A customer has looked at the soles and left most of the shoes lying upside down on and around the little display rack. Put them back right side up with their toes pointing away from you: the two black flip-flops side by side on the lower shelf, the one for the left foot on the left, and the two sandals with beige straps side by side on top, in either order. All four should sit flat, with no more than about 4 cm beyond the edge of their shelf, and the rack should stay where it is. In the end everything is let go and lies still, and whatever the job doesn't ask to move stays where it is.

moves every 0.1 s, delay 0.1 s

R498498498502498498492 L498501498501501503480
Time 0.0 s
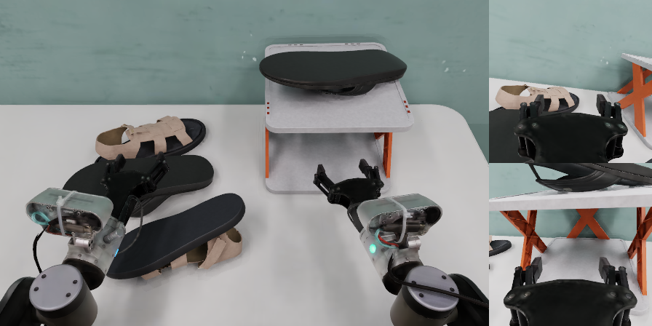C547 R538626367481509598402493481069e574610225 L454618369517504598403518516070e436604224

R497496496503497496492 L496502496502501507480
R493494492506494491495 L491505491503502514487
R489490489509491487500 L488506488505503519500
R486487484512487483500 L482508483507504525500
R484484481515485481500 L480511480508505530500
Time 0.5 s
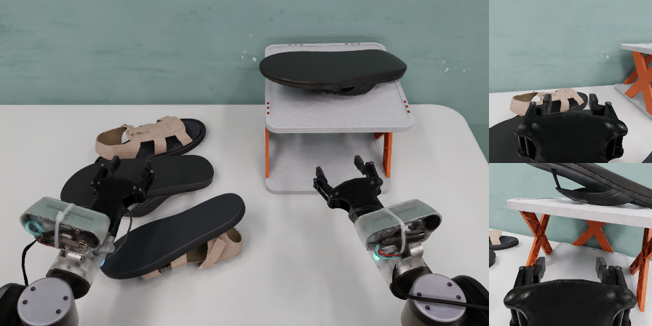C547 R535622364471502596405511471062e580608225 L450618365520501598402493520051e430602221

R483483479516484479500 L477513478509506533500
R482483479516484478500 L476513477509506533500
R482482479517483477500 L475513477509506533500
R482482479518483477500 L475513477509507533500
R483480480518483478500 L474513479509508533500
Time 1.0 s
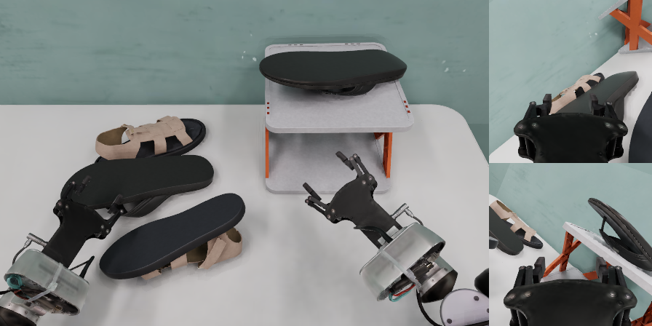C547 R526612352441492580434562457062e596603227 L437623353532499595432430523051e414594217

R482481479518483478500 L473513480509508533500
R483480480519483478500 L473513484509508533500
R482481480518483479500 L473514487510508533500
R484482482517485481500 L475512497510507529500
R486483483516486482500 L478511506509506526500
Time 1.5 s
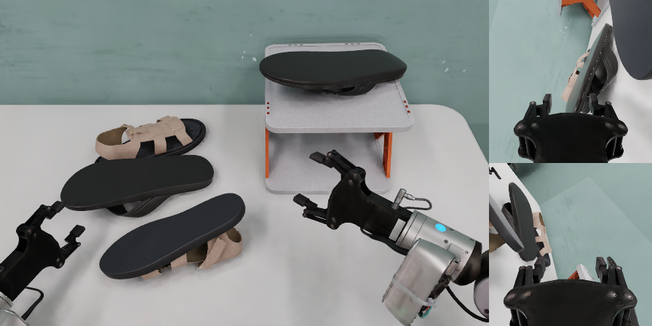C547 R518605343419497559472590467062e607597233 L426629346544504590482403514051e404587218

R489487486512489486500 L484508512508504521500
R491488489510491490500 L488507515507503516500
R493493492507493493500 L494505513505502510500
R496495496504496495500 L497503510503501506500
R498497497502498498500 L500501505501501503500
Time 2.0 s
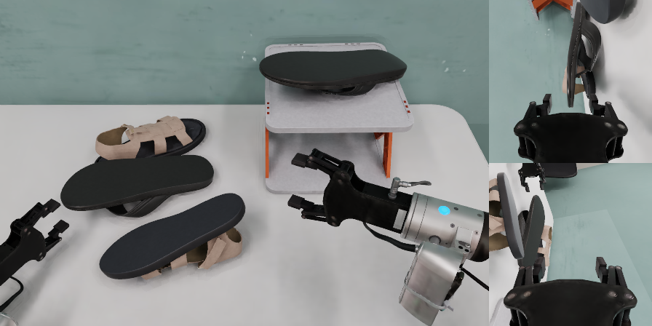C547 R513600337411506545497598482062e612592238 L419633351548508587514401502051e402585227

R498498498 L500500502
hold
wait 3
L504501506
L508501513
L513501519501500500500
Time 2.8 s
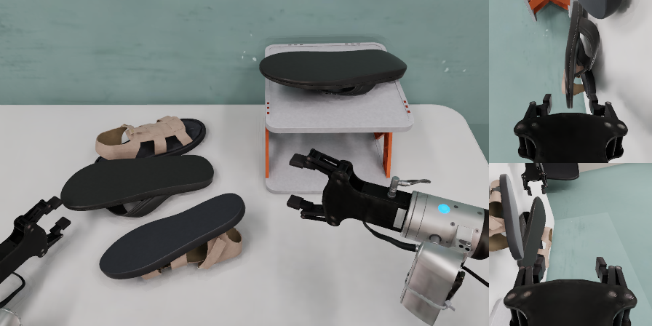C547 R513599337410506544498598483062e612592238 L420633353548509587515401501051e402586229

L514502521
L511501519
L508500516
L504500509500499500460
L502501503500500500460
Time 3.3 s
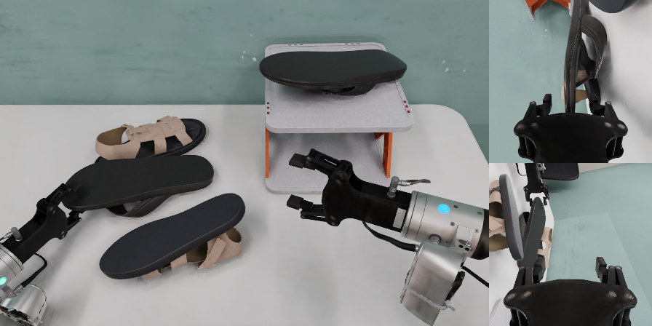C547 R513599337410505544497598483062e612592238 L425634362548508587515401501045e406588236

L501500500500500500461
L501500500500500500480
L502500500500500499491
L501499500501500499493
L501499500500500499493
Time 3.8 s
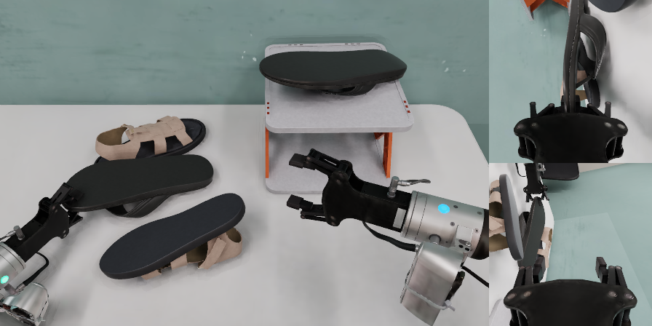C547 R513599337410505544497598483062e612592238 L425634362548508587515401501007e406588237

L501499501500500500493
hold
hold
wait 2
L499493500
L499487500
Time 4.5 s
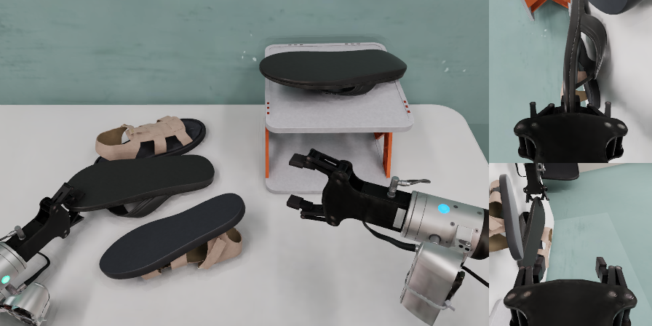C547 R513599337410505544497598483062e612592238 L426634362548508587515401501007e406588236

L501477498500500498493
L505471497500501496493
L513464488499505494493
L518460480497507492493
L525460470495509492493
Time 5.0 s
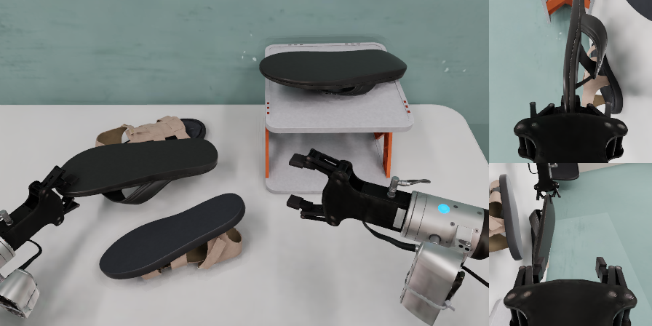C547 R513599337410505544497598483062e612592238 L429620360552506586508400502007e401584230

L530461463493512493493
L530466462494512494493
L526469466495511494493
L521478472495509495493
L517482478496507497493
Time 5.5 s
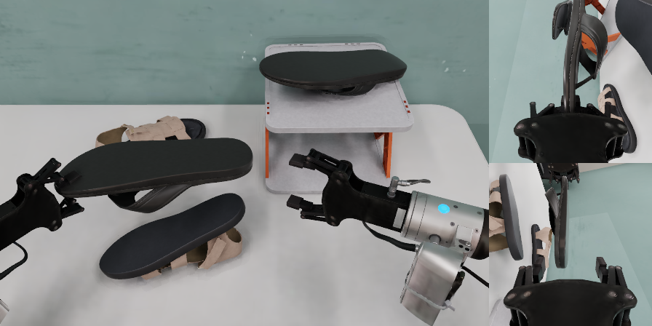C547 R513599337410505544497598483062e612592238 L442602343567506574496401512007e393574218

L512489485497505499493
L509492490498504500493
L504497495
L502499497
hold
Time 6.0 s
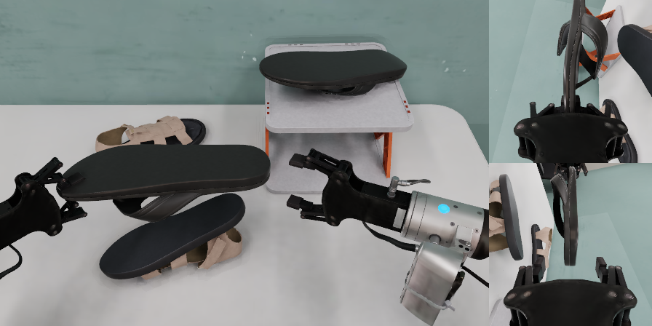C547 R513599337410505544497598483062e612592238 L446597338572507569495401516007e390570216

hold
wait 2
R495502503
R490503507
R484504509499500501500
R481504511
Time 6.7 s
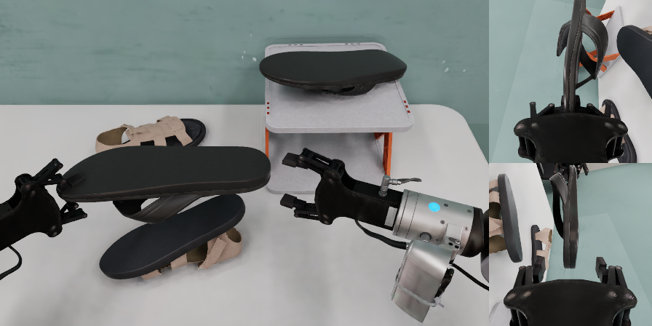C547 R509600339410505544497598482062e609594241 L446597337572508569495401516007e390569216

R480503511
R481501511
R484500509
R488501507
R494501504500500500460
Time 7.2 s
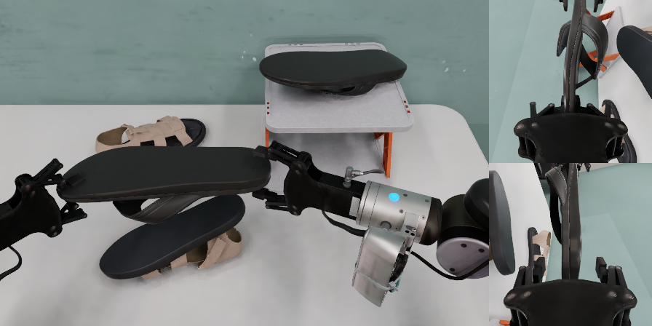C547 R501601343410505544496598482062e603598245 L446597337572508569495401516007e390569216

R498501502500500500460
R500501501500500500460
R500500500500500500469
R500500500500500500481
R501500500500500500485
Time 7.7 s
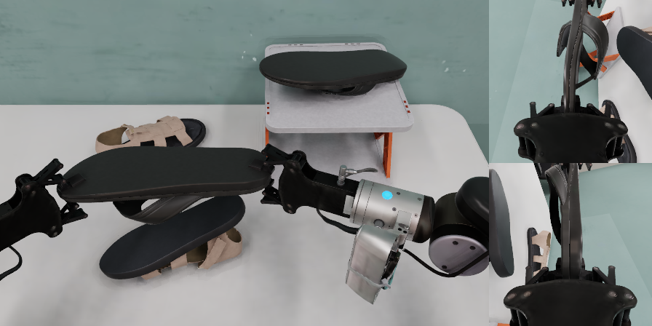C547 R500601343410505543496598482015e601598247 L447597337572508569495401516007e390569216

R501500500500500500485
R500500500500500500485
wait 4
L499500501500500500537
L499500501500500500537
L500500500500500500530
L501501499500500500510
hold
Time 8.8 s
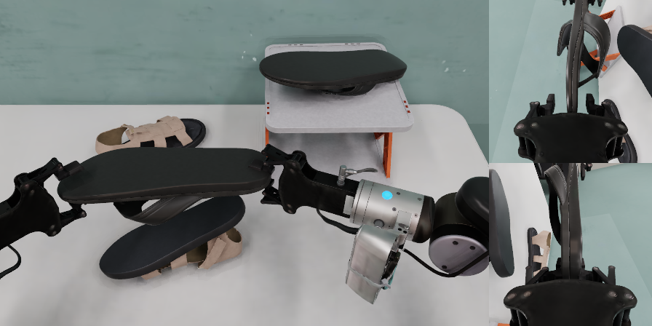C547 R500601343410505543496598482015e601598247 L446597338572507569495401516042e390569216

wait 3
L495500495
L489499489
L482499483500500500507
L478499479500500500507
R507504499494504503490 L488498488
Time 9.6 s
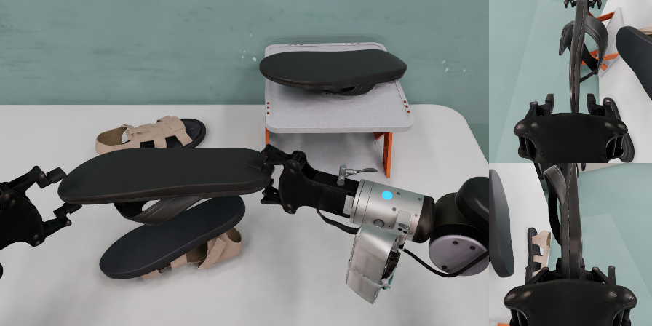C547 R500601343410505543496598482015e602598246 L441596333572506569494401515047e389566213

R513508497488507507490 L501497498501500500500
R519514493481510511490 L511493505502500500500
R522517490476512515490 L515492509503499500500
R523517483472511518490 L521492513503499501500
R522516478470510521490 L526495515503499501500
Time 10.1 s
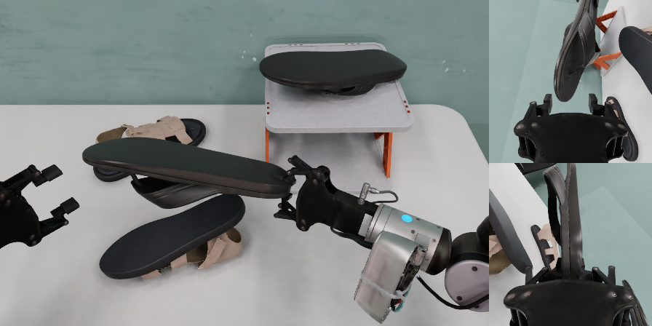C547 R509607340418503557468581451015e604598233 L445594334571505570495401513049e389567212

R520515475470509522490 L530495518503498501500
R518515472470508522490 L532496520503498501500
R517513469470506523490 L534495522503499501500
R516513467470505524490 L535495524502499502500
R516514466470505523490 L536494525502499502500
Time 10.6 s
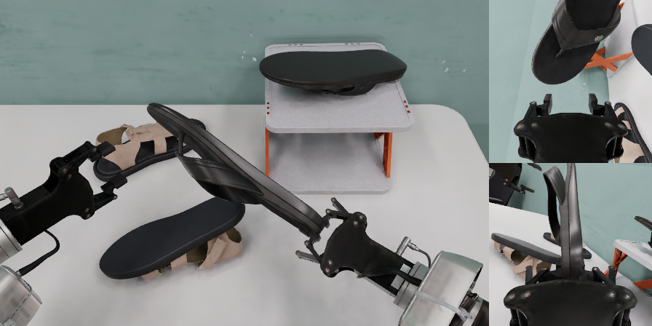C547 R518612328425503566437530428015e606595215 L458594343568505573498400509049e394576218

R516514465471504523490 L536493525502498502500
R515512465471504524490 L536495525501498502500
R515513466471504524490 L537494525501499502500
R514512466471504524490 L536495526502498502500
R515513467470504524490 L536495526502498502500
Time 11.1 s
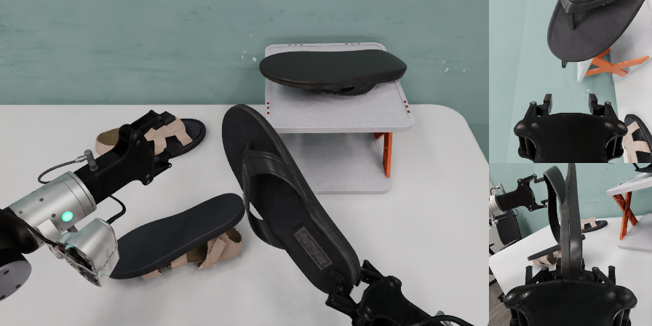C547 R526618311429507570433460437015e608587198 L476592356565507576502400507049e404586231

R513512471471505524490 L537496525500498503500
R511512475471505523490 L536495526500498503500
R508510487472506524490 L537495526501499503500
R506508499472507525490 L536496526501498503500
R504505513475508524490 L534496524500498503500
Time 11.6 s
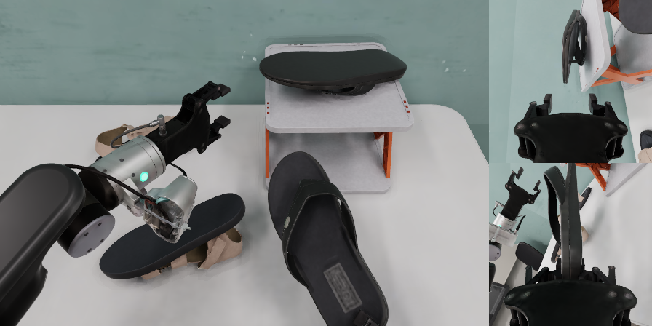C547 R532625301432515572460410481015e607580188 L494591369561509579508400506049e416592246

R503502521478509522490 L533497522500498503500
R502498523483507518490 L527497518
R501497520488506514490 L523498514500499502500
R501497516492504510490 L514499511
R500497510495502507490 L510499507
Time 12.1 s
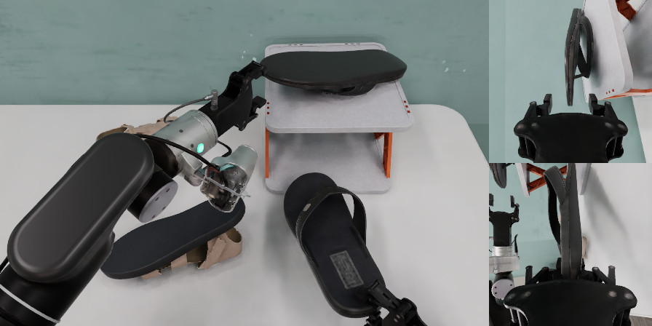C547 R533627309437519575492402518015e600586189 L507590378558512580512401506049e427593256

R500497506499501503490 L504500504
R500497502 L502500501
R499497501
R499497500
R499497500
R499497500
R499498500
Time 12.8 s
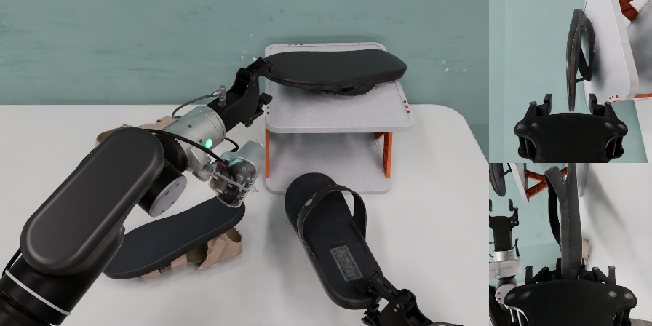C547 R533626311437519576496402521015e599588190 L509590379558512581512401506049e429593258

hold
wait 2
R499500507
R497502514501502500490
R494505527501504500490
R492508536501505500490
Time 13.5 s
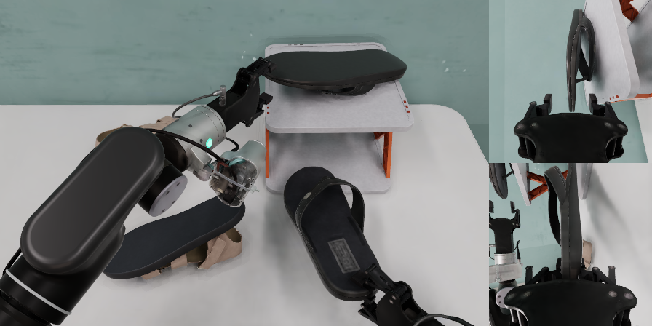C547 R533626315439518577497402520015e597591192 L509590379558512580512401506049e429593258

R491506542503505500490
R490507543503505500490
R490507544502506501490
R490507544502506501490
R490507543502505500490
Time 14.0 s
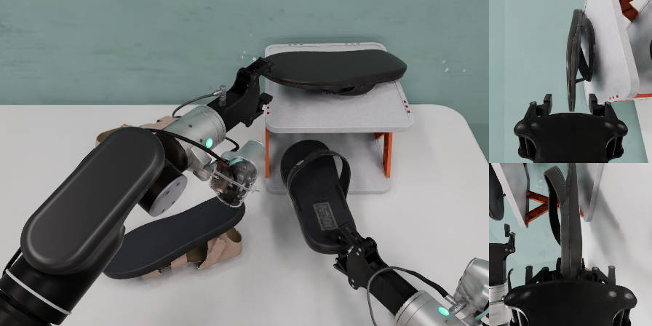C547 R528631338447514584499401516015e586603208 L509590379558512580512401506049e429593258

R490507544501505500490
R489507543501505500490
R488506542501504500490
R488505535
R489504529501502500490
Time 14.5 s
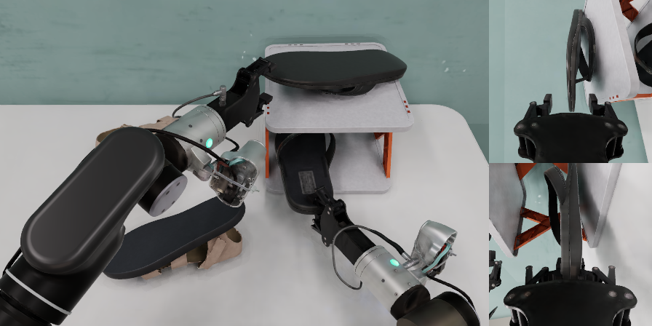C547 R523634357453513587500401515015e576609223 L509590379558512580512401506049e429593258

R494505522
R497505518
R500505517
R500505516
R500504514e504498517
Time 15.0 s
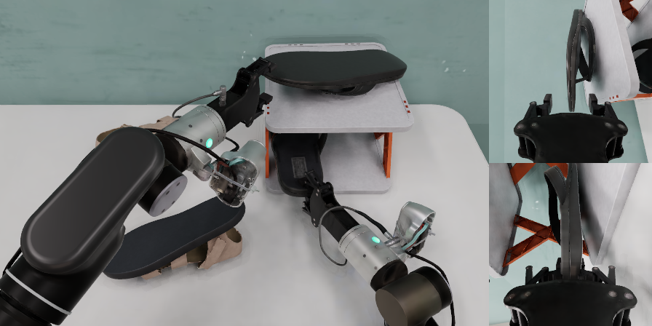C547 R521636367454512588500401514015e572610233 L509590379558512580512401506049e429593258

R500504513e505498516
R500503508500500499529
R500502503499500499529
R501502500499500499524
R501501500500500499506
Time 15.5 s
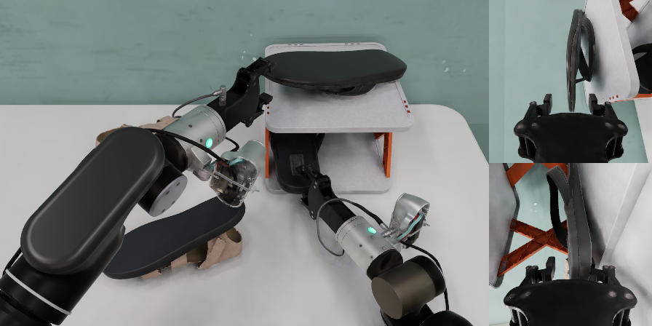C547 R521637371454512588500401514043e573609238 L509590379558512580512401506049e429593258

R501502500
R501502500
R501502500
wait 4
R501499481 L504501506
R503497462 L509502512500499500500
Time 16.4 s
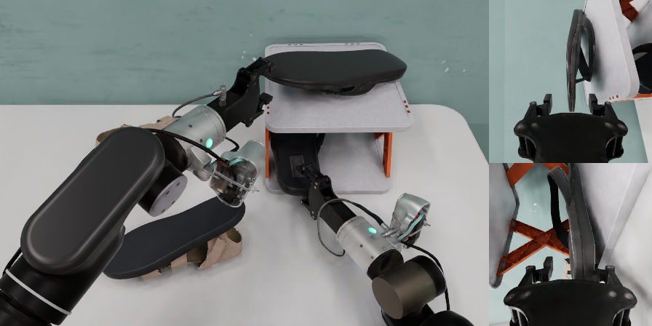C547 R521637370454512588500401513043e574609236 L509590380558512581512401506049e429593259

R510493450500498501500 L513502517
R518486451501497501500 L515502519
R525482448504496500518 L512502517
R526481442506494501518 L509501514
R528484439505494501512 L505501508500500500460
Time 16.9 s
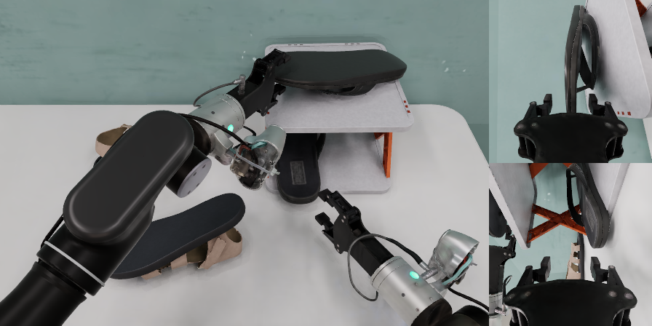C547 R529629347450507586500400508054e585605215 L515591388557512581512401506049e436591265

R528486439505494501500 L502500502500500500460
R528487438505494501500 L500500500500500500462
R529488438504494501500e524462457 L500499500500500500481
R527488442504494501500e520461462 L500499500500500500491
R526489446503494501500 L500499500500500500492
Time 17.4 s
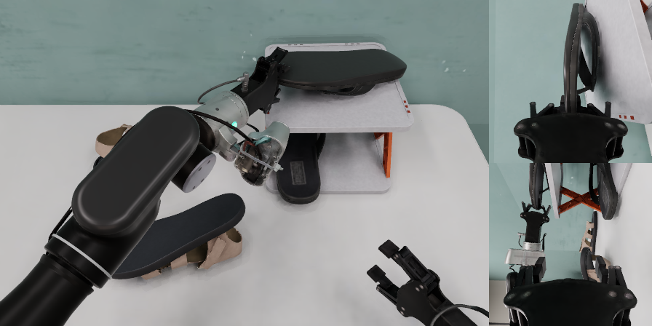C547 R543620316440496580503400497061e600589194 L516592389557513581512401507008e437590267

R521492455502495500500 L500498500500500500493
R517494463501496500500 L500498500500500500493
R511495475
R508498483500498500500
R503498491
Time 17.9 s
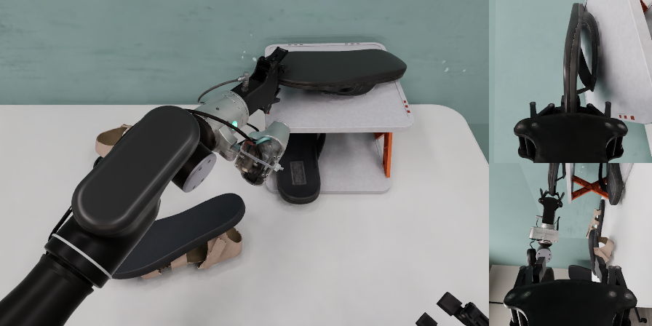C547 R551615298435492576504400493061e607575184 L516591389557513581513401507007e437590267

R502501497
hold
hold
L500493500
L500485500
L497482494502503498493
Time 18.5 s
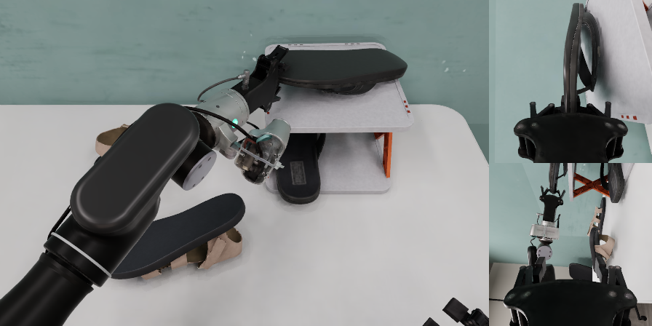C547 R552615297434491575504400492061e607574184 L516590389557513581513401507007e436590266

L495484487503505497493
L488491473504510494493
L486494461506514491493
L479504452506516492493
L479509444505519493493
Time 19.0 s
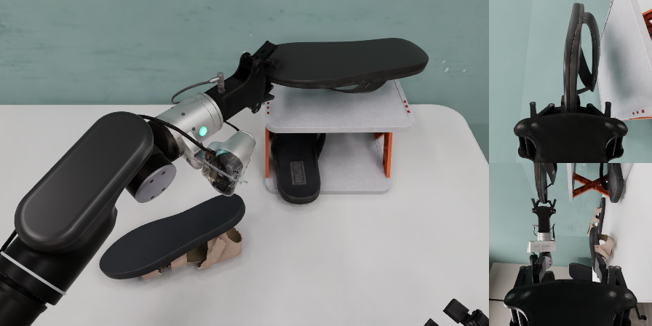C547 R552615297434492575504400493061e607574184 L512582376572500570502400497007e426591260

L477517443504519495493
L477521445503519496493
L477533448501518500493
L477544452499516503493
L479546457498514504493
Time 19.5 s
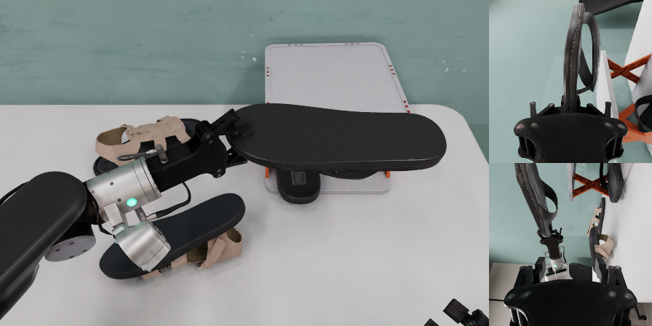C547 R552615297434492575504400493061e607574183 L502591347591490540493401491007e410587249

L481543461497513504493
L485534468497511503493
L489528473498509502493
L493517481498506501493
L495512488498504500493
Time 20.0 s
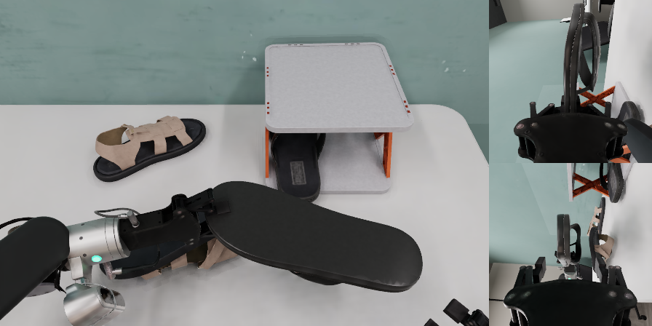C547 R552615297434492575504400493061e607574183 L494608330598496521497400494007e404583246

L498506494
L499504498
hold
hold
R495499504
R490499507500501500500
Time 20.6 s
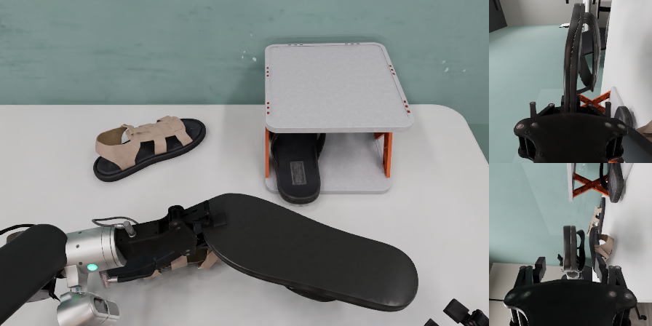C547 R552615297434492575504400493061e607574184 L494610328598496518496400495007e404583246

R485496512501502500500
R483496516
R483495518
R484495518
R487495515
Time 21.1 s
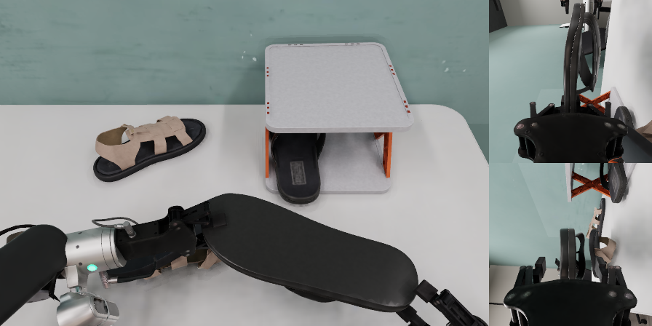C547 R545615303435493576503400493061e605579186 L493610327598496518496400495007e404583246

R490496512
R494497507501501501460
R498498503501501501460
R499499501500500500460
R499500501500500500470
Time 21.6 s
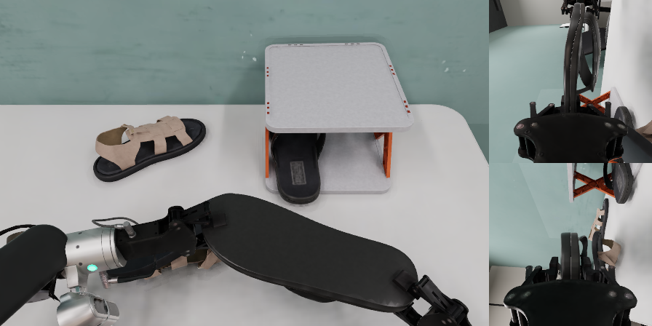C547 R542614307436492576504400492018e603583188 L494610327598496518496400495007e404583246

R499499501500500500482
R500499501501500500485
R500499501501500500485
R500499501500500500485
hold
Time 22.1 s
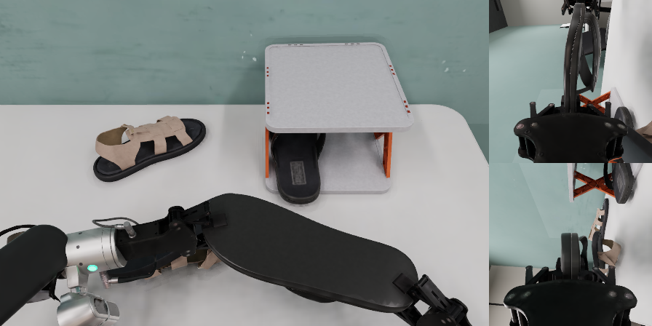C547 R542614307436491576504400492015e603583188 L494610327598495518496400495007e404583246

hold
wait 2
L500500500500500501537
L500500500500500501537
L500500500500500500530
L499501500500500500511
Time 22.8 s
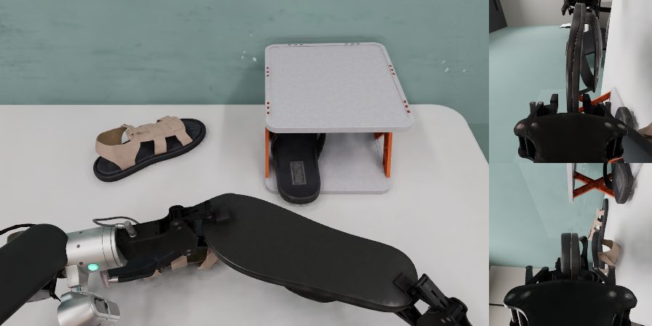C547 R542614307436492576504400492015e603583188 L494610327598496518496400495037e404583246

hold
hold
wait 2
L492501499
L484501497
L475502496
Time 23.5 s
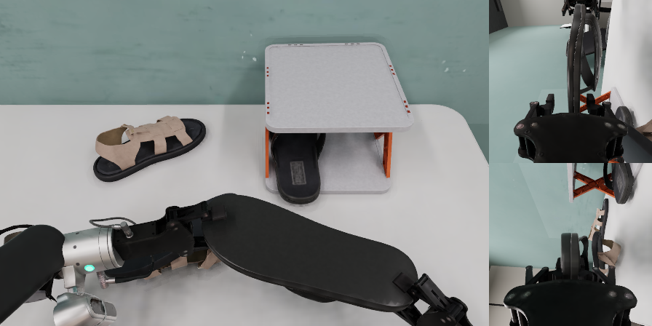C547 R542614307436492576504400492015e603583188 L492610327598495518496400495043e403582245

L471503495
R505495498506502494490 L476503503495496501500
R511490496511503487490 L483503510491492501500
R517486493516504480490 L484501517487489500500
R519484490519504475490 L480502522484487499500
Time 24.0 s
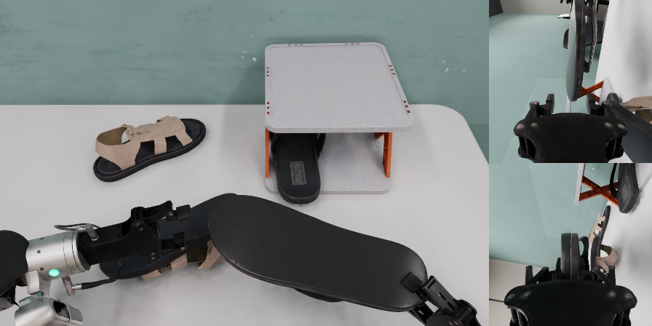C547 R545611306437491577490402481015e604580186 L480611329596498526497400504043e399579242

R519485490521504472490 L478503525484486499500
R518486491522504470490 L479505527483485499500
R514490495522504469490 L480507527483486499500
R511493498521504469490 L480508526484486499500
R508496502521504469490 L480508527483486499500
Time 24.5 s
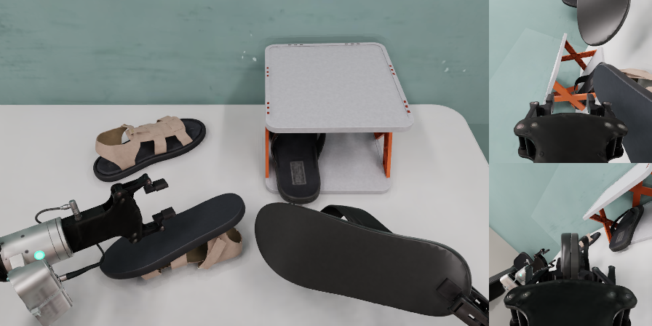C547 R553605302437495578442437449015e605573180 L469614344586509550490407534043e398579238

R506497504522504469490 L481508526483487498500
R504499506522503470490 L481506527483488498500
R504499507522503470490 L480506528483488498500
R505501507523503470490e485512498 L479506529483487499500
R506503507523502470490e483514498 L480507529482487499500
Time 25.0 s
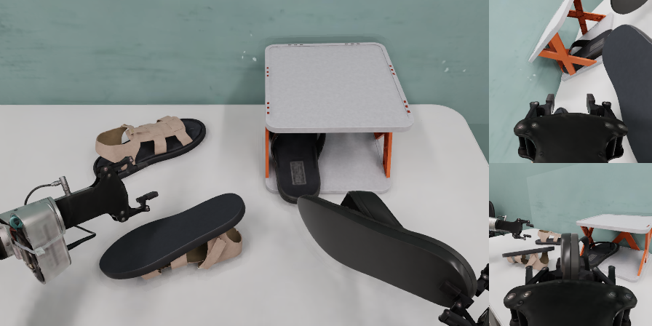C547 R554605304439500579421504439015e602574179 L459619357573526564475423559043e397578241

R507507508521501470490 L481505528481488498500
R508509508521501470490 L481504528481488497500
R508512508520500470490 L480503528481488497500
R508513509519499471490 L481503528481488497500
R508514509518498473490 L481501528482487497500
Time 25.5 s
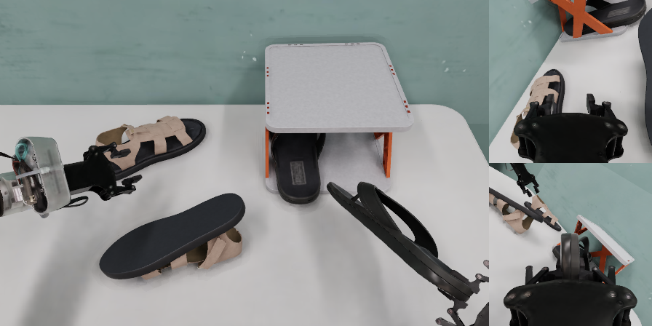C547 R557613307438507578448572453015e593583180 L447625372558550564456453576043e400576251

R507515509517497474490 L482500526483488497500
R507516509516496476490 L484500523484489498500
R508516509515496477490 L484501522484489498500
R507515508512497481490 L487500519486490498500
R506513508510497484490e509503508 L488499517488491498500
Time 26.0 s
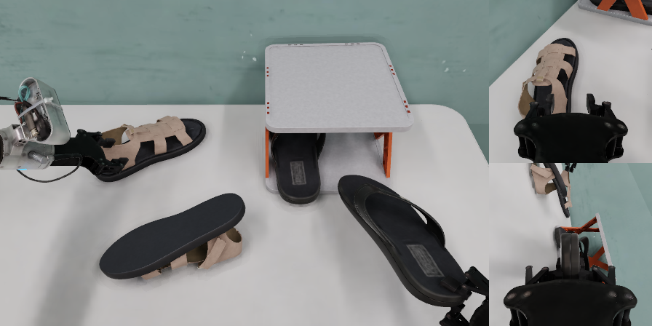C547 R560622310436515576488595471015e585591185 L438628381548566558440477576043e406574262

R504509506507498489490e521496505 L493499512492494498500
R501507502503498493490 L496499509495496499500
R499505499501499497490 L499499504498498500500
L501498502
hold
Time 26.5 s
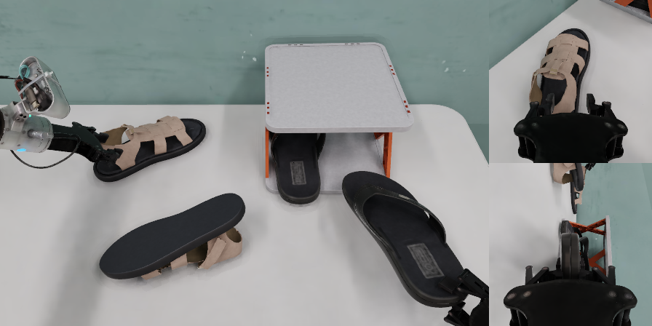C547 R562626312437519575505598479015e589591187 L435628385544571554433486573043e409571270

hold
hold
hold
hold
hold
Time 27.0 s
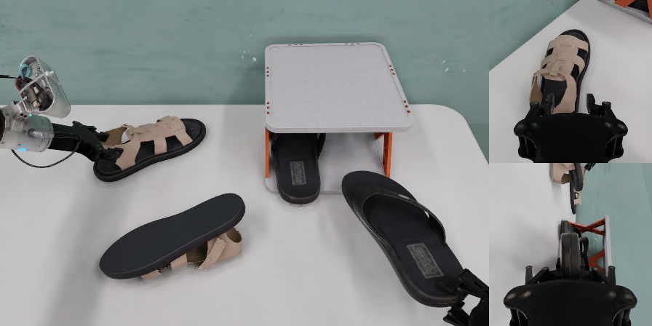C547 R561626312437518575504598480015e588592187 L435628386544571554433486573043e409571270

R496502506500501500490
R492504512501502500490
R485506524502505500490
R481508532503507500490e488516517
R476509536503507500490e486518521
R475509537503507500490
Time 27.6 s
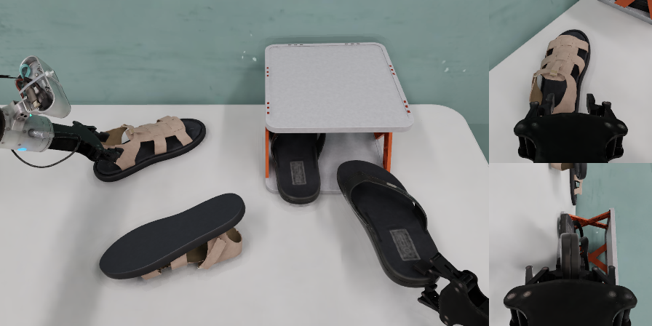C547 R556630322444518581504598481015e584597192 L435628386544571554433486573043e409571270

R476508540503508500490
R479507541503508500490
R486505543503506501490
R493504545503504501490
R502500547502501502490e509511543
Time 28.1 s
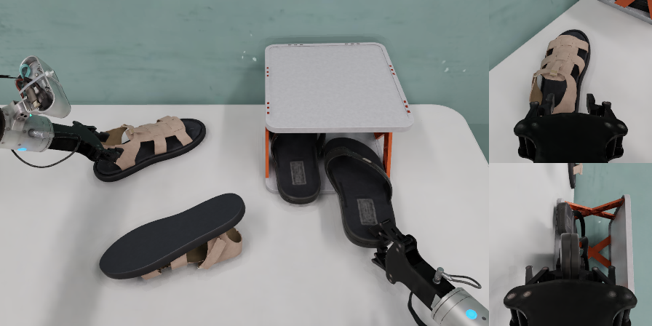C547 R547636342455514588502599485015e575605206 L435628386544571554433486573043e409571270

R507498546501498503490e516508547
R511498540501497501490
R509497533500497502490
R505499525
R503501520
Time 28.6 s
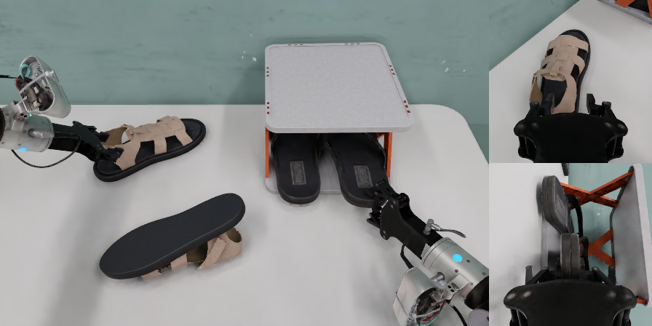C547 R551636362453512587498599485015e578609226 L435628386544571554433486573043e409571270

R500503517
R500502518
R501503516
R501504513
R500502507500500499529
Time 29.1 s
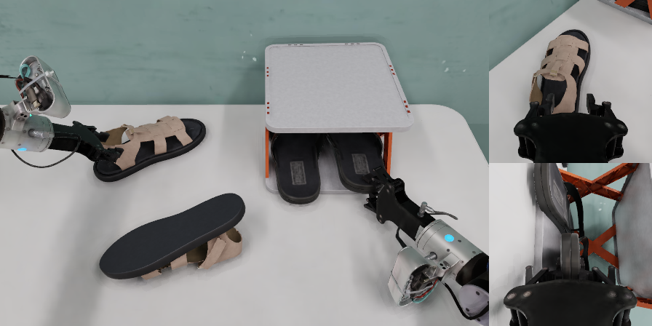C547 R551638369452511587497599486015e578609234 L435628386544571554433486573043e409571270

R500501503500500499530
R500501501500500500524
R500500501500500500506
hold
hold
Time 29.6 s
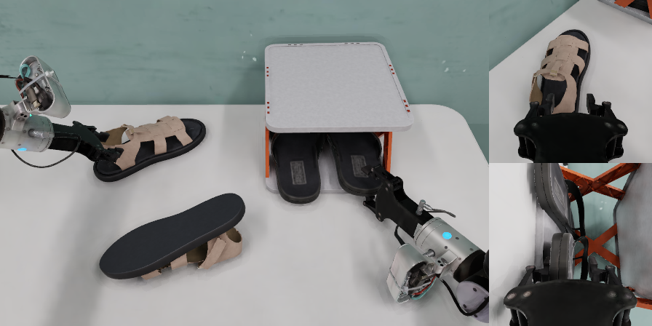C547 R551638370453511587498599486043e578609234 L435628386544571554433486573043e410571270

hold
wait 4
R501499482 L503506504
R502497464 L506511509
R504499462499499499500 L511514512
R504497470498498499500 L512515514
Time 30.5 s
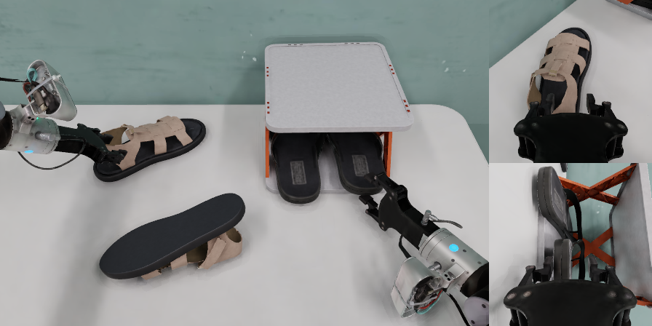C547 R551636362452511587498599487043e579609228 L437631388544571554433486573043e412571272

R488491481498492498500 L511514512
R473488487497487496500 L509511510
R455486491496481495506 L504505506
R443486492495477494506 L501502502
R437488493494475494500e511497537 L500501500499500500460
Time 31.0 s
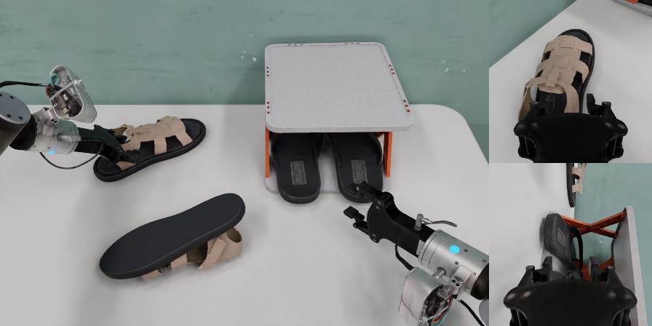C547 R537632354435520573508598480046e582608227 L440636392544571555433486573043e419570278

R434489492493474493500e508495545 L500501499499500500460
R442492491493475493500 L500501499499500500469
R450491492494477495500 L501501499500500500488
R464495495495480497500 L501500500500500500493
R473496495497482499500e506485541 L501500500500500500493
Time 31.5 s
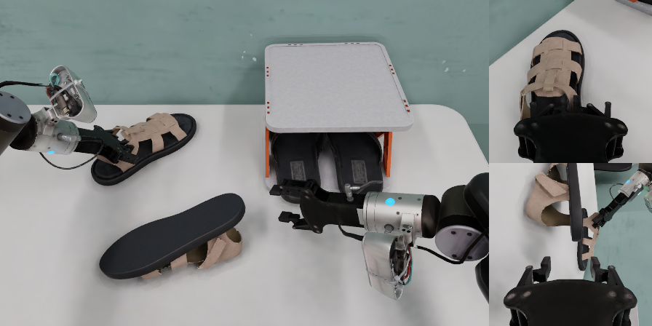C547 R508627349413534536527593476049e584606247 L440636392544571554433486573007e420570278

R485499497498487499500e511485531 L501500500500500500494
R493502498499491498500
R498502499499496499500
hold
R501502500
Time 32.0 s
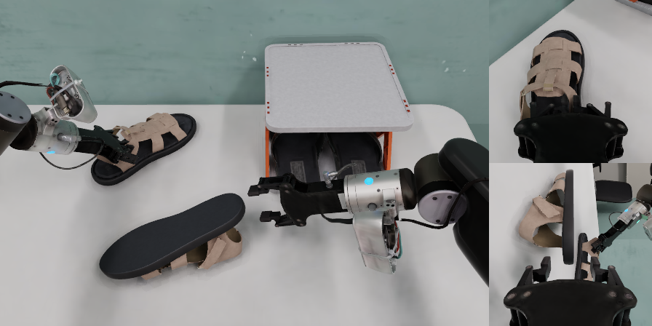C547 R501626347409536520531592478049e586601259 L440636392544572554433486573006e420570278

R501502500
R501502499
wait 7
R493503501 L500495499
R486506503501500501500 L501491498
R479507504 L501485497
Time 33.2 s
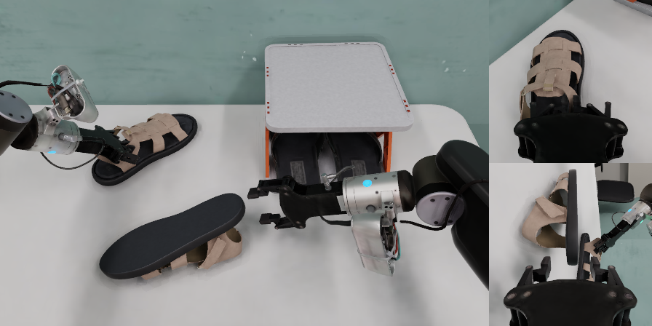C547 R499628347409536520532592478049e585601260 L441635391544572554433487573006e418570277

R477506505e495495512 L501481497
R479505505e500493513 L501479497
R485506505 L501480497
R492503504500500499460 L501483498
R496498503500500500460 L501486499
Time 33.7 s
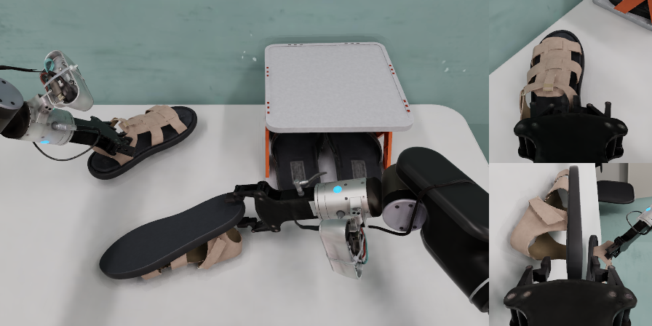C547 R491632349408535519531593479043e582600263 L442628389544572554433487573006e414571274

R499497503500501500463 L500491500
R500500502500501500482e505497503 L498495501
R500500501500500500482e505497502 L497497501
R500500501501500499482 L497497501
L497497501
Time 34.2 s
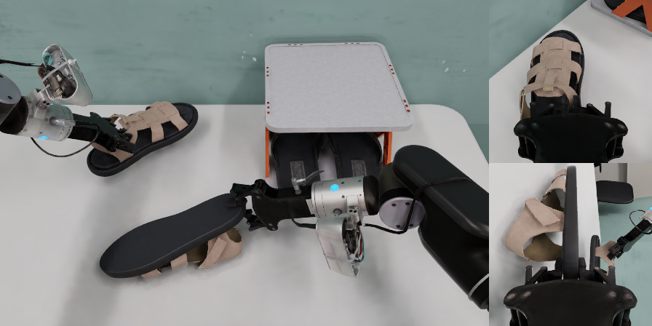C547 R490631349408535519531593479018e582599264 L443626389544572554433486573006e413571273

L498497501
L499498501
hold
hold
hold
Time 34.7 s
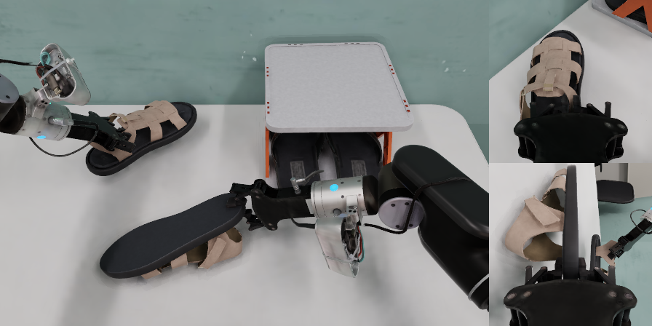C547 R490631349408535520531593479018e582599264 L442625389544572554433486573006e412570273

Le491488502
Le484475504
L496502499e483468506
L497503499e486465508
L490500502e488461510
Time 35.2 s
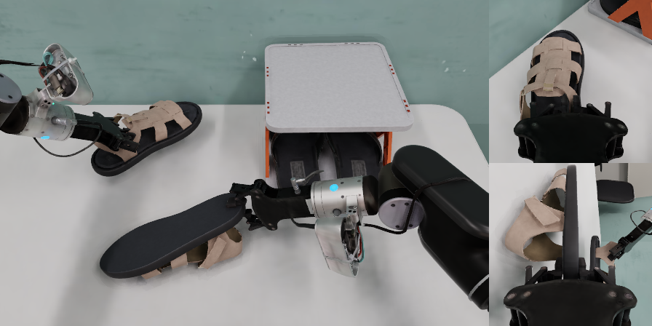C547 R490631349409535520531593479018e582599264 L446626388547571552434489574006e409563275

L483495506502497502494e490456511
L481492507502496501494e493450513
L478492507502496502494
L474493508502494502494e494465507
L475492509503494500494e494469505
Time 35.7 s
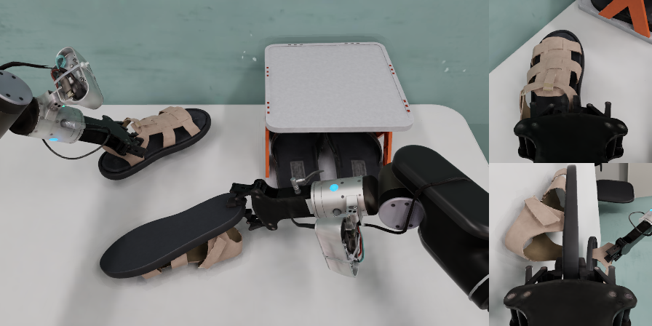C547 R490631349409535520531593479018e582599264 L448627387548572550437489577006e407554278

L476492508503494501494
L474493508502494502494
L476491508502494501494
L476491509503493500494
L477491509503493500494
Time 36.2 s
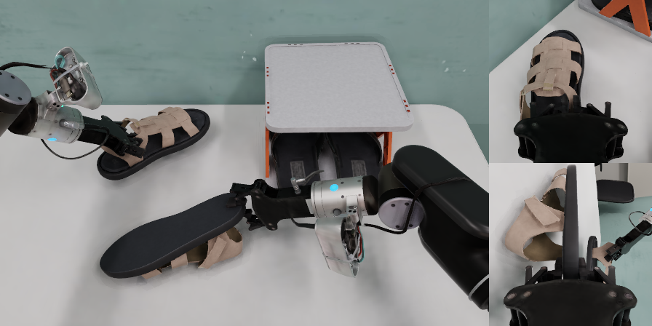C547 R490631349409535520531593479018e582599264 L448627387547573550437488577006e407550279

L477492508502494500494
L483498503501496500494
L490501501
L495501500
L498499500
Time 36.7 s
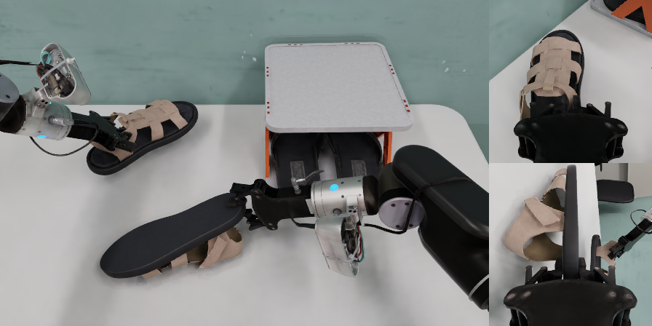C547 R490631349409535520531593479018e582599264 L443625389545571554434486573006e406548279

L498499500
hold
hold
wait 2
R500493500 L500493500
R500485500 L500485500
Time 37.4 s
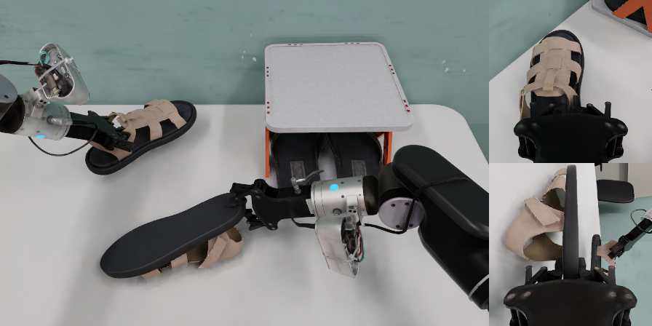C547 R490631349409536520531592479018e583599264 L442625389544571554433486573006e405547279

R502481500497501504490 L503483501500499499494
R503478500495502508490 L506485501
R512482499489505512490e514498494 L512486502500497498494
R518483498484508517490e517500490 L515486503500495497494
R523485498480509520490 L521484503500494496494
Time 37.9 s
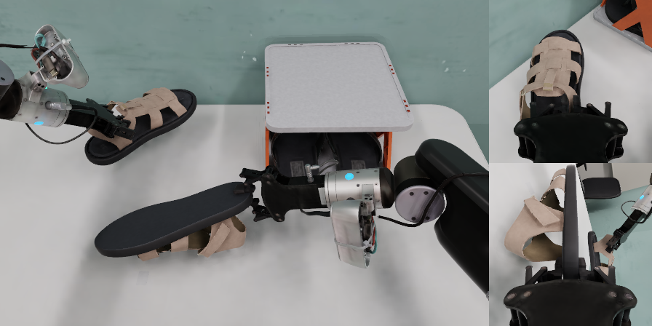C547 R495623350406527521518592465018e587599262 L445617390544571556430488570006e404544278

R525482497477509524490 L524482503500493496494
R530481500475510525490 L526480503501493496494
R531483500475510525490 L527480503501494496494
R530482500475509525490 L527481502500493496494
R530482500475509526490 L528480502500493497494
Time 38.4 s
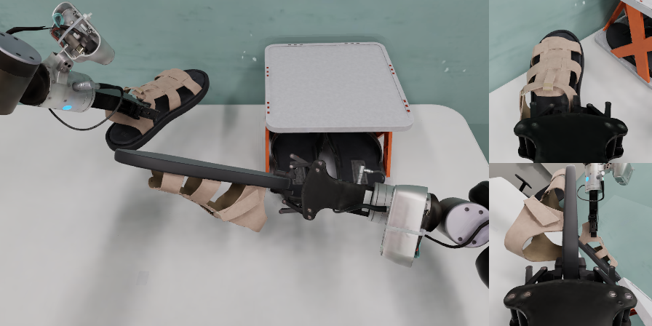C547 R509614349406497533474566429017e593600253 L455609392540568562420493560006e403543278

R529482502475509526490 L532479500501494497494
R528484502474508526490 L533478499501493497494
R526485504474507526490 L536477497500493497494
R525486506474507525490 L539477496500494497494
R524486507473507525490 L541477495501493498494
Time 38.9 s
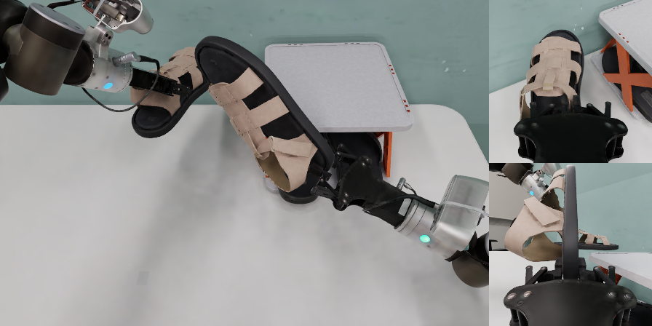C547 R524606352419477554444506418018e596602241 L470598392533566568412497547006e406543280

R523486508473507525490 L541477494501493498494
R523487508473506525490 L545479492499494498494
R522486509474506526490 L544479492499493499494
R523486510474506525490 L546482491498494499494
R523487509474505525490 L547486491497494499494
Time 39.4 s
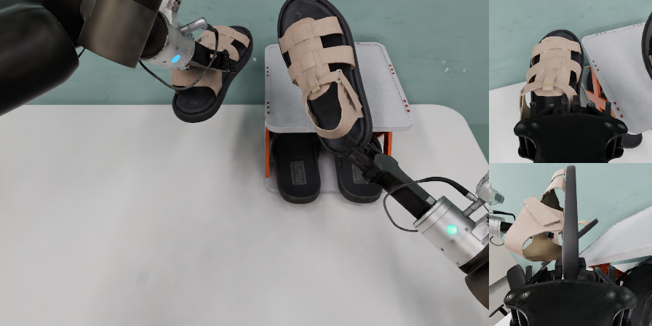C547 R536601357438478575448440439018e595604231 L489587389524566572405499533006e416545286

R523488510474505525490 L548490491496494500494
R523489510474506525490 L548492490496494501494
R522490509476505523490 L547496491496494501494
R520491508478503522490 L545498492497494500494
R516493507482502518490 L538501493498495500494e537493508
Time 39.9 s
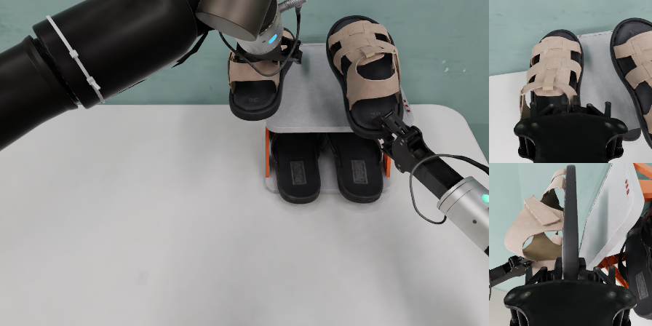C547 R547598363451495587480403483018e590606226 L512584384514571569402500521006e437547294

R513493507486502514490 L532503495498496500494e531490506
R509493505491501510490 L519503498499497501494
R506493504495501507490 L514503498500498501494
R502495502498501504490 L506502500
R500495501 L504501499
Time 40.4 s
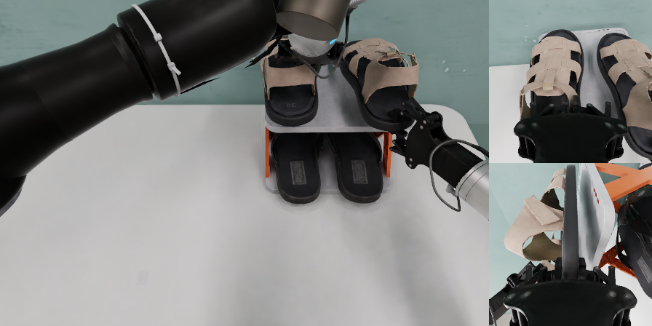C547 R552598365453505588498400505018e587607227 L524585382510572568401500514006e449545296

R501495501
R501496501
R501496500
R500496500
R500497500
hold
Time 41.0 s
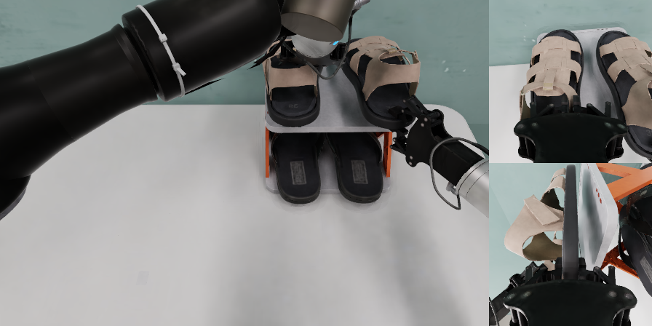C547 R552597365453504588499400504018e587607228 L525585382510572568401500514006e450545296

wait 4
R499504502 L501505502
R498508504 L502509503
R497512506 L503513504
R496512507 L503514504
R496511506 L502513504499499500494e505496501
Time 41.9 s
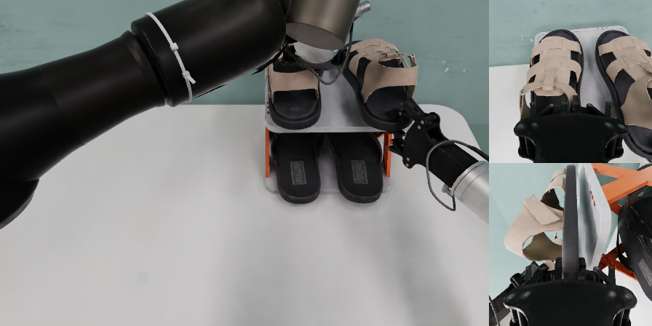C547 R552599367454504589500400504018e586607228 L525588384510572569401500515006e451546296

R495510505 L501512504e505494501
R496506503500499500528 L500504503500500501526
R497503501500499500528 L500500501500500501526
R498502500499499500524 L500500500500500500521
R498503499499499500506 L498502501500499500505
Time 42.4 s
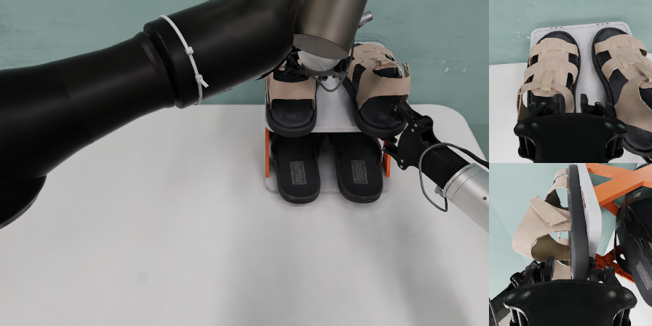C547 R551602368454503589501400504044e586607230 L527591384510572568401499515030e453545297

R498503499 L497502501
R498503499 L497502501
R499503500 L498502500
R499503500 L498502500
L498502500
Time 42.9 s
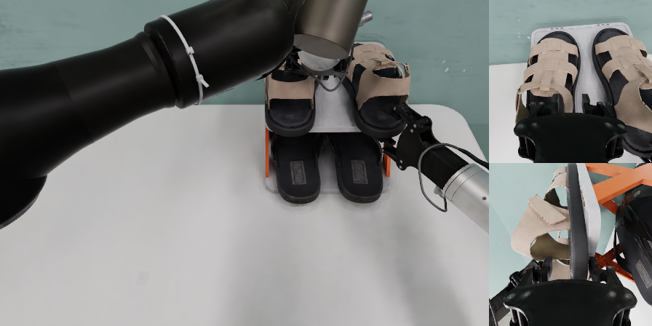C547 R551602368453504588500400504045e586607230 L527591385509572568401499514031e453545297

L498502500
L498502500
L499501500
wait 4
R500500494 L498494497
R499500488 L498487493
R504501478 L498472488
R509500471 L502460482501503499500
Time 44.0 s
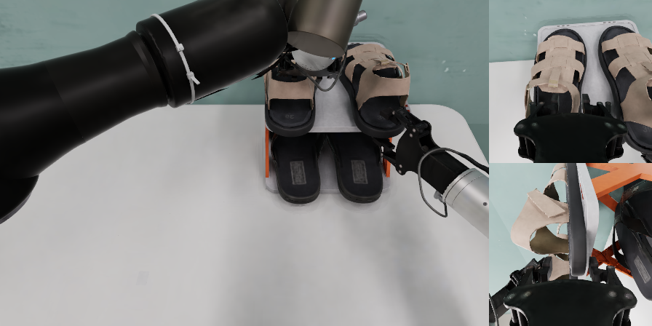C547 R550602365452504588500400504045e586607227 L524590383507573567401498512031e450544296

R517498475 L483461479501507498500e459479499
R522497483 L464468476501511498500e437478492
R521496490 L450477479502512500500
R515497493 L453484476502513500500
R507499497 L460489481502511499500
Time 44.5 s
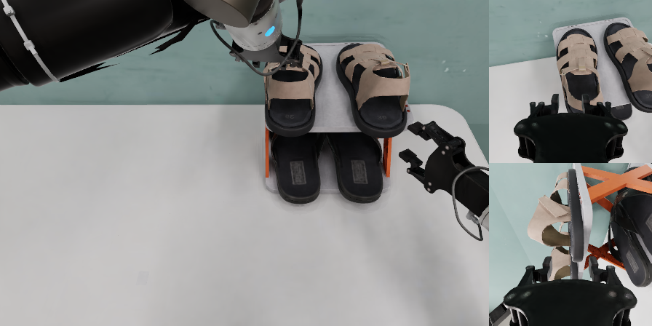C547 R558601356453504588500400504045e590605218 L506578372516574566403499526031e427537293

R503500499 L468493484501509499500e457490476
L480494488500507499500e472487483
L487493493501505500500
L498494496502503499500
L503495498
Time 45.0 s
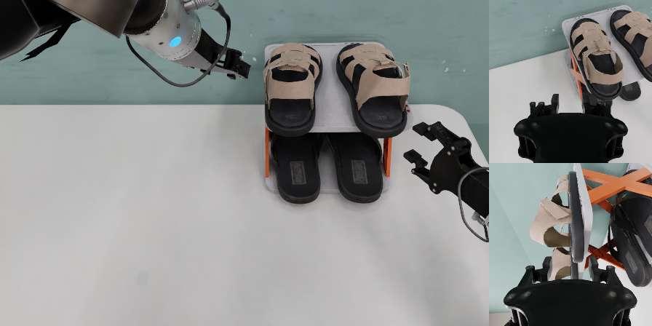C547 R559601356453504588500400504045e590605218 L491576367524573564407499536031e409535283

L506496498
L506495499
L506495499
L505495499
L504496500
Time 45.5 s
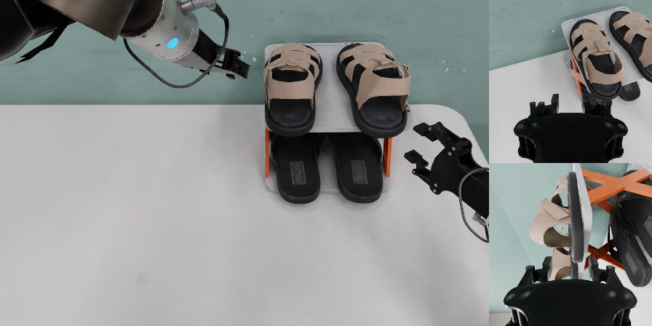C547 R559601356453504588500400504045e590605217 L492576366525573564407499537031e408535283

L502498500
hold
hold
hold
hold
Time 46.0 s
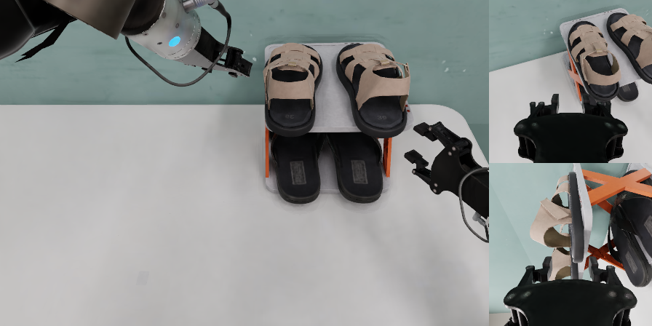C547 R559601356453504588500400504045e590605217 L493575366525572564407499537031e408535283

hold
hold
hold
hold
hold
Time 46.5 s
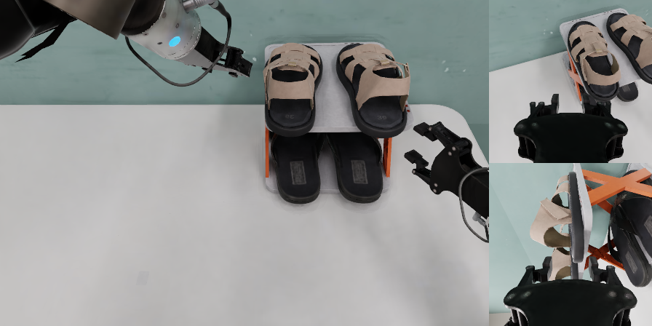C547 R559601356453504588500400504045e590605217 L493575366525572564407499537031e408535283

hold
hold
hold
hold
hold
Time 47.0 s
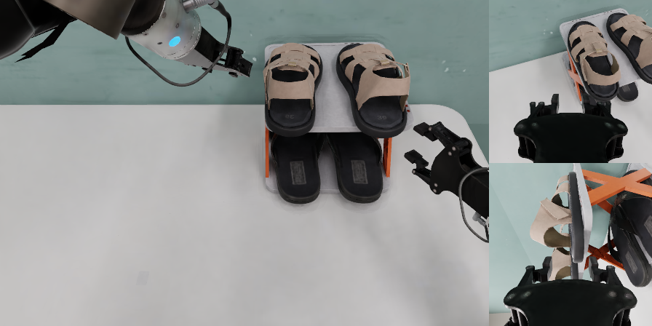C547 R559601356453504588500400504045e590605217 L493575366525572564407499537031e408535283

done
